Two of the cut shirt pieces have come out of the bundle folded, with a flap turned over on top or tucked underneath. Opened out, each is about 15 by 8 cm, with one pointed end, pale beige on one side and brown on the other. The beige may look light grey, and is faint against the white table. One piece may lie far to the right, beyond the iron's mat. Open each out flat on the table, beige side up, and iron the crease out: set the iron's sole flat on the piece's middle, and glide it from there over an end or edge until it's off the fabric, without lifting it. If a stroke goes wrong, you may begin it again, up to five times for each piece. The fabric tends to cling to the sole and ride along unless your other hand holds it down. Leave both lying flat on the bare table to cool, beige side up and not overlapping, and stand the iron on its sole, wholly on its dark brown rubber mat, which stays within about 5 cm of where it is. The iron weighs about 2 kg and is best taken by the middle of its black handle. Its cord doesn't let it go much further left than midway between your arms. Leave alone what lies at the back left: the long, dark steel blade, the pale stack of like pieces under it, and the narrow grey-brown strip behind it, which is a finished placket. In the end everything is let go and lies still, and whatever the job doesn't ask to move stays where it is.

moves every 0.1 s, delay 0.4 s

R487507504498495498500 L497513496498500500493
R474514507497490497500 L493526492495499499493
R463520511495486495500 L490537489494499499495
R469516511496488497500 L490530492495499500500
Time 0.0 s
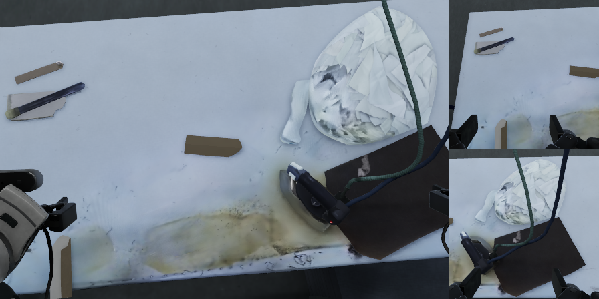C572 R600697299497589546600500507089e598646149 L420694291496588547600502505089e451645143

R468517513496487496500 L488531492495500500492
R466517515496486496500 L486532493495500501492
R460518517495484496500 L484537492494500501495
R468513515496488497500 L486529495495500501500
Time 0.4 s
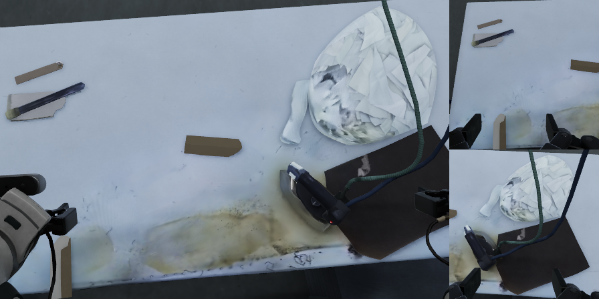C572 R592701300496591542599497516089e600643152 L420702288497591542600500506082e452645143

R467513516496487497500 L486531495495500501493
R464513517496486497500 L486533494495500501493
R459516518495484496500 L485539492494500501495
R467511516496487497500 L487530495496500501500
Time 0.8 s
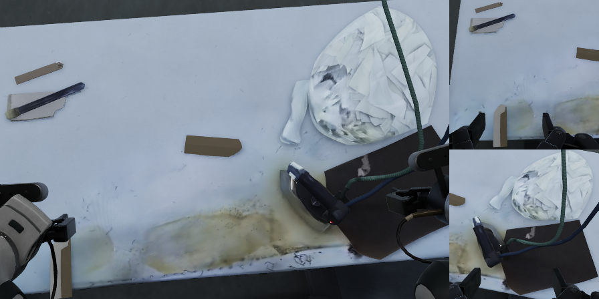C572 R582708302495593536595493530089e604636160 L417713284498593536600500507073e452643145

R465513517495487497500 L486531494495500500493
R463514518495486497500 L485533494495500500493
R458516519495484497500 L484539492494500500495
R466512517496488498500 L487531495495500501500
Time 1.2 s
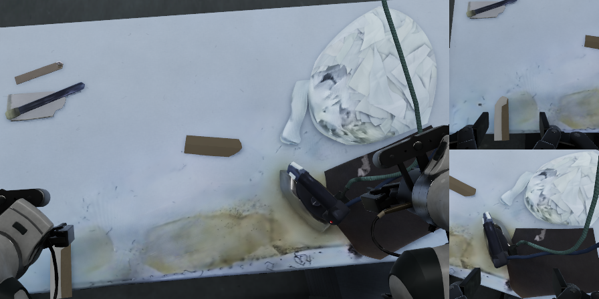C572 R573713305495595532590491542089e604630170 L414723281498595530600500508066e452640149

R465514518495487498500 L487533494494500501492
R463516519495486497500 L486534493494500501492
R458519520495484496500 L484539491493500501500
R465515518496488498500 L486531494495501500500
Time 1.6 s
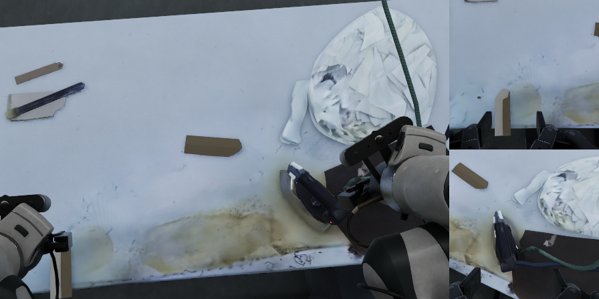C572 R563718308495596526583489554089e603624181 L412732278499597525600499509058e452636154

R465517519496488498500 L486533494495501500493
R464519520496487498500 L485535493494501500493
R459521521495485498500 L484541491493500500500
R466516518496488498500 L486532493494500501500
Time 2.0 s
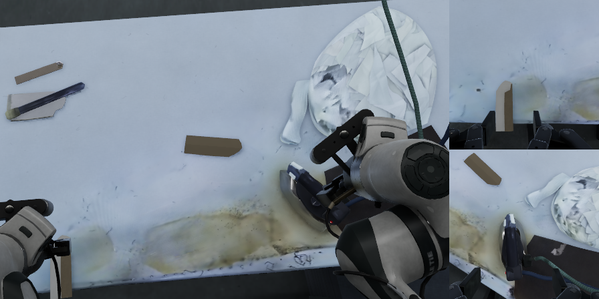C572 R554724311496598521575489565089e600621193 L409742276499598519600499510051e450630161

R465519520496488499487 L486534493494501501493
R464521521497488500487 L485536492494501500493
R460524522497487500490 L484541491493501500495
R468518518498490500500 L486533493494501500500
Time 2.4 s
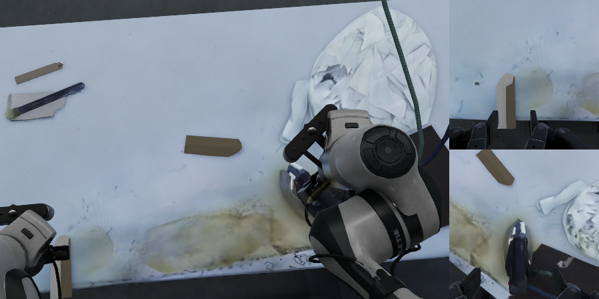C572 R546729314497598517567489573089e595619203 L407751273500599514599499511045e448626170

R467520519498490500491 L486535492494500500493
R465522521498489500491 L484537493494500500493
R461525523497487500491 L482540492493500500495
R468520519498490500500 L483532495494501501500
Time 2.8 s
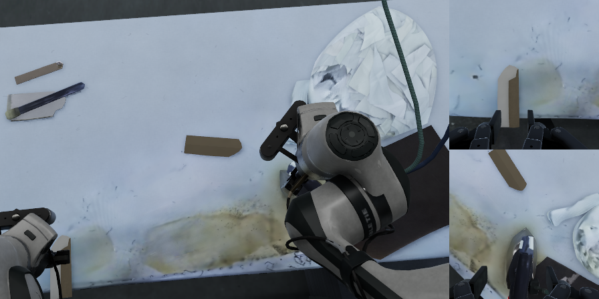C572 R537736318498599514559490580076e590618214 L405761270500600508599499511037e444621182

R467522520497490501491 L486521499495502501500
R466524521498489501491 L488511503498502501500
R462526523497487500493 L490504505
R469520519498490500500 L492501505
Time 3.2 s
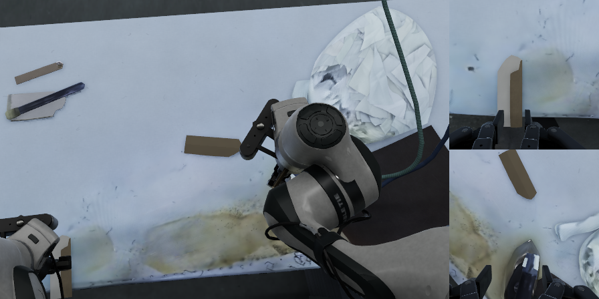C572 R528744322498599511549492587066e583620226 L403771266501600501599499512030e439619195

R467522521498490500491 L493500504
R466524522498489500491 L493500504
R462527524498487500493 L494500503
R470521520498490500500 L496501502
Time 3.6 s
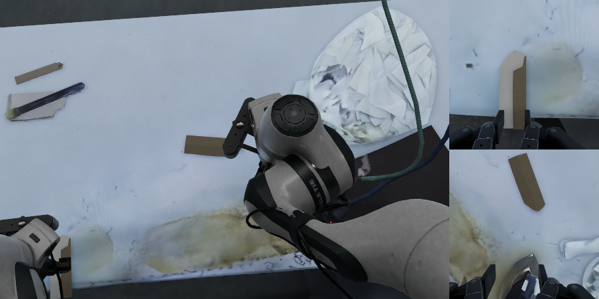C572 R520751326498600508539494592057e577624235 L401773266501600500599499512030e436618201

R469523521498489500490 L498501501
R468524522498488499490
R466525522498487499493
R471520519498490498500
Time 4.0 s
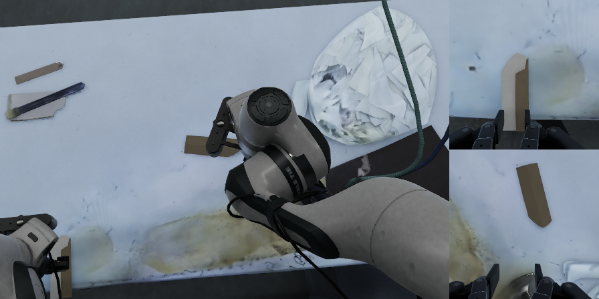C572 R512758330498600505530496595047e571629244 L400773267500600501599500511030e436618201

R475519518498491498491
R478515517498491498491
R481512516499492498493
R483510514499492498500
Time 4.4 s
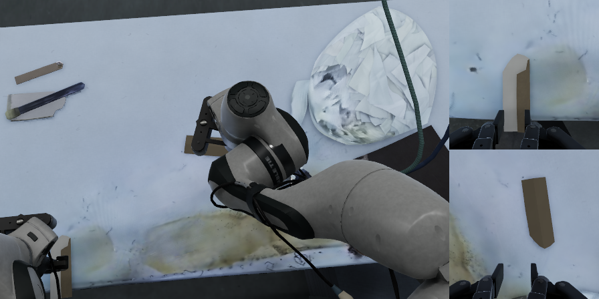C572 R504766334498600503520498598038e566635252 L400773267500600500599500511030e436618202

R486508512499493498500
R488507511499494498500
R489505510500495498500
R490504510500495499500
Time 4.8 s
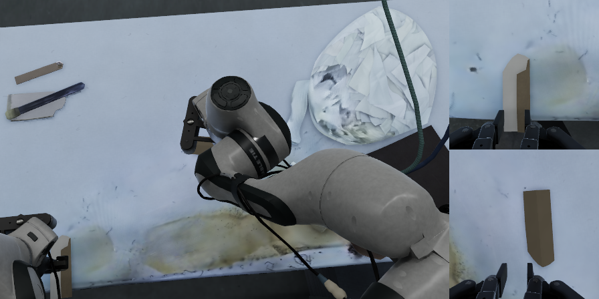C572 R499770337498600501515499599029e563640257 L400773267500600500599500511030e436618202

R491504509500495499500
R491504508500496499500
R494502507500496498500
R495500506500497498500
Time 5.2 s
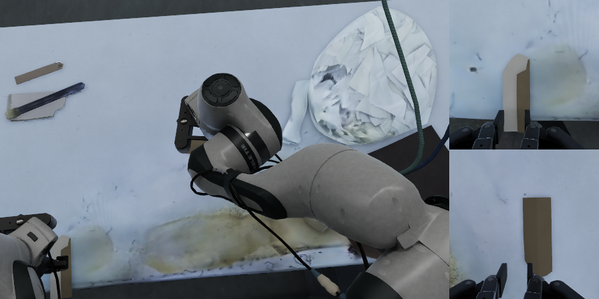C572 R496773338499600500510500599029e561643259 L400773267500600500599500511030e436618202

R497498505
R498497505
R499497505
R499497504
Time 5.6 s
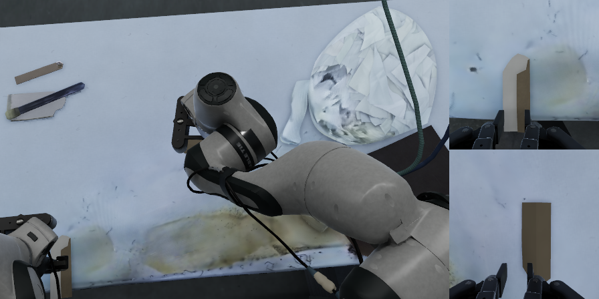C572 R494774339499600500509500600029e560645261 L400773267500600500599500511030e436618202

R499498504
R499499502
hold
hold
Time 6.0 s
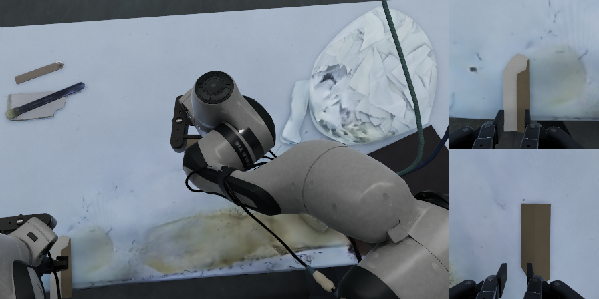C572 R494774340500600500508500600029e559645261 L400773267500600500599500511030e436618202

hold
hold
hold
hold
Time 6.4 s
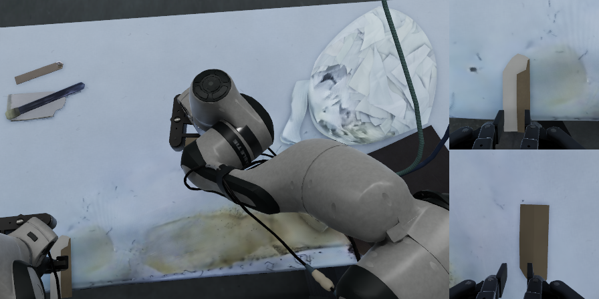C572 R494773340500600500507500600029e559646261 L400773267500600500599500511030e435618202

R495512501 L501513500
R490522502 L501524500
R487529503 L502532499499499500500
R487527504 L503532498
R488524506 L503531498498499499500
R491520507502502501500 L503528500
R493517507502503501500 L502524501
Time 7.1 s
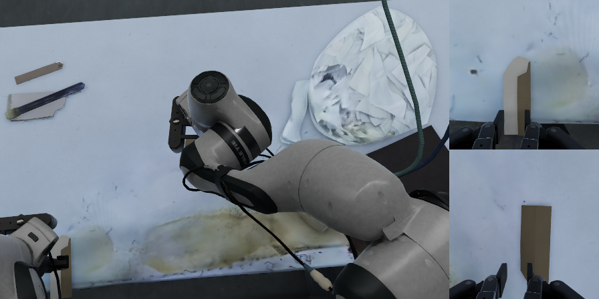C572 R493777340501600499506501600029e558648262 L400776268499600502599501511030e434618205

R494514507502503501500 L501521502
R494512506502503501500 L499519502
R494511506502503501500 L499517503
R495510505503503501500 L499517503
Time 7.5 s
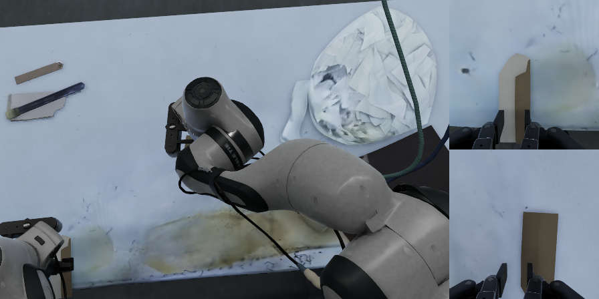C572 R490784340501600498505502600029e555652265 L400782267500600502599500512030e431620214

R496511505503503501500 L500517504
R497509504503503501500 L500515503
R497506504502503501500 L500513503
R497504504502503501500 L498510502
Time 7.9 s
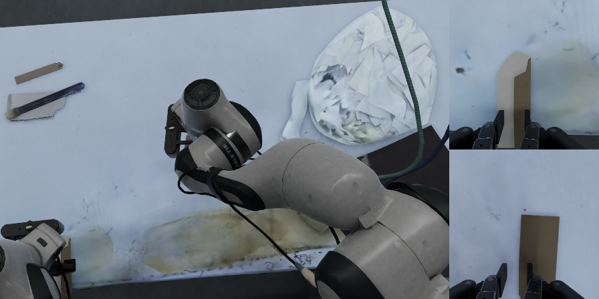C572 R490787340501600498505502600029e554655266 L400786266500600502599500512030e429621220

R497502505502503501500 L497508501
R497501504502503501500 L497507501
R497501504502503501500 L498507501
R498501503502503501500 L499506501
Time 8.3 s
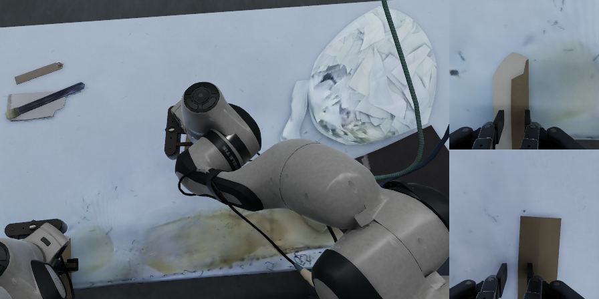C572 R490789340501600498504502600029e554656267 L401788267500600501599500511030e429622224

R499501502 L499505501
L499503501
R501500499500500500470 L500501501499499500471
R501500499500500500470 L500499500500499500471
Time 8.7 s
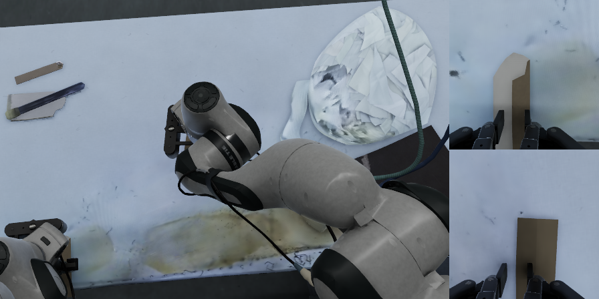C572 R489789341501600499506501600029e553656267 L400789267500600501599500512030e428622226

R501500499500500500473 L501499500500499500474
R501500498500500500483 L501498499500500500484
R501500498500500500491 L501498499500500500492
R501500498500500500491 L501498499500500500492
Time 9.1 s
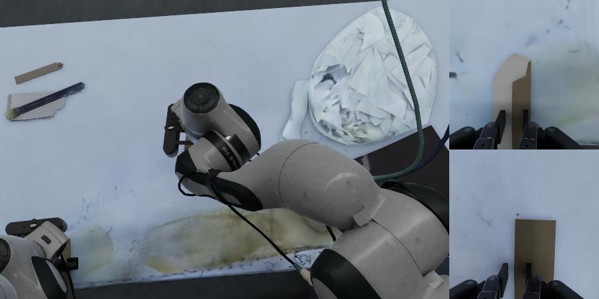C572 R489789342500600500507500600016e553656267 L400790267500600500599500512016e428623228

R501500498500500500491 L502498500500500500492
L502498500
L502498500
L502498500
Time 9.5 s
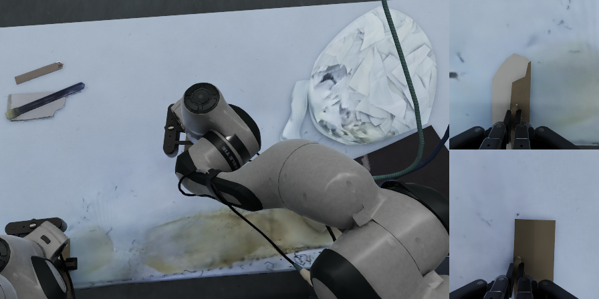C572 R489790342500600500507500600009e553657267 L400790267500600500599500512009e428623228

L502498499
L501498499
L501499499
L501499499
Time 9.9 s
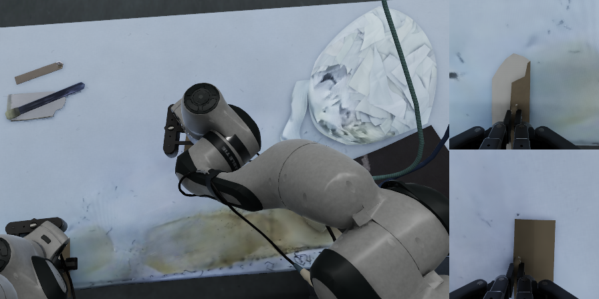C572 R489790342500600500507500600009e553656267 L400790267500600500599500512009e428623228

L502499498
L502499498
L501499498
L501500499
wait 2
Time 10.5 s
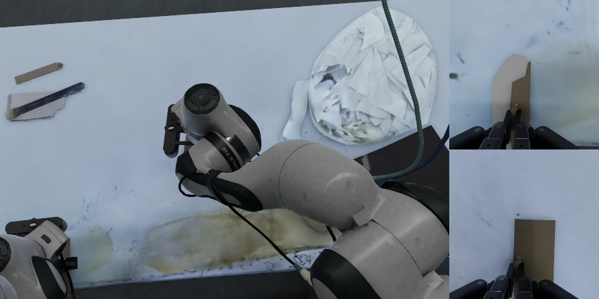C572 R489790341500600500507500600009e553656267 L400789267500600500599500512009e428623228

hold
hold
R499498502
R499498502
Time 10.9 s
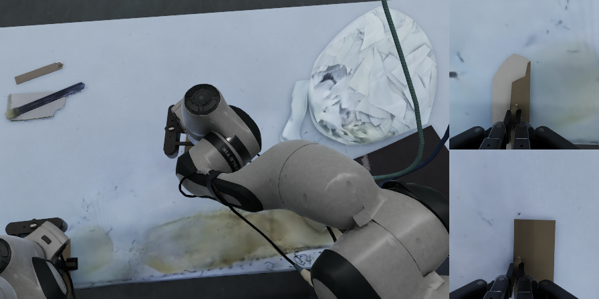C572 R489790341500600500507500600009e553656267 L400789267500600500599500512009e428623227

R499498502
R499498502
R499498502
R499498502
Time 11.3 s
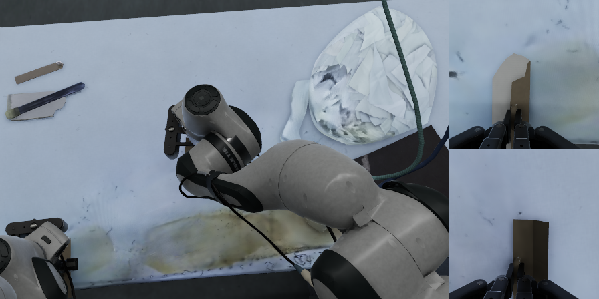C572 R489790341500600500507500600009e553656267 L400789267500600500599500512009e428623227

hold
hold
hold
hold
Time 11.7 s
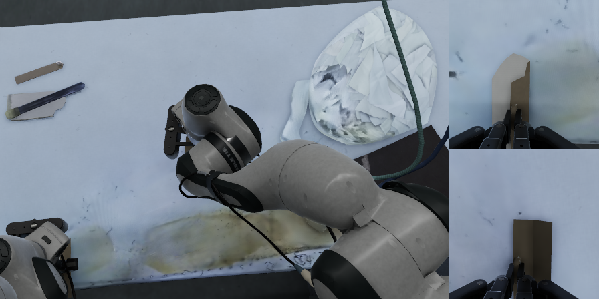C572 R489790341500600500507500600009e553656267 L400789267500600500599500512009e428623227

hold
hold
hold
hold
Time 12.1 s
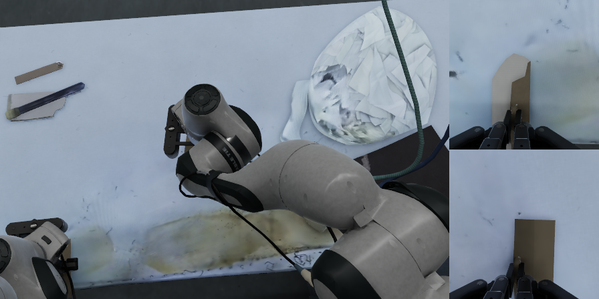C572 R489789341500600500507500600009e553656267 L400789267500600500599500512009e428623227

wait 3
R501495502496500500491 L501494501499500506492
R501488505492500501491 L502489501498500512492
R499481511489500502491 L505484501497500519492e501493476
R497478516486499504491 L510480502497499524492e501492468
R493482521485498505491 L512477501497499529492e503491464
R490487524485497506491 L510475500498499534492e505491463
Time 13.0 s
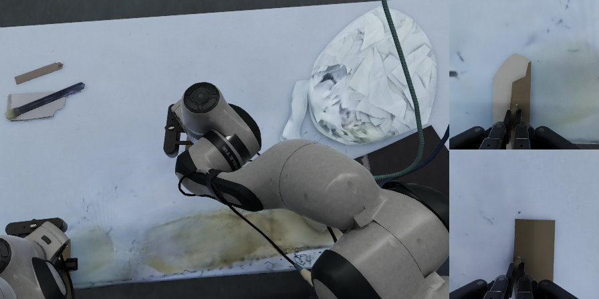C572 R490787342503600497508503600009e554656268 L400789267497600499599503511009e428622226

R486495527488495506491 L507474501499499538492e508492468
R483501529490493506491 L503474504501499540492e511493475
R483506522493494505491 L500477509503500534492e510495482
R482507520494494505491 L503480513505500530492
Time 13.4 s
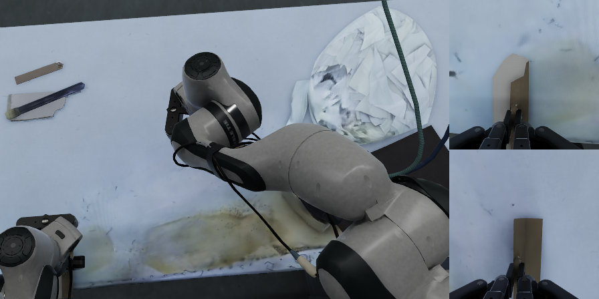C572 R492779346503599486509514599009e555659270 L404787267488599493599513510009e429621223

R483507519495494505491 L507486512504500522492
R485505519496494505491 L508492508503500516492
R486505518497494505491 L508495505502500512492
R488506513498495505491 L508498504501499511492
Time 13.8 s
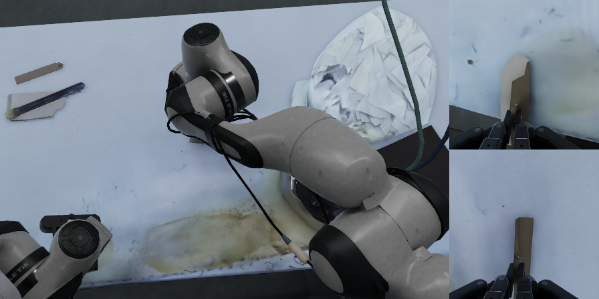C572 R491778353504598479504521598009e554670276 L405781266455589490588546509009e433620219

R489506509498496505491 L510500503500499510492
R491506505498497504491 L512502503499499511492
R492504503499498504491 L512503503498499511492
R493504502499498504491 L510505503499499510492
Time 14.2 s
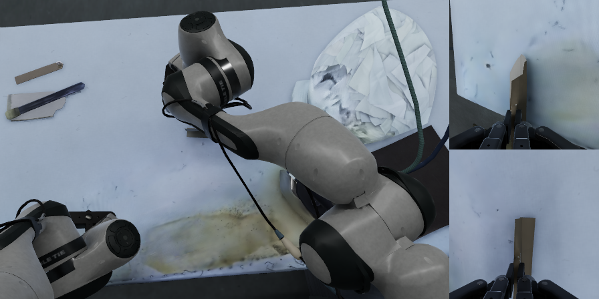C572 R489778357503597477500523597009e553677278 L406778268444583491582556511009e436620220

R493504501499498504491 L507506504499500507492
R494503501499498503491 L504506503500500504492
R496503501 L502506502
R498502500 L502505501
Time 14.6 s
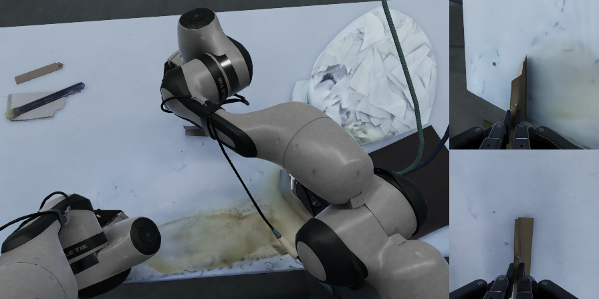C572 R488778358503597476499524597009e552681279 L409777268436576489575565511009e440621223

L502504501
L502504501
R501498500 L502503501
R501498499 L501503501
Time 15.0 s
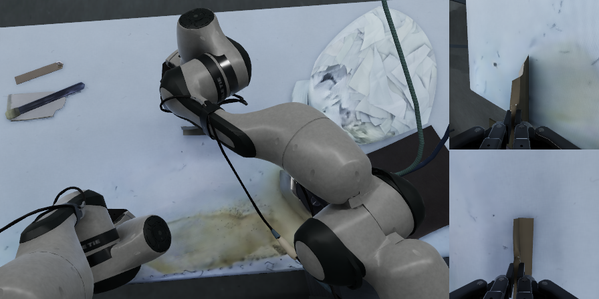C572 R487779358501597476497524597009e552682279 L410778268435575488574566511009e442621225

hold
hold
hold
hold
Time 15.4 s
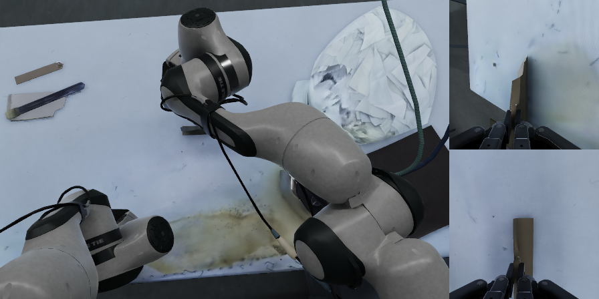C572 R487779358500597476497524597009e552683279 L410778269434574489573567511009e443622227

hold
hold
L502500500
hold
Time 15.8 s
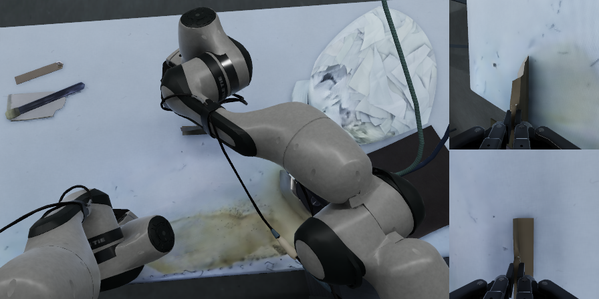C572 R487779358500597476497524597009e552683279 L410779269434574488573567511009e444622227

hold
hold
hold
hold
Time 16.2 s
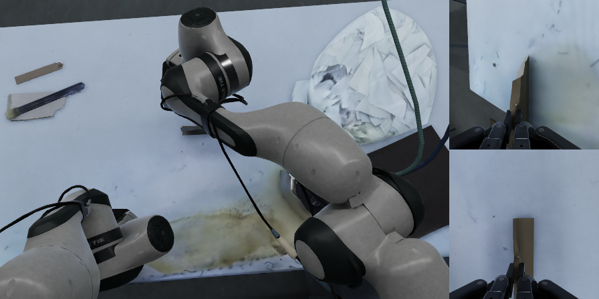C572 R487779358500597476497524597009e552683279 L410779269434574488573567511009e444622227

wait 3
R500494500
R500489501500498500491
R499489504
R497491507502497500491
R495495510503497500491
R495498511503497500491
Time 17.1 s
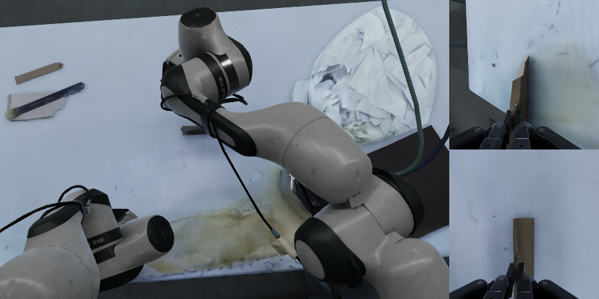C572 R487778358501597475497525597009e552682279 L410779269434574489573567511009e443622227

R496500510503498500491
R497502509503498500491
R497503508
R497503508
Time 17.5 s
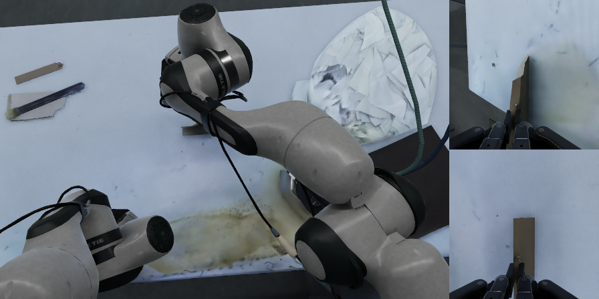C572 R487776359500597476495524597009e553682279 L410779268434575489574567511009e443622227

R497503508
R497503508
R498504508
R498504507
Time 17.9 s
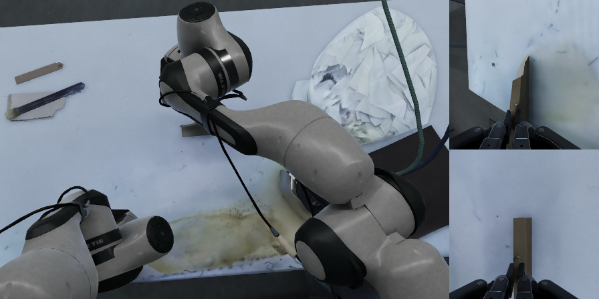C572 R486775359500597476494524597009e552682279 L410779268434575489574566511009e443622227

R499504505
R499503504
R500502502
hold
hold
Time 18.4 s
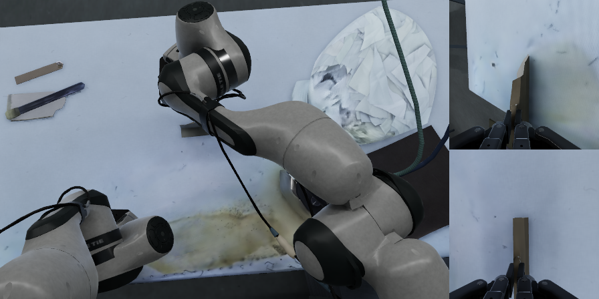C572 R486776360501597478493522597009e552683279 L410779269434575489574566511009e443622227

hold
hold
hold
hold
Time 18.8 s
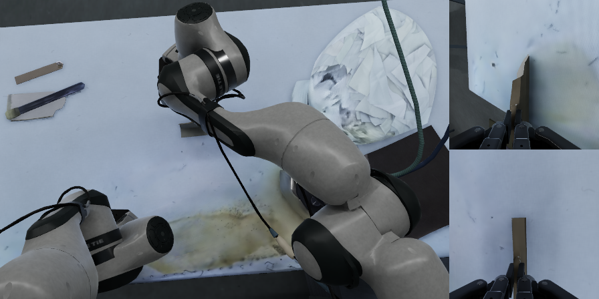C572 R486776361501598478493522597009e552684279 L410779269434575489574566511009e443622227

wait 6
R502506486494503499491 L503501502498500508492
R503512473488506499491 L507501503497500516492
R504514455481509500491 L513503505496500523492
R504513443477512502491 L519508509496500527492
R505508435474514504491 L526516512496499526492
R507501429473514505491 L529523514496498524492
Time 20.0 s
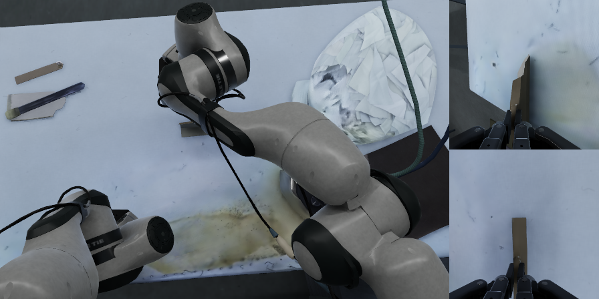C572 R486777359502597476494524597009e552684279 L410778268432572488572569510009e446623229

R509494425472514505491 L531525515498496515492
R510489422472514504491 L532525515499495507492
R510486421472514504491 L530520513501493498492
R509486420472514503491 L529514511502492493492
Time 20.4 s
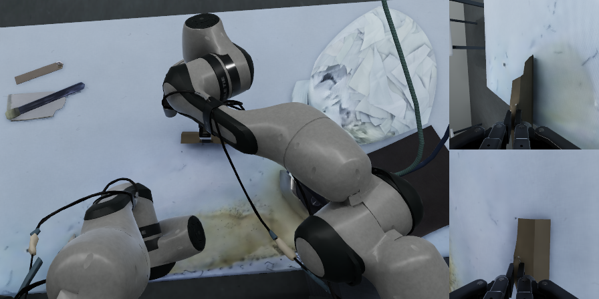C572 R487784344496590456502544590009e555683280 L416778270418555487555583507009e458629238

R509486420473514503491 L527510509503491486492
R508486421473513503491 L527510507503492481492
R507485426475512504491 L524508506504491478492
R506485431477512504491 L522504505505490477492
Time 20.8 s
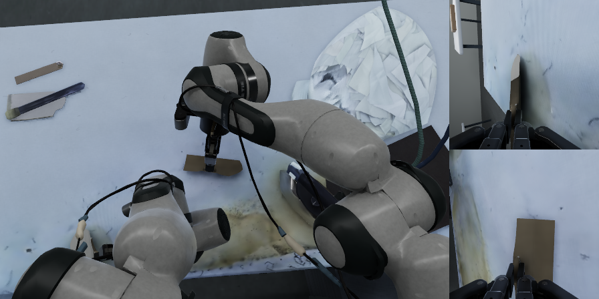C572 R490785324486575436509566575009e561677282 L424784275417553484552585509009e467635246

R504483440480510504491 L520501502505490477492
R503482448484509504491 L518500501505489477492
R502479473489506504491 L515499498504492483492
R502477494492504504491 L511499496502495489492
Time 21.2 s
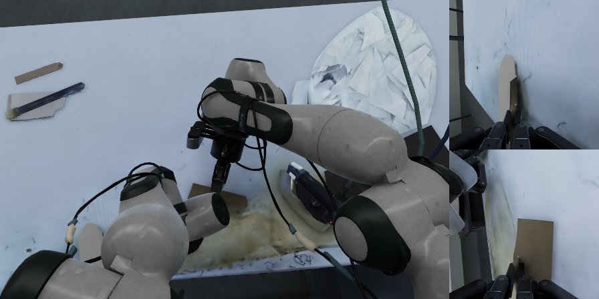C572 R493785303476556421514583555009e567673283 L430788279428567482565574517009e463633245

R502477513495503504491 L510500494501497493492
R502478522495502504491 L510501493500499495492
R502484529496501504491 L509502494500499496492
R502492533497500503491 L509502494499499496492
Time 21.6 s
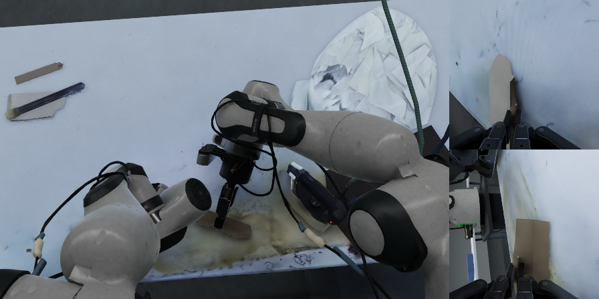C572 R496783293470545416516589542009e572671284 L432787281442579480574562526009e456630242

R502503534499499502491 L507501496499499497492
R503511534501497500491 L505500497
R503513534503495499491 L503499499
R502513534505493498491 L502499499
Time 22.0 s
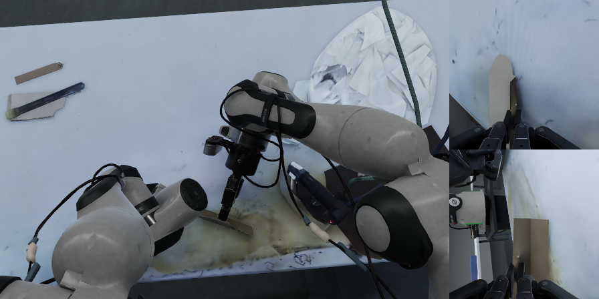C572 R498780301468544416514590542009e574673285 L433788280444580479576559527009e455629240

R500511533508491497491
R498509532510489496491
R497506527513489496491
R497504524515489496491
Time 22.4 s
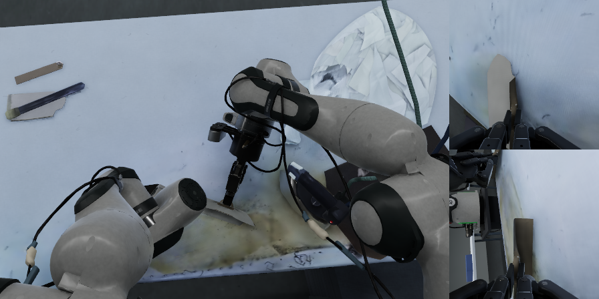C572 R501785310471549418514587547009e572679286 L434788279445581479577558527009e455629240

R497503520517490496491
R499502519519490496491
R500499516520491497491
R502497512520491497491
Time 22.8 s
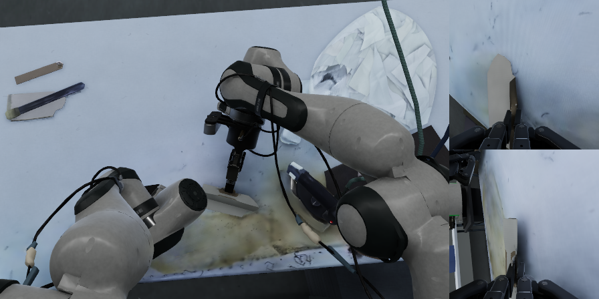C572 R501787317480559422513581558009e569682286 L435788279445581479577558527009e455628240

R504496505514493497491
R506496499508495498491
R506496497504497499491
R506498497
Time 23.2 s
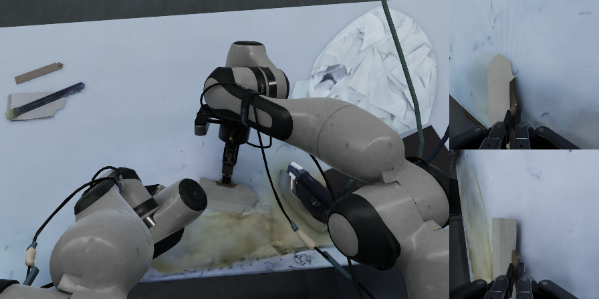C572 R499789324488574434510567573009e565678284 L435788279445581479577558527009e455628240

R505498497
R503497497
R501496497
R500496498
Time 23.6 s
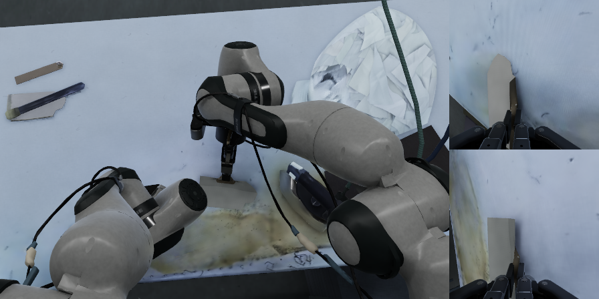C572 R500789324492579439509562578009e564673282 L434788279445581479577558527009e455628240

R500497499
hold
hold
hold
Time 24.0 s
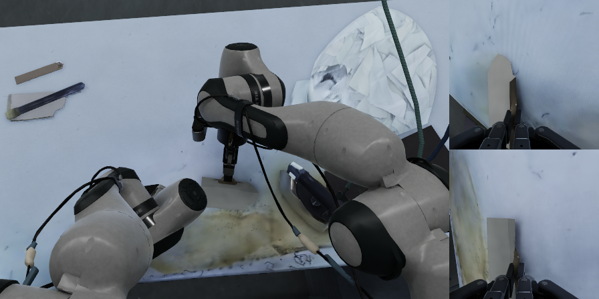C572 R501788324493579439508561579009e564671281 L434788279446581479577558527009e455628240

hold
hold
hold
hold
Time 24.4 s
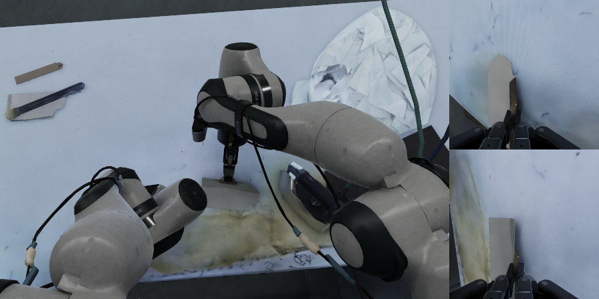C572 R501788323493579439508561579009e564671281 L434788279446581479577558527009e455628240

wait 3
R499500501499501500514
R499499501499501500514
R499499501499501500514
R499499501499500500505
R498499500
R498499500
R499488506
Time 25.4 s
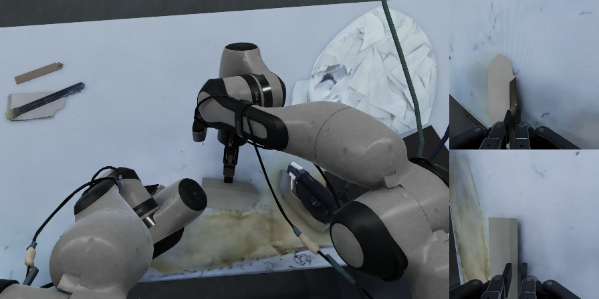C572 R501788324493579439508561579023e564671281 L434788279445581479577558527009e455628240

R500477513
R508462512504505497507
R517451509508509495507
R530440497515516490518 L508500513502492499492
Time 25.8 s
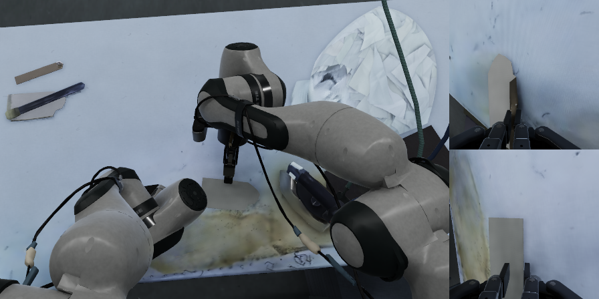C572 R501787324493579439508561579023e565670281 L434788279445581479577559527009e455628240

R541433486520521487513 L516500525503485497492
R551430475524525484523 L522500537504479496492
R560430466525527482515 L524502543504477495492
R570440458524527483520 L523503545503476495492
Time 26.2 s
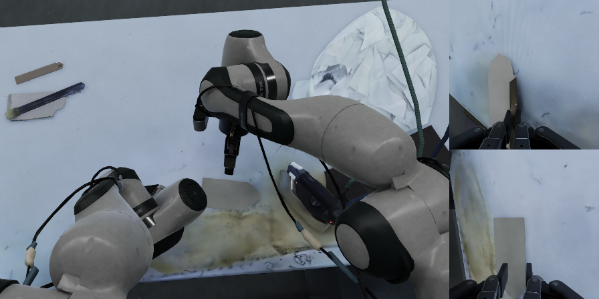C572 R503775330490584447517554583034e568659275 L436787280447582477576558530009e455629241

R576452454523527484513 L523505546503476496492
R578469452520526488508 L522505547503476496492
R579481452517524492500 L521506548503476496492
R578490453515523494500 L521506553502478497492
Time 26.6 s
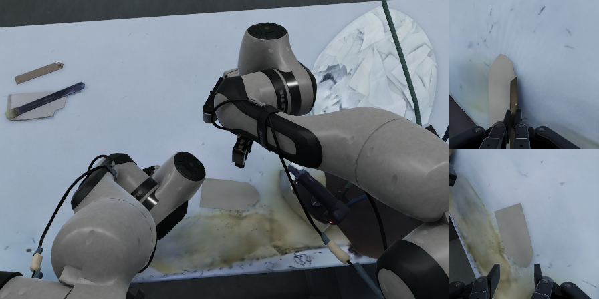C572 R516755326494595470544530585058e575636255 L443786291459586470569551551009e455631244

R577495455514522495500 L521505559502480499492
R576497456514522496504 L520506564502482500492
R574497457514521496500 L520507567503482501492
R553496467511516497500 L518508568503483501492
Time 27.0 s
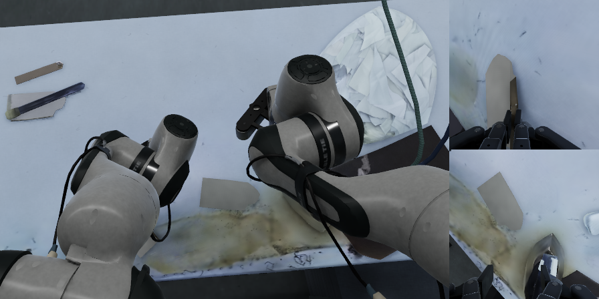C572 R535749317497599484562514578063e582623234 L449786302470589465560546565009e456635250

R532495478508510499500 L517508569502483501492
R514495488506506500500 L517508569502483501492
R506497495504504500500 L518508570502482501492
R504498498503504500500 L521508568502481501492
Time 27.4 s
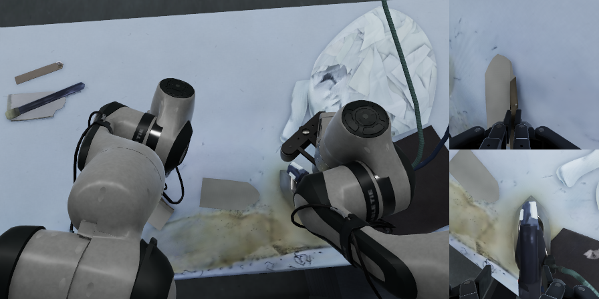C572 R556749306500600496576503565067e588619215 L457786322479590463548543576009e457644259

R503499499502503500500 L524508566502479501492
R503499499 L528509563503477502492
R503499499 L530509560503476502492
R502499499 L532509558503475502492
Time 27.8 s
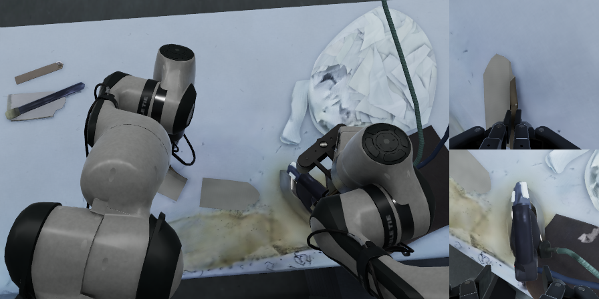C572 R558748304500600499577501563067e590618209 L462786337486591461537541583009e458653267

L533509557502475502492
L526509553502475502492
L520509549502475503492
L512510545501475503492
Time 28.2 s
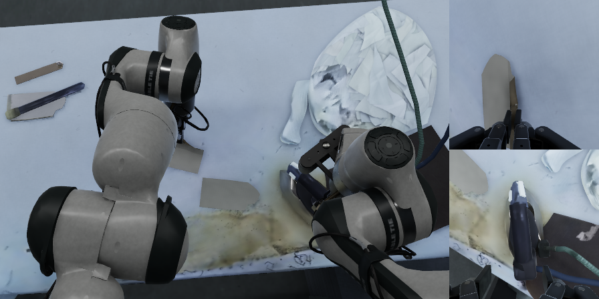C572 R559748304500600500579500562067e590618208 L473786354497592461516539591009e459668275

L508509542501475503492
L504509533501482502492
L502509524502489502492
L501508515502494502516
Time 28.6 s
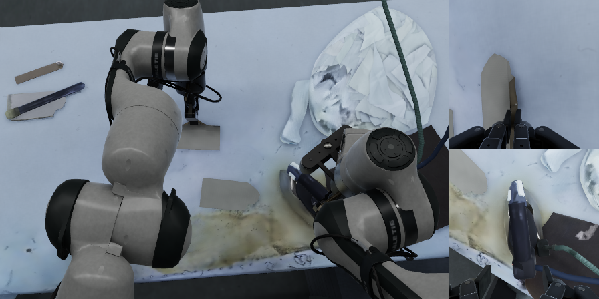C572 R559748303500600500579500562067e591618207 L480787365505592461493539592009e457682280

L502505510502496503516
L502502508502497503515
L501501507501497503506
L500501506501498503500
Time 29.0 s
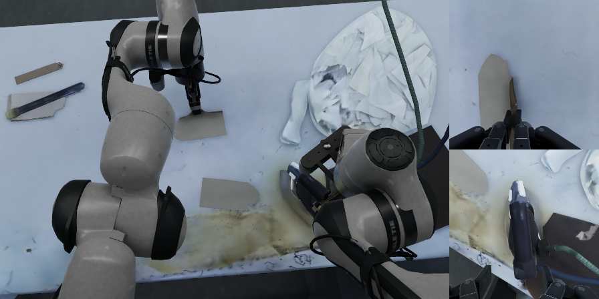C572 R559748303500600500578500562067e591618207 L480788370510592462485539591009e455692283

L499502505e501508500
L498502504e501502500
L496501502e501498500
L496500500e501494500
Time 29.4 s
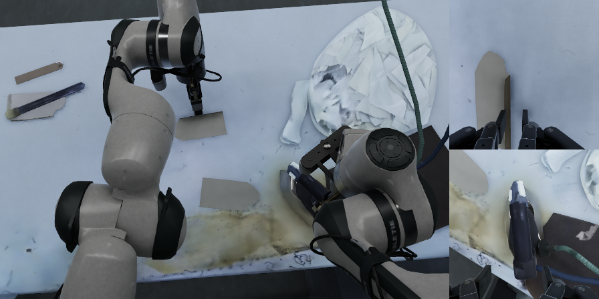C572 R559748303500600500578500562067e591618207 L481788371510592462482539590025e455696283

L497499499e501492500
L497498499
L499498499
L500498499
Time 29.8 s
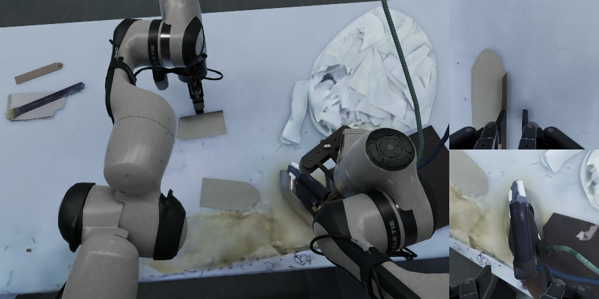C572 R559748303500600500578500562067e591618207 L481789372509593463481538591025e455699283

L500498499e501492500
L501498499e501492500
L501484501e500494500
L500469504e497501500
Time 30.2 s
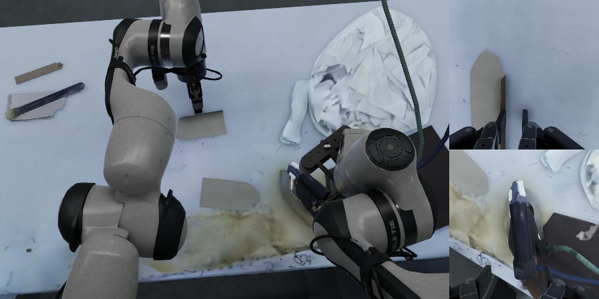C572 R559748303500600500578500562067e591618207 L480789373508593463481537591025e455699283

L499469506503504498500
L496475503506508496500
L496486497505509496500
L492488489509516493500
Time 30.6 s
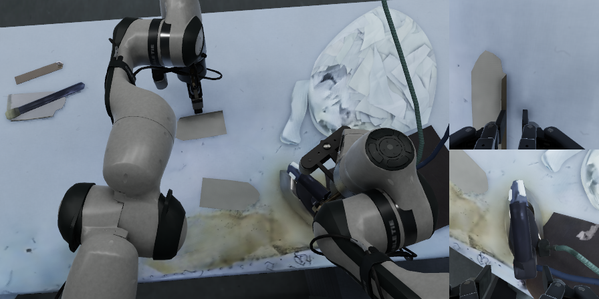C572 R559748303500600500578500562067e591618207 L480787372508593463481538591025e455698283

L489492482513522491493
L489494478513522491493
L483498461515528490500
L478509446517534488500
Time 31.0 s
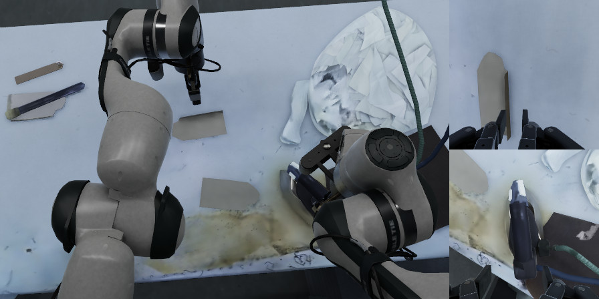C572 R559748303500600500578500562067e591618207 L479780376509594468489533594025e455688282

L474517436519538486500
L469527421518541485493
L467534413518542484493
L467535410519542484492
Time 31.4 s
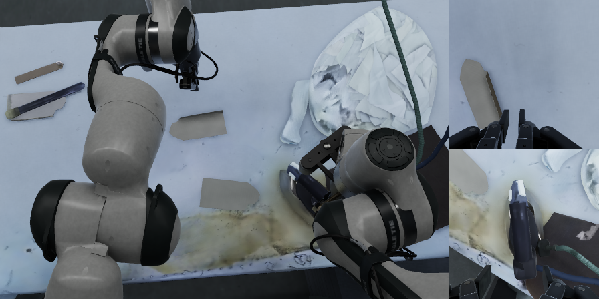C572 R559748303500600500578500562067e591618207 L478770384515599492522504597017e452667276

L469528417521541484500
L472513437524538484495
L478498459521528489500
L477493468523528489500
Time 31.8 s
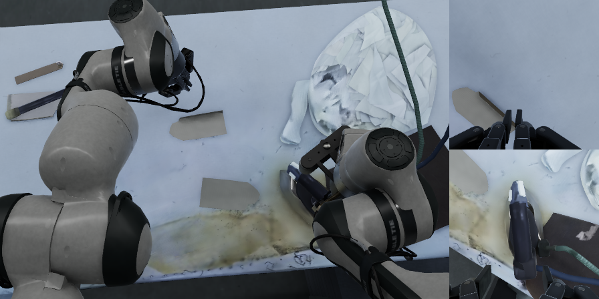C572 R559748304500600500578500562067e591618207 L473774374529596502555481581009e443653269

L479493471526531487500
L478495470528535485500e461492482
L480499475521525489500e472495487
L486501481513515493490
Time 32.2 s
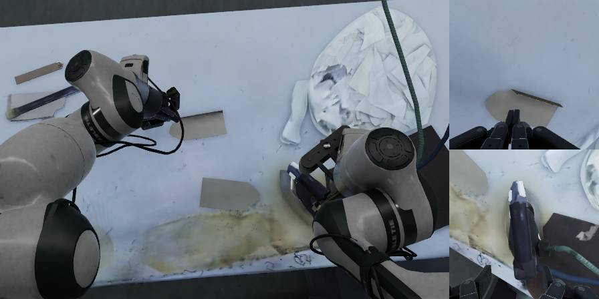C572 R559748304500600500578500562067e591618207 L467777360546588507574457552004e429646263

L495501487506507497496
L501501491503502498500
L502501492
L499502492
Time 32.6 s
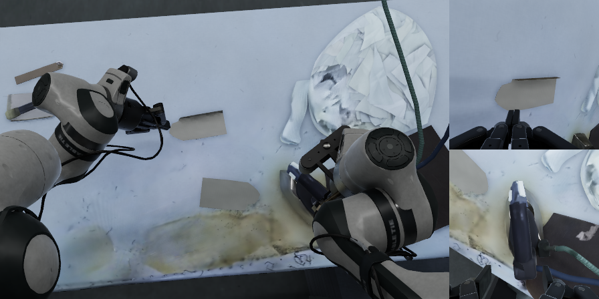C572 R559748304500600500578500562067e591618208 L461776354559580511578440518003e421644260

L496503492
L495503493
L494502495
L494500497
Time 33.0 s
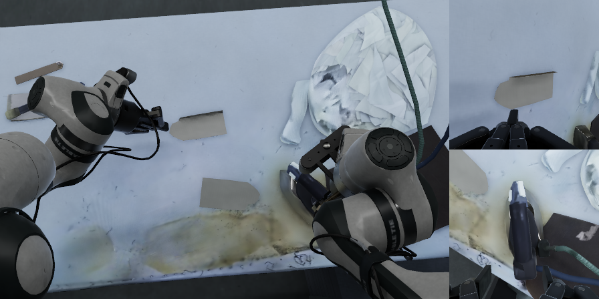C572 R559748304500600500578500562067e591618208 L463775354561579511577438514000e419644259

L496499499
L498499501
hold
hold
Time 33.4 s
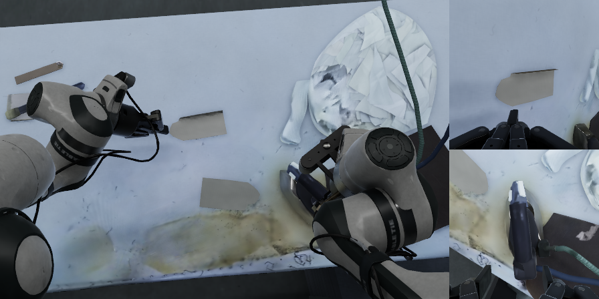C572 R559748304500600500578500562067e591618208 L462776352562578511576437515000e419644259

L501502501
L501502501
L501502501
L501501501
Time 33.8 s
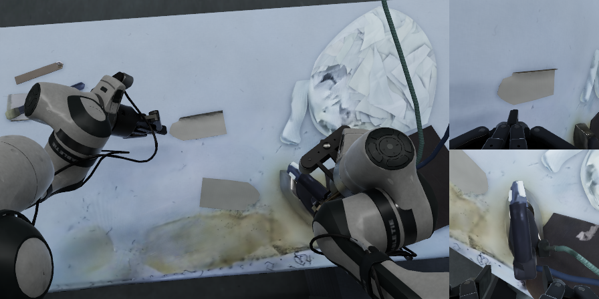C572 R559748304500600500578500562067e591618208 L461776352561578511577438515000e420643258

L501501501
L501501501
hold
hold
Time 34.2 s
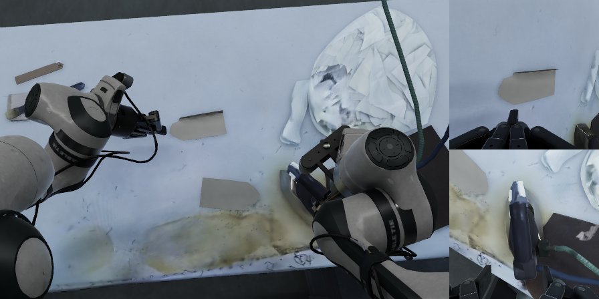C572 R559748304500600500578500562067e591618208 L461776352561579512577438515000e420643258

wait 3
L513506506
L527510511
L530511513
L537514517
L540515522
L534513522
L535514524
L537516527500499498500
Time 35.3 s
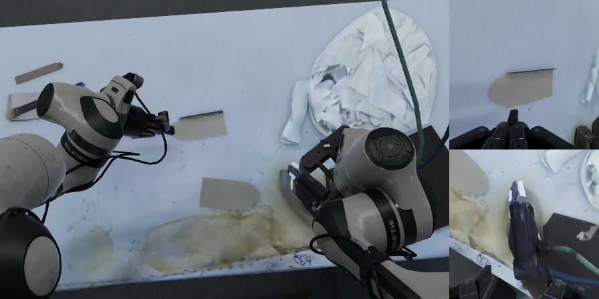C572 R559748304500600500578500562067e591618208 L468778353560579511578439514000e422645261

L528513524
L518512523
L508512522
L500511522
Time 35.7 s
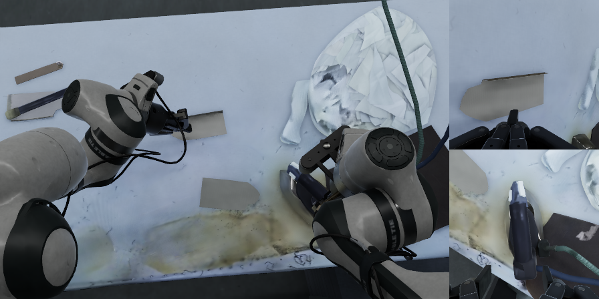C572 R559748304500600500578500562067e591618208 L479782357560579511578439514000e426649265

L497512523
L497513522
L498513521
L499514521
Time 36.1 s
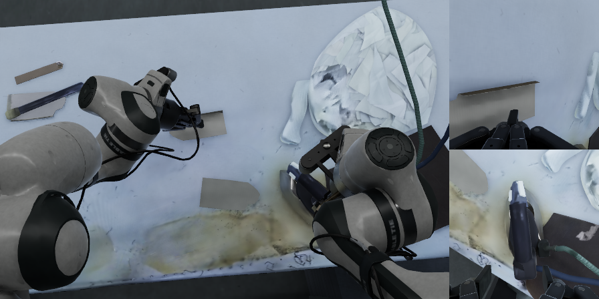C572 R559748304500600500578500562067e591618208 L484785361561579512577438514000e428653269

L499513520
L499510516
L500508511
L500509506497502499500
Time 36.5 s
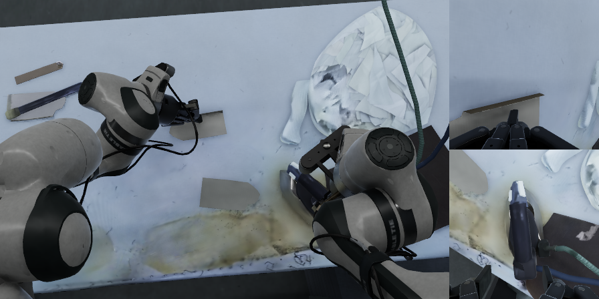C572 R559748304500600500578500562067e591618208 L482787365560579513578438514000e427656271

L500509503497502499500
L500496503497502499500
L499483502497502499500
L489478495
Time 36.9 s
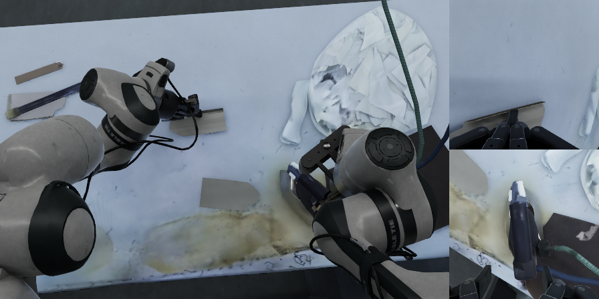C572 R559748304500600500578500562067e591618208 L482788368560579514578438514000e428659272

L479475486
L470478476
L466482470
L469486467
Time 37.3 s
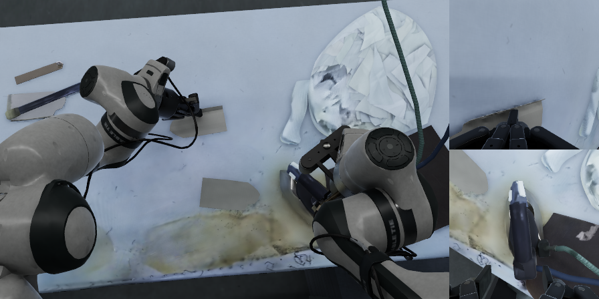C572 R559748304500600500578500562067e591618208 L482787369561579513577438514000e427659272

L480489472
L486489475
L490489478
L491489479
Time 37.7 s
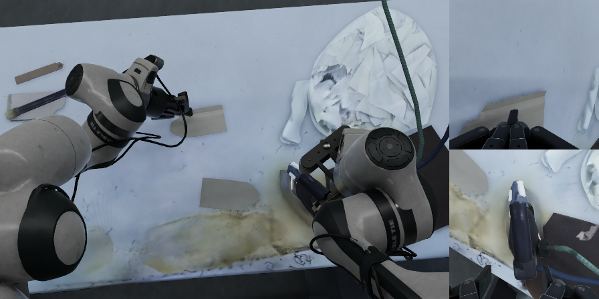C572 R559748303500600500578500562067e591618208 L474783366560579513577439516000e425655269

L491488481
L492488482
L493488483
L494488484
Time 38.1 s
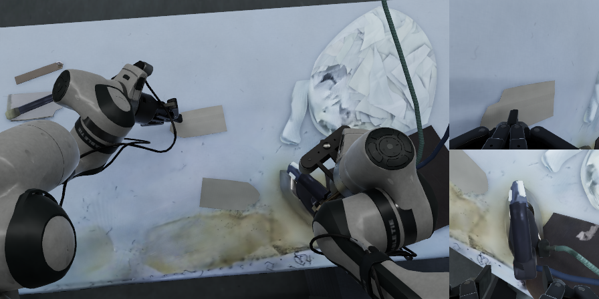C572 R559748303500600500578500562067e591618208 L469783362559580512578440516000e423652267

L494489484
L496489485
L498489487
L501489489
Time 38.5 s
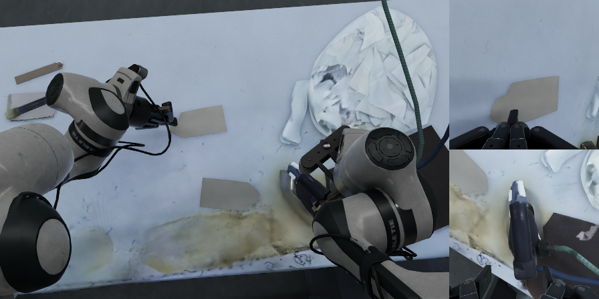C572 R559748303500600500578500562067e591618208 L466783360559580512578440516000e422650265

L502489490
L503490491501502498500
L502490491
L501491492
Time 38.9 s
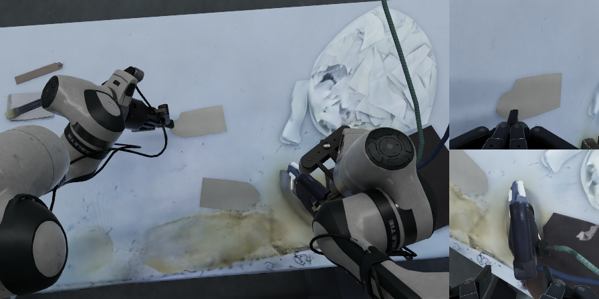C572 R559748304500600500578500562067e591618208 L464783359559580512578440516000e421650264

L500494494
L500497497
hold
hold
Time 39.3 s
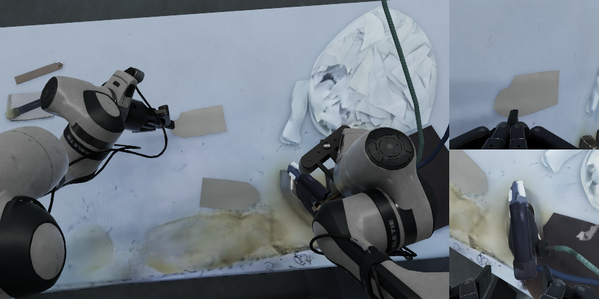C572 R559748304500600500578500562067e591618208 L465781357560579511578439514000e421648263

L501501501
L500501502
L500501502
L500501502
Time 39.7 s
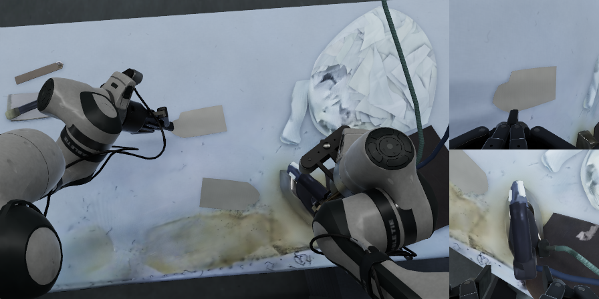C572 R559748303500600500578500562067e590618209 L465780356560579511578439514000e421647262

L500501502
L500501502
L500501502
L500501502
R495512507500499500500 L505508506
R490525514500497500500 L510515510500499500500
R488530517500496500500 L512518512
R487541518500496500500 L510523513
R487548517500496500500 L506527513
R489538513500497501500 L502522512
R491538509 L500521511
R493538507 L499520511
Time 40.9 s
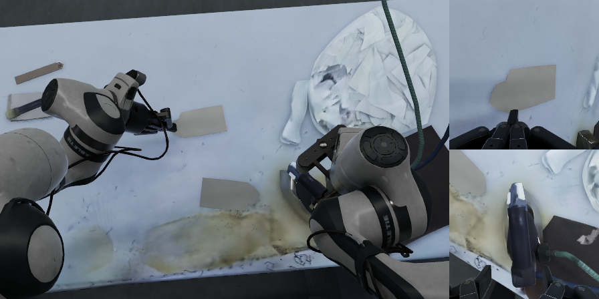C572 R557753306501600500577500563067e589618215 L468782356561578510577438514000e421649264

R495532505 L499519511
R496527504 L499519510
R496517504 L499516510
R497509504 L499513510
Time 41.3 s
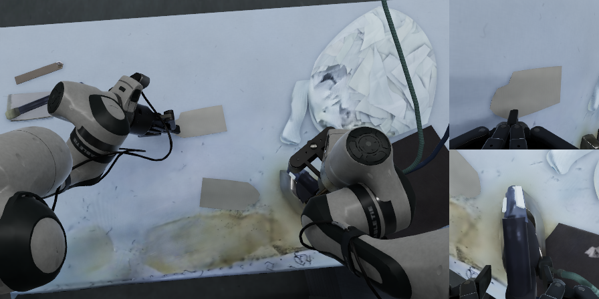C572 R556764308500600498576501565067e586620226 L468787356562578510577438515000e420652266

R497504505502500500460 L499510510
R497503504503500500460 L499508510
R497503504502500500460 L499508510
R497503503502500501460 L500507508
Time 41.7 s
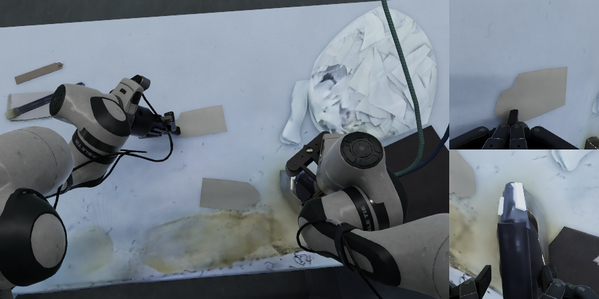C572 R555770308500600498576501565066e585621231 L468789356562578510577437515000e420654267

R498503501501501501460 L499506505
R498503500501500500465 L499506502
R498503500501501500467 L498506500
R498503500501501500467 L498506500
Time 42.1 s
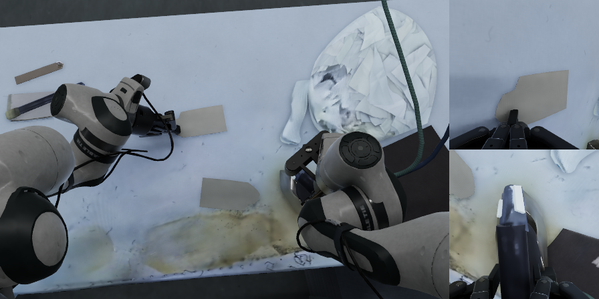C572 R555770309500600499575500566035e585621232 L469790358561578511577438514000e420655268

R498503500501501501467 L498506500
R498503500 L498506500
R498503500 L498506500
R498503500 L498506499
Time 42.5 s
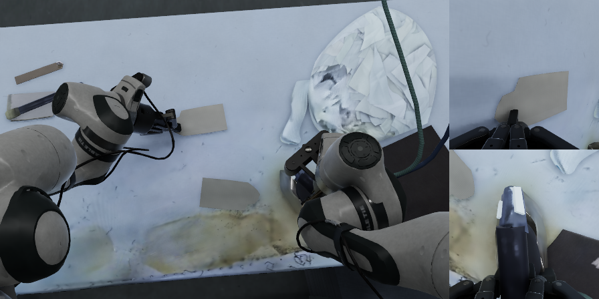C572 R555770309501600499575500566033e585621232 L469790359561578511577438514000e420655268

R498503500 L498506499
R498503500 L498506499
R498503500 L498506499
R498491500 L498506499
R498481500 L498506499
R498473500 L498506499
R498473500 L498506499
R498467500 L498506499
R498462500 L498506499
R498458501 L498506499
R497456503 L498506499
R496454505503500502490 L498506499
R495454506503500502490 L498506499
R495454506503500502490 L498506499
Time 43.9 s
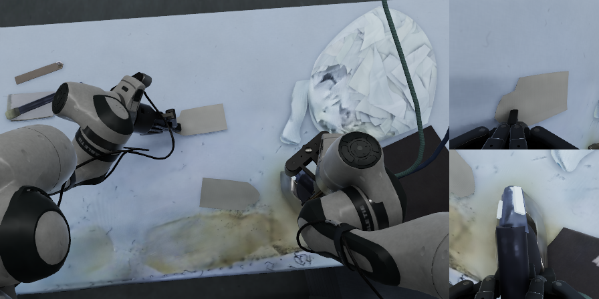C572 R556770308502600497575501566033e585621231 L469790359561578512577438514000e420655268

R495454506503500502490 L498506499
R494457506503500502490 L498506499
R494459507503500502490 L498506499
R494462507503500502490 L498506499
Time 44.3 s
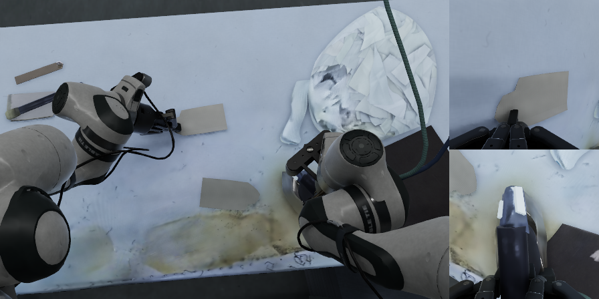C572 R556767307502600497576501566033e585621229 L469790359561578512577438514000e420655268

R494464507503500502490 L498506499
R494464507503500503490 L498506499
R494464507504500503490 L498506499
R494466507504500502490 L498506499
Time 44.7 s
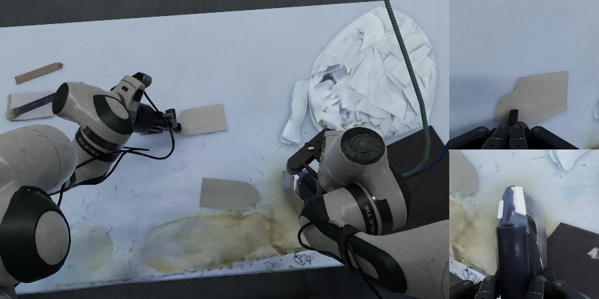C572 R556765307502600497576500566033e586620227 L469790359561578512577438514000e420655268

R496471506504499502490 L498506499
R498478505503499501490 L498506499
R499486504 L498506499
R500494503 L498506499
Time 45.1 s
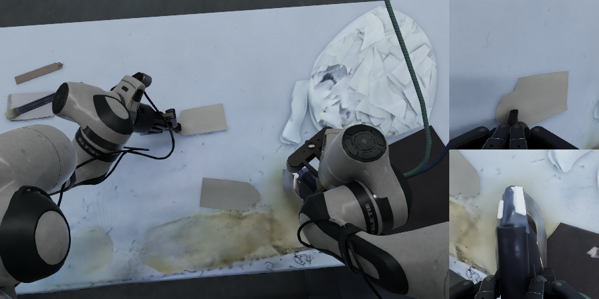C572 R555762308501600497576501564033e586620224 L469790359561578512577438514000e420655268

L498506499
R500504501 L498506499
R500505500 L498506499
R500505500 L498506499
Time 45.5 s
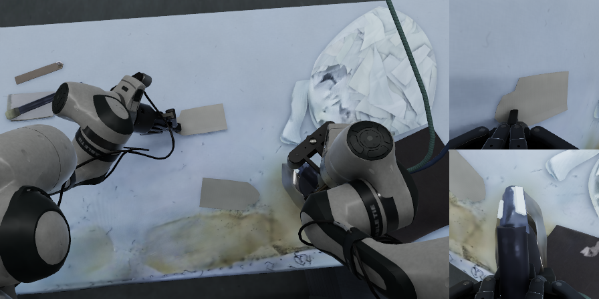C572 R555755309500600500576500565033e587619219 L469790359561578512577438514000e420655268

R500504501 L498506499
R500504501 L498506499
R500503502 L498506499
R500502502 L498506498
R500501503 L498506498
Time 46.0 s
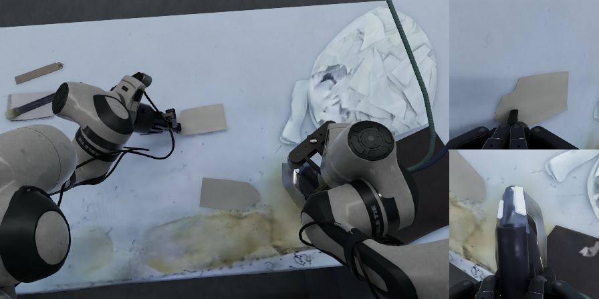C572 R555755309500600500576500565033e587619219 L469790359561578512577438514000e420655268

R500500503 L498506498
R500500502 L498506498
L498506498
L498506498
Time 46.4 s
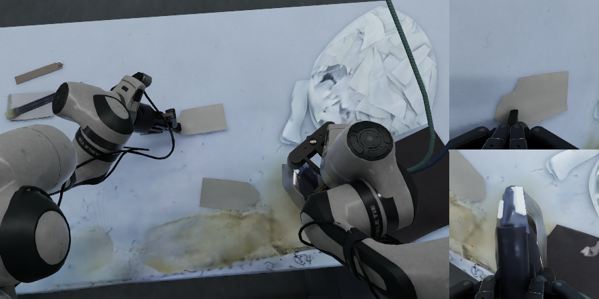C572 R555756309500600499576500565033e587619220 L469790359561578512577438514000e420655268

L498506498
L498506498
L498506498
R488500509500502500490 L498506498
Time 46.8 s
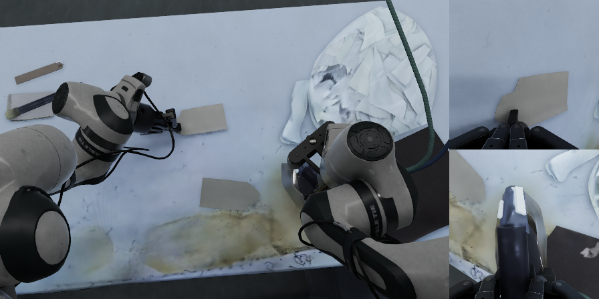C572 R555756309500600500576500565033e587619221 L469790359561578512577438514000e420655268

R476500518500504500490 L498506498
R468501524500505500490 L498506498
R460502530500507500490 L498506498
R457503533500508499490 L498506498
R459504531499508499490 L498506498
R460504531499508498490 L498506498
R461504531498508498490 L498506498
R464503529498508498490 L498506498
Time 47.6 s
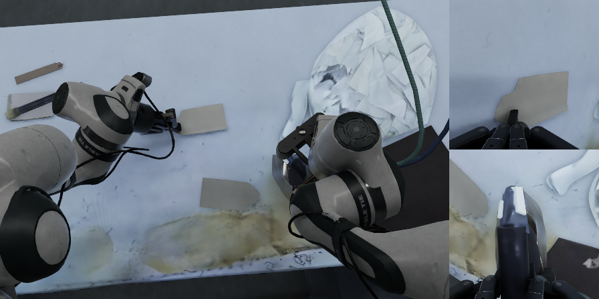C572 R546756316499600501579500562033e585620227 L469790359561578512577438514000e420655268

R463503529498508498490 L498506498
R462503529498508497490 L498506498
R463504527498508497490 L498506498
R462504528498508497490 L498506498
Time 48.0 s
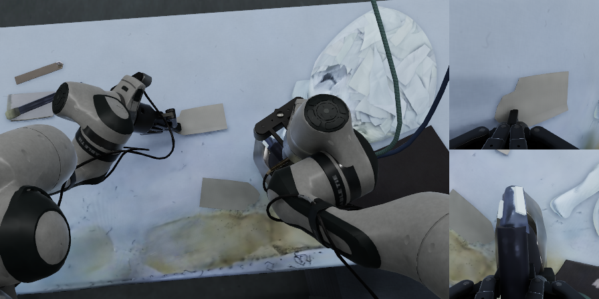C572 R533757326498600502583501556033e580624237 L469790359561578512577438514000e420655268

R461505529497508497490 L498506498
R463505527497508497490 L498506498
R462505528498508497490 L498506498
R461506529498509497490 L498506498
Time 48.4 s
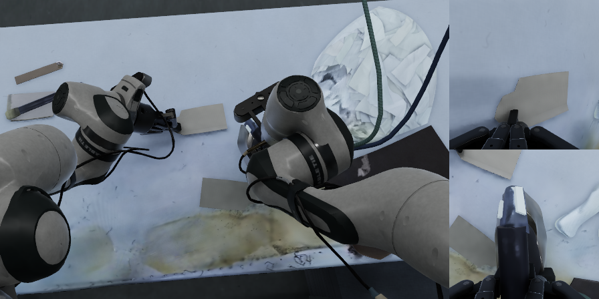C572 R523757333498600502586501551033e577628244 L469790359561578512577438514000e420655268

R464506527498508497490 L498506498
R463506528498508497490 L498506498
R463507530498509497490 L498506498
R466507529498509497490 L498506498
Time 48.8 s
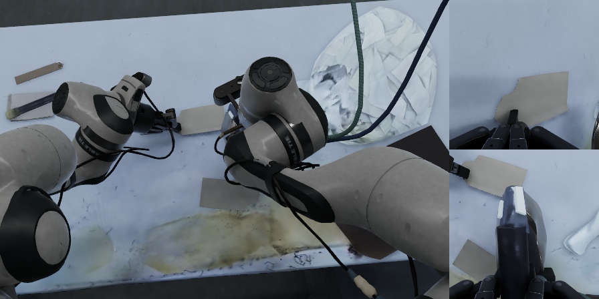C572 R512757341498600502589501546033e572633252 L469790359561578512577438514000e420655268

R465508530498509497490 L498506498
R464509530498509497490 L498506498
R466509529498508496490 L498506498
R465515528498508496490 L498506498
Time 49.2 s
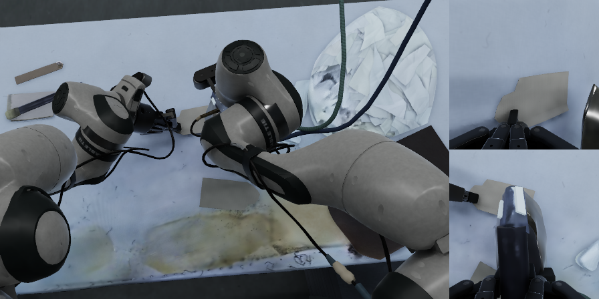C572 R501757349497600501591502540033e566640259 L469790359561578512577438514000e420655268

R466520528498509497490 L498506498
R476529521498507497490 L498506498
R487536514498506497490 L498506498
R496538507498504496490 L498506498
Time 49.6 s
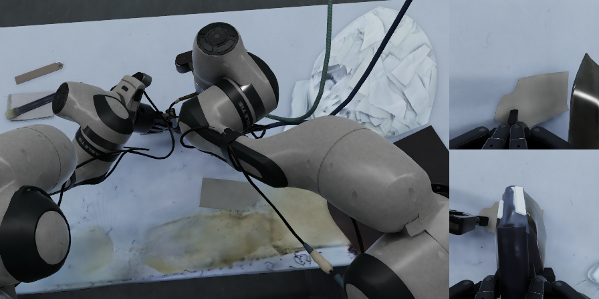C572 R491757356497600501594502535033e560649265 L469790359561578512577438514000e420655268

R502536503498504496490 L498506498
R502531501498504497490 L498506498
R501526500499504497490 L498506498
R499519499499503498490 L498506498
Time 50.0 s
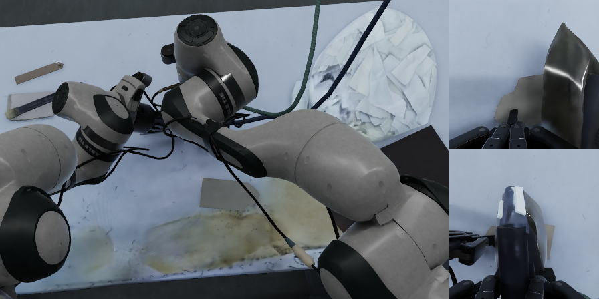C572 R485764362498600501595502532033e555659270 L469790359561578512577438514000e420655268

R498515499500503498490 L498506498
R501511499500503497490 L498506498
R505509499500503495490 L498506498
R508508499500504494490 L498506498
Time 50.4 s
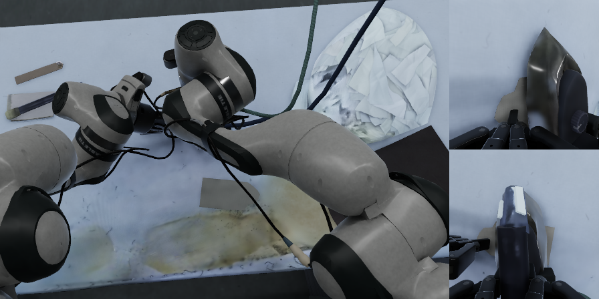C572 R485769362499600500595501532033e554662271 L469790359561578512577438514000e420655268

R511507499500504492490 L498506498
R518508500500503493490 L498506498
R525508501499503494490 L498506498
R531509502499503495490 L498506498
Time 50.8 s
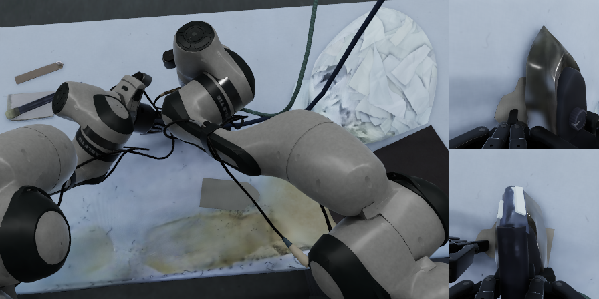C572 R485769363500600501595500532033e554662271 L469790359561578512577438514000e420655268

R536508502498503496490 L498506498
R539508501498502496490 L498506498
R540507499498501497490 L498506498
R540507497498500497490 L498506498
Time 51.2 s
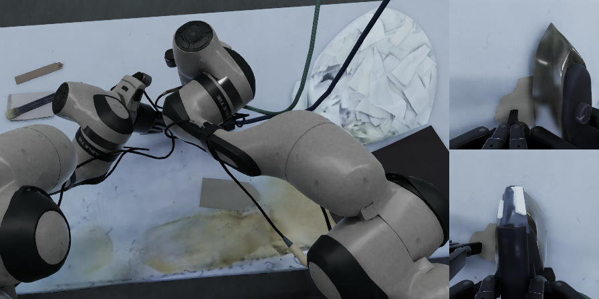C572 R490769365503600503595496530033e555662272 L469790359561578512577438514000e420655268

R540507496498500497490 L498506498
R540507495498500497490 L498506498
R540507494498499497490 L498506498
R541507494498499497490 L498506498
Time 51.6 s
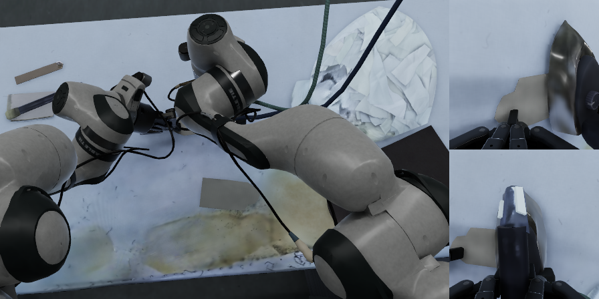C572 R498769369504600503596496528033e557661273 L469790359561578512577438514000e420655268

R541507493498499498490 L498506498
R541506493498499498490 L498506497
R541506493498499498490 L498506497
R536505491497500498490 L498506497
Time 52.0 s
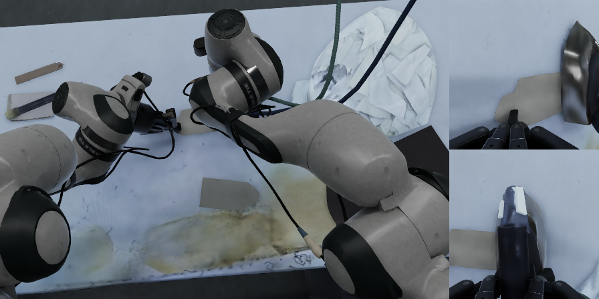C572 R505769372504600503596495528033e560660273 L469790359561578512577438514000e420655268

R531502490497500498490 L498506497
R523497488498500498490 L498506497
R518491487 L498506497
R511483486 L498506497
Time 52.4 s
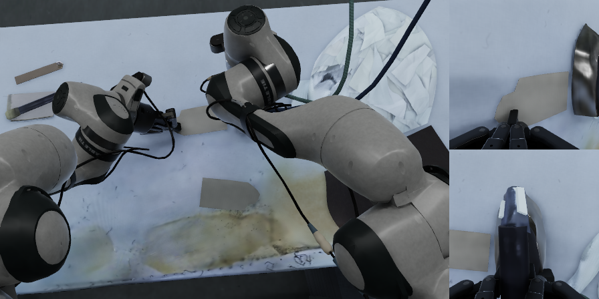C572 R515770374505600503596495528033e563658274 L469790359561578512577438514000e420655268

R508478485 L498506497
R507478484497499499490 L498506497
R508485482496499499490 L498506497
R507488481496499499490 L498506497
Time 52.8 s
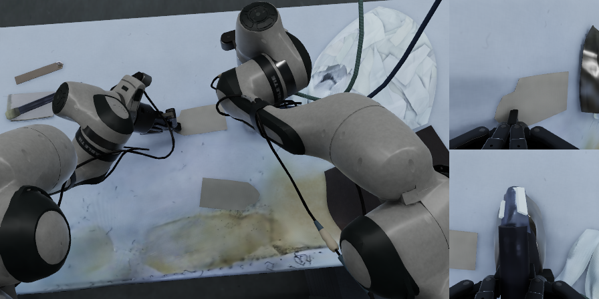C572 R519768375505600503596494528033e565656273 L469790359561578512577438514000e420655268

R506492481495500499490 L498506497
R506493481495500499490 L498506497
R505493482495500499490 L498506497
R505492483496500499490 L498506497
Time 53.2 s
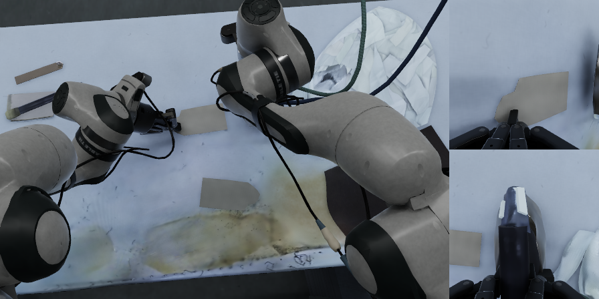C572 R519761376505600505596494529033e566653272 L469790359561578512577438514000e420655268

R504491483496500499490 L498506497
R504492484496500499490 L498506497
R505494484496500499490 L498506497
R505497484496500499490 L498506497
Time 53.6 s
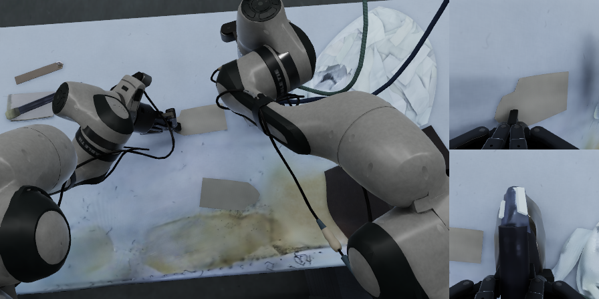C572 R519759375505600504596494529033e566652271 L469790359561578512577438514000e420655268

R505500484496500499490 L498506497
R505501484496500499490 L498506497
R505502484495500499490 L498506497
R505502484495500499490 L498506497
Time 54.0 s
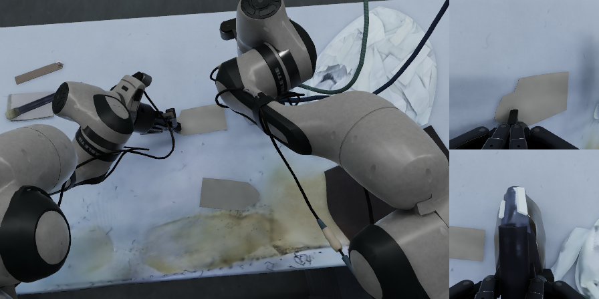C572 R518757375505600505596494529033e566651270 L469790359561578512577438514000e420655268

R505501486496500500490 L498506497
R504500491 L498506497
R503499495 L498506497
R502499498 L498506497
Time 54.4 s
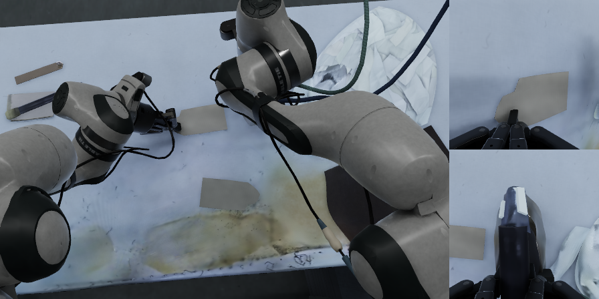C572 R519757373505600503596494529033e567651270 L469790359561578512577438514000e420655268

L498506497
L498506497
L498506497
R499501501 L498506497
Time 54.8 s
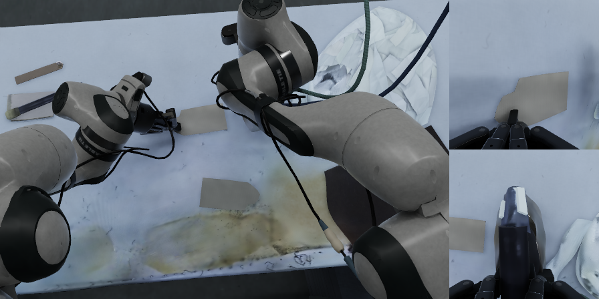C572 R520757371505600500596495529033e567650269 L469790359561578512577438514000e420655268

L498506497
L498506497
L498506497
L498506497
L498506497
L498506497
R497501488 L497492497
R494502474 L497479497
R491502460 L498467492
R490501452 L501456485499501500500
R491499451 L508460469498504500500
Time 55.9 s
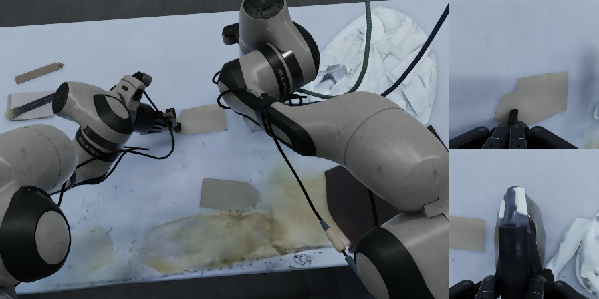C572 R520757370505600500596495529033e568648268 L469790359561578512577438514000e420655268

R493497453 L516469452497506499500
R495496460502503500490 L519479444496507499500
R496496463502503500490 L521485439496508499500
R496497465502503501490 L519488438497508499500
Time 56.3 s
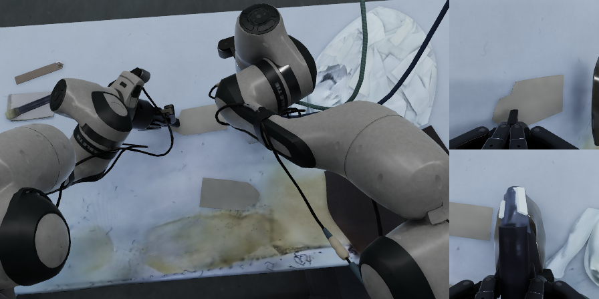C572 R516759360505600499595496531033e568644265 L468785361560579513578439512000e421652267

R496497467502503501490 L517488442498508499500
R494497466502503501490 L516488442499508500500
R493496465502503501490 L515489442500508500500
R493496467502504501490 L514489445500507500500
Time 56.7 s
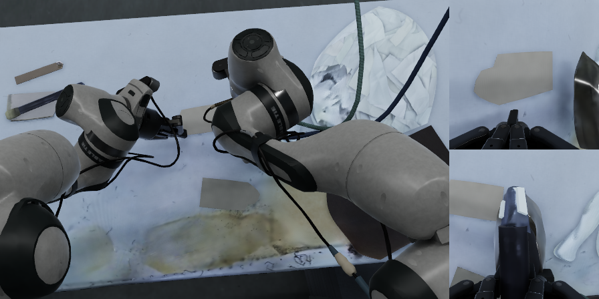C572 R515759347505600499595496532033e569638258 L476784347561579506578438507000e423647263

R492496466502504501490 L514490443500508501500
R492496466502504501490 L514490443500508501500
R492495468502503501490 L513490445500507501500
R491495463502503501490 L512495447500507501500
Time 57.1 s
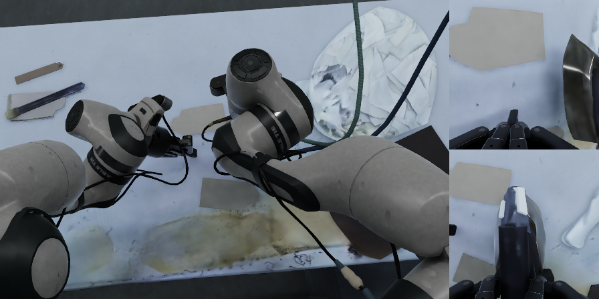C572 R513760339504600498595496532033e569635254 L482784336563578502578437502000e425644260

R490495459502503501490 L510499449500507502500
R488496454502504501490 L504505461500505502500
R488496451502504501490 L500509472500503501500
R489500456502504502490 L497509482
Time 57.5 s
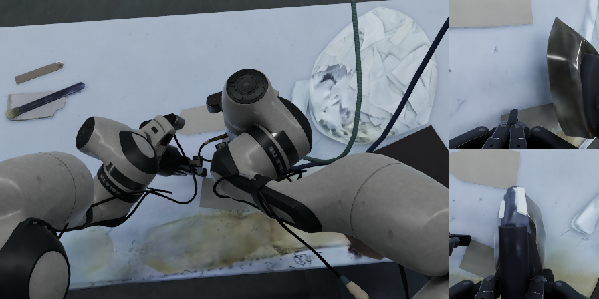C572 R511760328505600498595496532033e570631248 L488785322563578497578437496000e426641258

R490504462502504502490 L498510487
R493512476502504502490 L499510490
R495519488502504502490 L499509491
R495521496502504502490 L499509491
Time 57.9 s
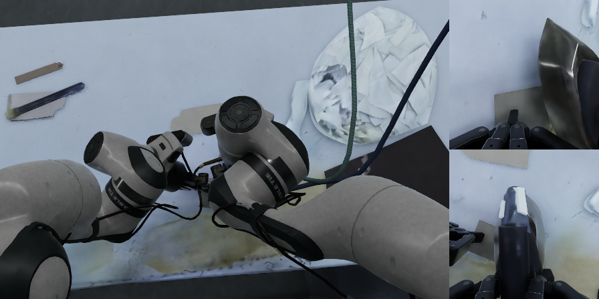C572 R509761315505600498594496533033e571628243 L489789316561579495579439493000e426641258

R493522500502505502490 L499509491
R493522503502505501490 L499509491
R492521504502504501490 L499509491
R491516504502504501490 L499509491
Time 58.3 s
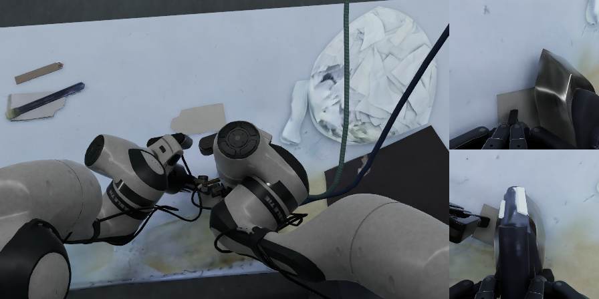C572 R509766310504600498594497533033e570628241 L489790316561579495579439493000e426642258

R491513503502504500490 L499509491
R495511502502504498490 L499509491
R498510501501504497490 L499509491
R501509501501504495490 L499509491
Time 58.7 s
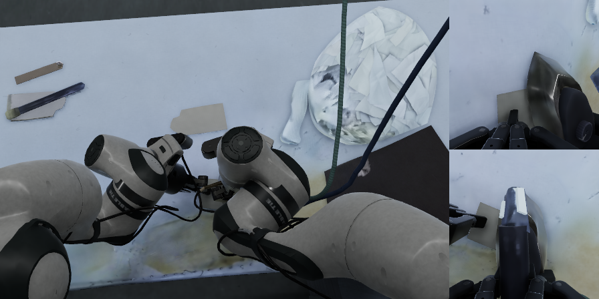C572 R509769310503600498595498532033e570628243 L489790316561579495579439493000e426642258

R504507500501504494490 L499509491
R513507499500504494490 L499509491
R522508498500504495490 L499509491
R531508497500504495490 L499509491
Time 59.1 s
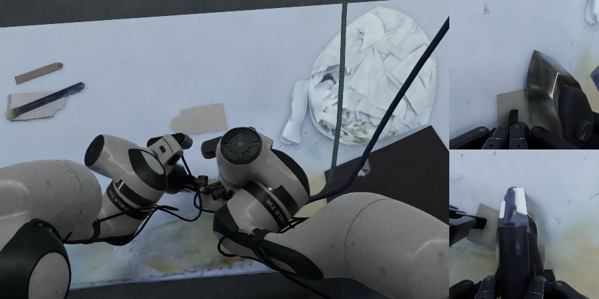C572 R509769310504600499595497532033e570628243 L489790316561579495579439493000e426642258

R538508496500503495490 L499509491
R542508494500503496490 L499509491
R542508492499502497490 L499509491
R542507492 L499509491
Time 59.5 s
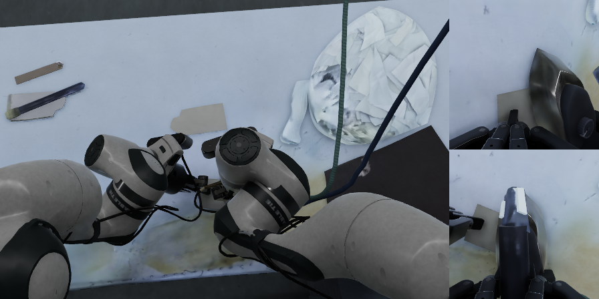C572 R511769311505600500595495531033e570628242 L489790316561579495579439493000e426642258

R540507491 L499509491
R539507491 L499509491
R538507491 L499509491
R538507491 L499509491
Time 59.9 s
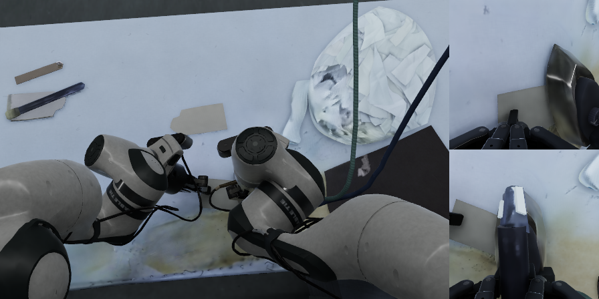C572 R522769310508600499595493530033e573626240 L489790316561579495579438493000e426642258

R538507491 L499509491
R539507491 L499509491
R539507490 L499509491
R532503492 L499509491
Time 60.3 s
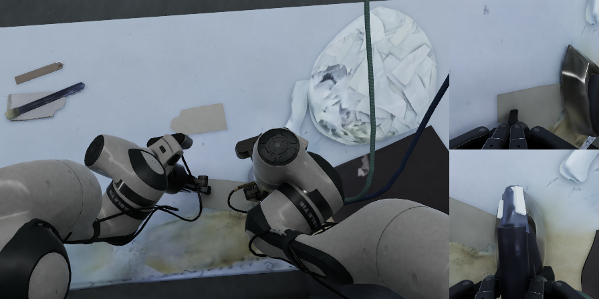C572 R532769310508600499595493530033e577625237 L489790316561579495579438493000e426642258

R526502493 L499509491
R519496494 L499509491
R513490496 L499509491
R506482497 L499509491
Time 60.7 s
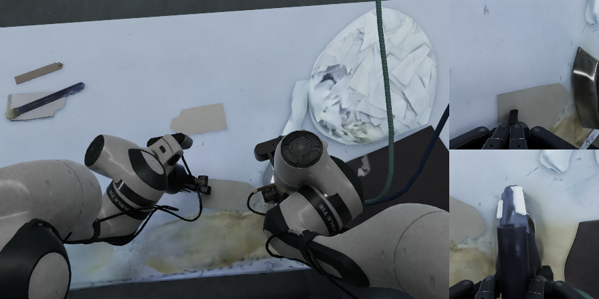C572 R542770308509600498595492530033e579623235 L489790316561579495579438493000e426642258

R501475499 L499509491
R498471500 L499509491
R497475501 L499509491
R496477501 L499509491
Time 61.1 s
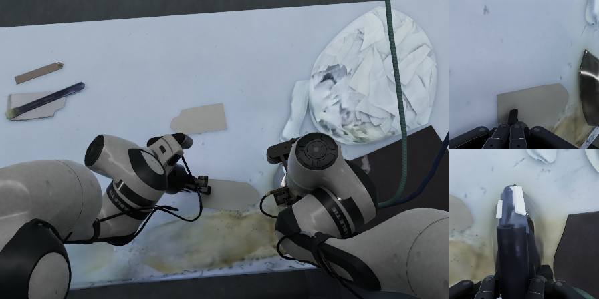C572 R546769307509600498595492530033e581622232 L489790316561579495579438493000e426642258

R495479500 L499509491
R495481500 L499509491
R494481500 L499509491
R494481501 L499509491
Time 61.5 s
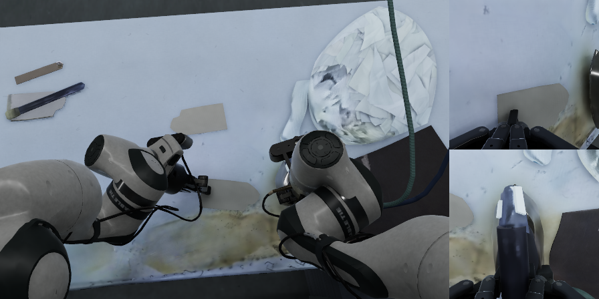C572 R546764307509600498595492529033e583621229 L489790316561579495579438493000e426642258

R493480502 L499509491
R493481502 L499509491
R493483503 L499509491
R494485503 L499509491
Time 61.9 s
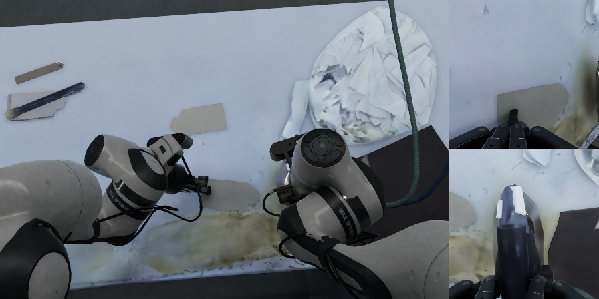C572 R546762307509600498595492529033e584620227 L489790316561579495579438493000e426642258

R494488503 L499509491
R494489503 L499509491
R494489503 L499509491
R494489503 L499509491
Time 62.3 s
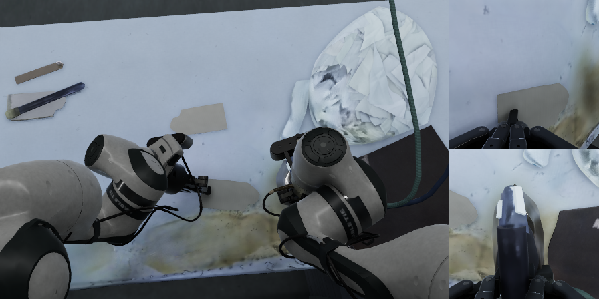C572 R546759306509600498595492529033e584620225 L489790316561579495579438493000e426642258

R494490504 L499509491
R495492504 L499509491
R497495504 L499509491
R499499504 L499509491
R500501503 L499509491
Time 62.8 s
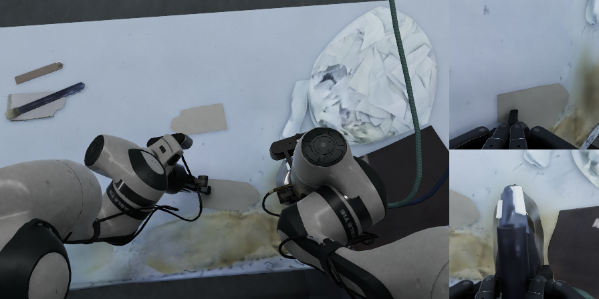C572 R545758306509600498595492529033e585620224 L489790316561579495579438493000e426642258

R501502502 L499509491
R501503501 L499509491
R501503501 L499509491
R500503501 L499509491
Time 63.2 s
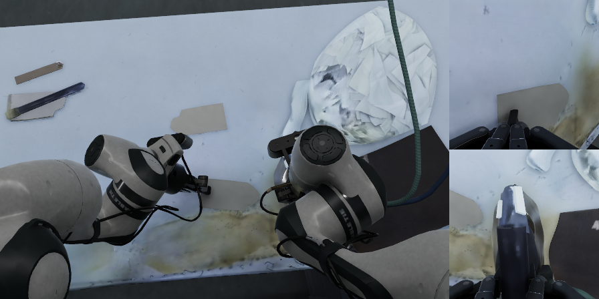C572 R544756307509600499595492529033e585620223 L489790316561579495579438493000e426642258

R500503501 L499509491
R499502501 L499509491
R499502501 L499509491
R499501501 L499509491
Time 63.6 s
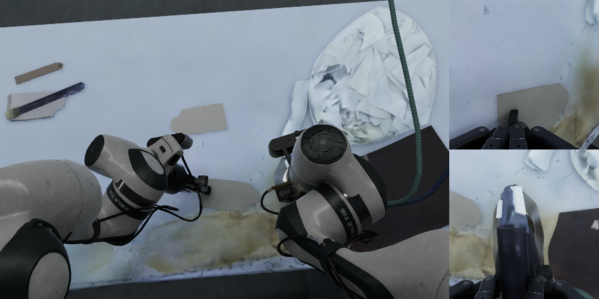C572 R545756307509600499595492529033e585620223 L489790316561579495579438493000e426642258

L499509491
L499509491
L499509491
L499509491
R515500501501497501490 L499498491
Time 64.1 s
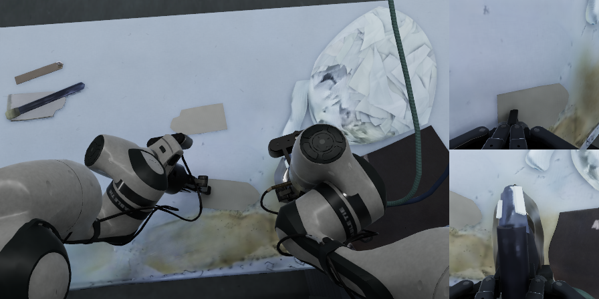C572 R544757307509600498595492529033e585620224 L489790316561579495579438493000e426642258

R530500502501493501490 L498488491
R539500502501491501490 L498480491
R548499500502490501490 L495470491
R553497498503489501490 L492460491
R551496496503489501490 L491456489498500500500
R550495495504489501490 L480455488498498503500
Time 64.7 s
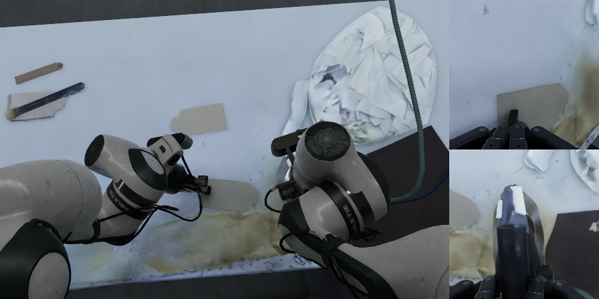C572 R550757309508600498594493534033e586620224 L489789317561579496579439493000e426640257

R548494495504489501490 L469457486497497506500
R548494496504488500490 L461459485497496507500
R535494496504491500490 L467469482496498506500
R536495497504491500490 L464471481496498507500
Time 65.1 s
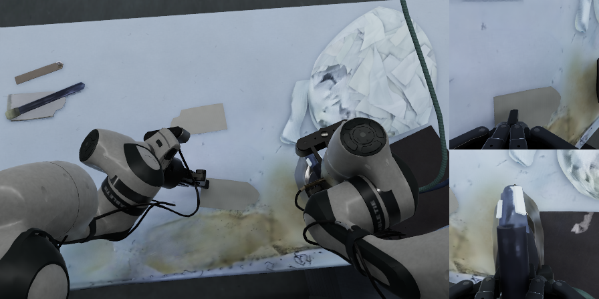C572 R563758309507600498591494542033e589619222 L487782320561579498579439492000e427637253

R537495497504490500490 L461472482496497508500
R542495498504489500490 L457470483496497509500
R535495498504492500490 L466475481496498507500
R536494498504491500490 L464474481495497507500
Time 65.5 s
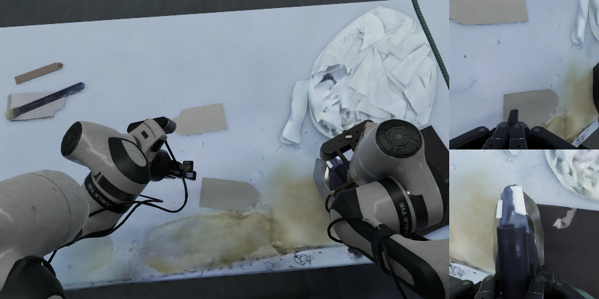C572 R575758309507600499586495551033e592619219 L477773323557582502582444495000e430630244

R537494498504490500490 L462474481495497508500
R542494499505489500490 L457472483495496508500
R534495498505492500490 L466477481495497507500
R533497498505491500490 L466476482496497507500
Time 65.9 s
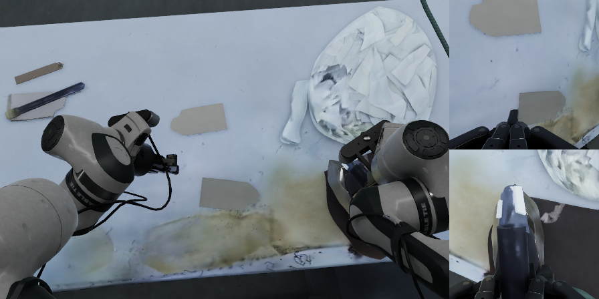C572 R585758310506600499582495557033e594618217 L467767325551586505586449497000e432627238

R532500498504490500490 L464475483496496508500
R535502499504489500490 L459473483495495508500
R528501499504492500490 L467478481495496507500
R520507500504495500490 L467477483495496507500
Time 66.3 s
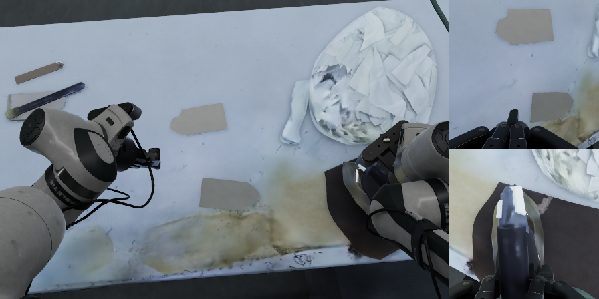C572 R596758310505600500577496563033e596618217 L457761327546589508589454500000e433624233

R511512500504497499490 L468477484495496506500
R506515501504497499490 L468477485495496506500
R505516501503497499490 L470479485495497506500
R505513501503498499490 L477483484495497505500
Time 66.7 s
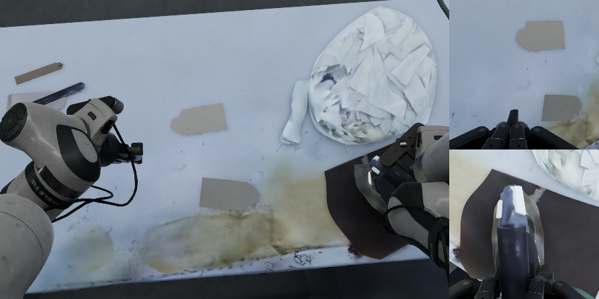C572 R603759310504600502573496568033e597619217 L447755328540591510592460503000e435622228

R505513501503499499490 L486488483495498503500
R504513501503499500490 L492492481494499502500
R504513500 L495494481494499501500
R503513499 L496495481494499501500
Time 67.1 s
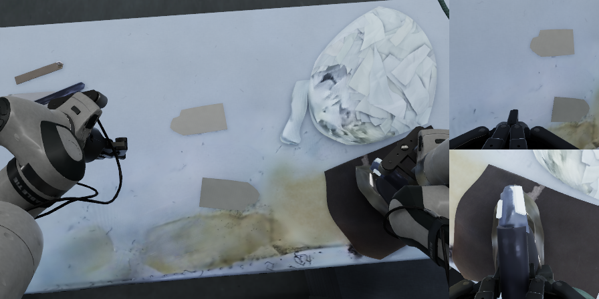C572 R604763310505600502572495569033e597619220 L439751329535593512593464506000e436622226

R502510499 L496495481494499501500
R501510499 L496495481494499501500
R501509499 L497496484496499501500
R501510499 L498497488
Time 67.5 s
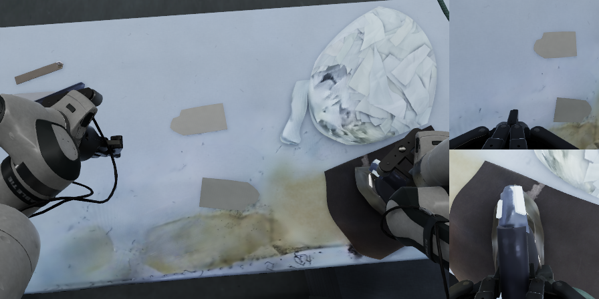C572 R604766310505600502572494569033e596619224 L439750329535593512593464506000e436621225

R500508498 L500499492
R500506498 L502502494
R500504497 L502503496
R500503497 L501502498
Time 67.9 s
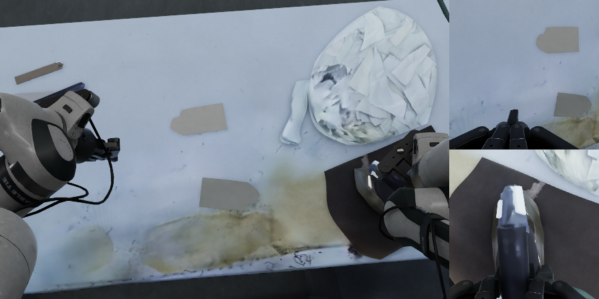C572 R604769310506600503572494569033e596620226 L437748326534594508593465508000e437621223

R500503497
R500503497 L499501502
R501503497 L499500503
R501503496 L500500503
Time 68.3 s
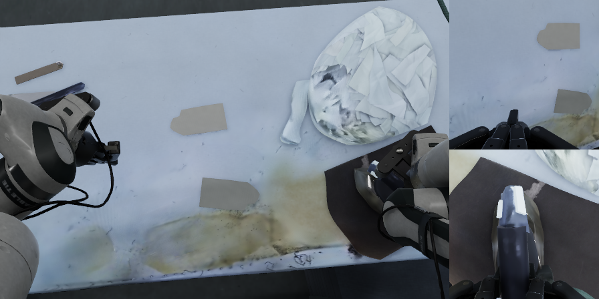C572 R604769311506600503572494569033e595620227 L438749324534594507593466509000e438620222

R501503495 L500500503
R501503495 L500500503
R501503495 L500500503
R501503495 L500500503
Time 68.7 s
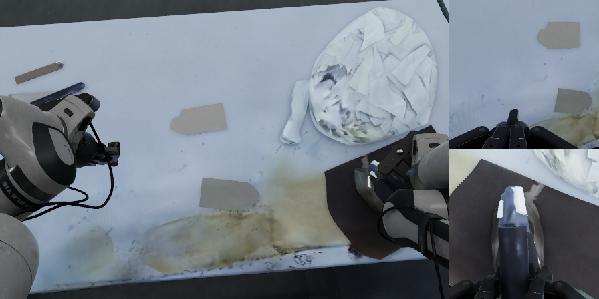C572 R604770311505600505572493569033e596620227 L438749324534594507593466509000e438620222

R501503495 L500500503
R501503495 L500500502
R501503495
R501503495
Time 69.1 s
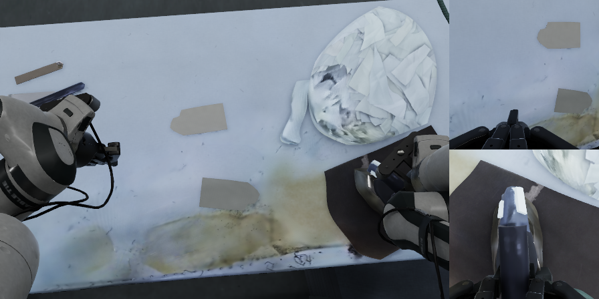C572 R604770311505600506572493569033e596620227 L438749324534594507594466509000e438620222

R501503495
R500501497498500500528 L501501501500500500530
R500500500498500500528 L501501501500500500530
R500485500498500500528 L501501501500500500540
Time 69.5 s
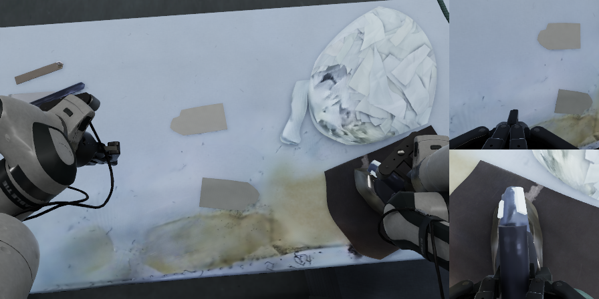C572 R604770311505600506572493569033e596620227 L438749324534594508594466509000e438620222

R498470500498499500522 L500501500500500500537
R496468501499499499512 L500501500500500500528
R496461502 L500501500500500500539
R497457501 L500501500500500500530
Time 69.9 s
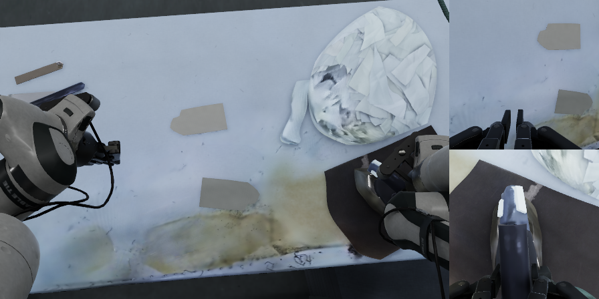C572 R605769311504600506573493568049e596620225 L438749324533594508594466509022e438620222

R497464501 L500501500500500500521
R495462497499499498508 L500501500500500500532
R494461492498500498508 L500501500500500500523
R493464490498500497506 L500501500500500500520
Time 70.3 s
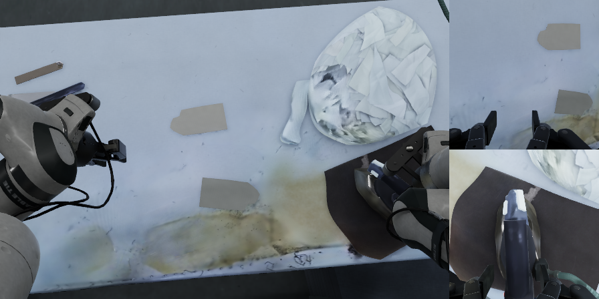C572 R605758310503600506572494569061e598619215 L438749324533594508594466508057e438620222

R492462486499500497509 L500501500500500500513
R490463483499501497509
R490465481499501497507
R492475485499501497500
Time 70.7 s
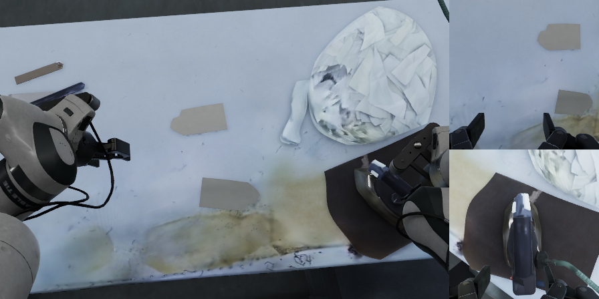C572 R603747307502600505571495570070e600619202 L438749324533594508594466509085e438620222

R494480486500501497510
R495485487499501497510
R495486488499501497508
R495488491499501497500
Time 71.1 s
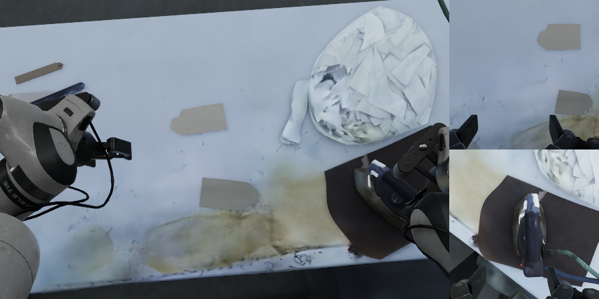C572 R601736303502600505571495570079e601621190 L438749324533594508594466509089e438620222

R496489493499502497500
R496491494499502497500
R497493495499502497500
R497493496499501497500
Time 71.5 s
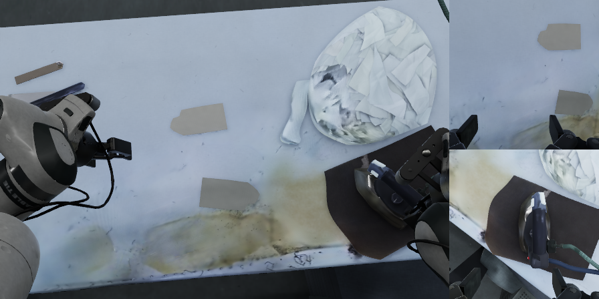C572 R599731299502600506571495570089e602624182 L438749324533594508594466509089e438620222

R497494496499501497500
R497494497499501497500
R497497499499502497500
R498499501498502497500
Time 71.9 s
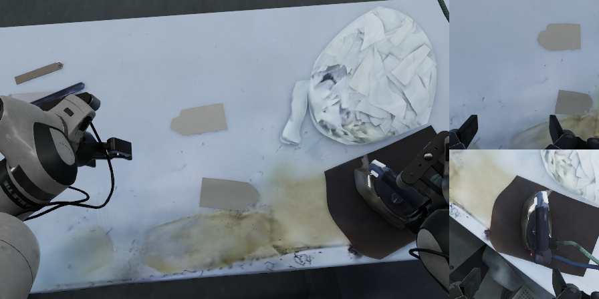C572 R598728296502600506571494570089e602625178 L438749324533594508594466508089e438620222

R499501502498502497500
R499501502498501497500
R499501503498501497500
R499501503498501498500
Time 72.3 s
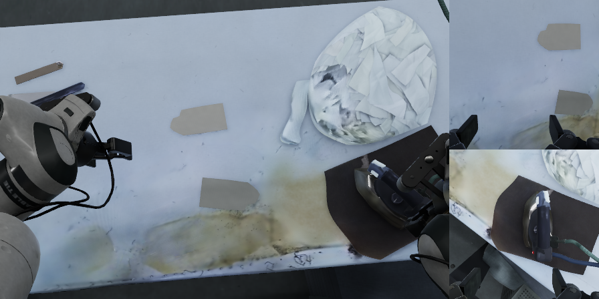C572 R598727295503600506571494570089e602626176 L438749324533594508594466508089e438620222

R499501504
R499500504
R499499504
R499498504
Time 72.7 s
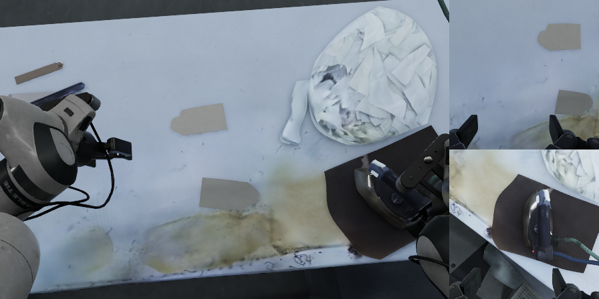C572 R598727295504600506572493569089e602626176 L438749324533594508594466509089e438620222

R499498502
R500499501
hold
hold
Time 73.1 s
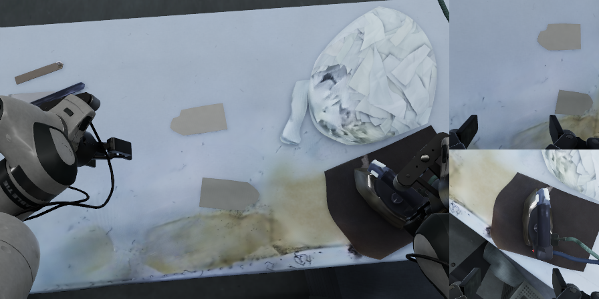C572 R598727296505600504572493569089e602625178 L438749324533594508594466509089e438620222

hold
hold
hold
hold
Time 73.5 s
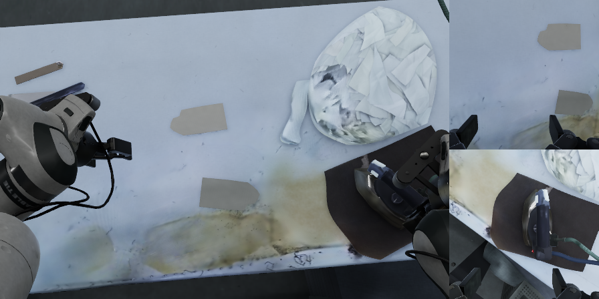C572 R598727296505600504572494569089e602625178 L438749324533594508594466509089e438620222

hold
hold
hold
hold
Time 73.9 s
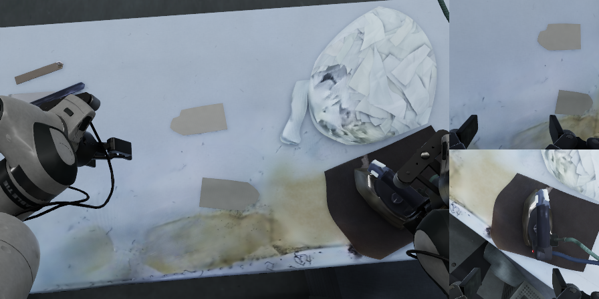C572 R598727296505600504572494569089e602625178 L438749324533594508594466509089e438620222

hold
hold
hold
hold
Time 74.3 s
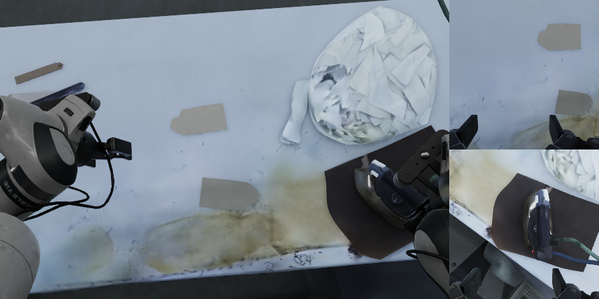C572 R598727296505600504572494569089e602625178 L438749324533594508594466509089e438620222

hold
hold
hold
hold
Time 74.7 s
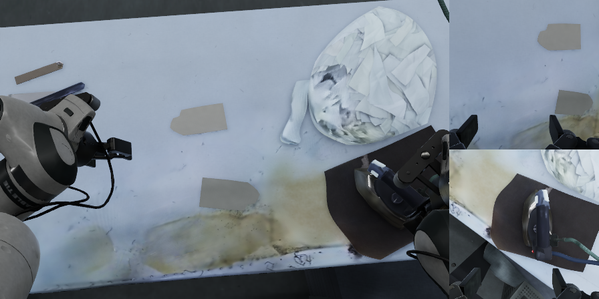C572 R598727296505600504572494569089e602625178 L438749324533594508594466509089e438620222

done
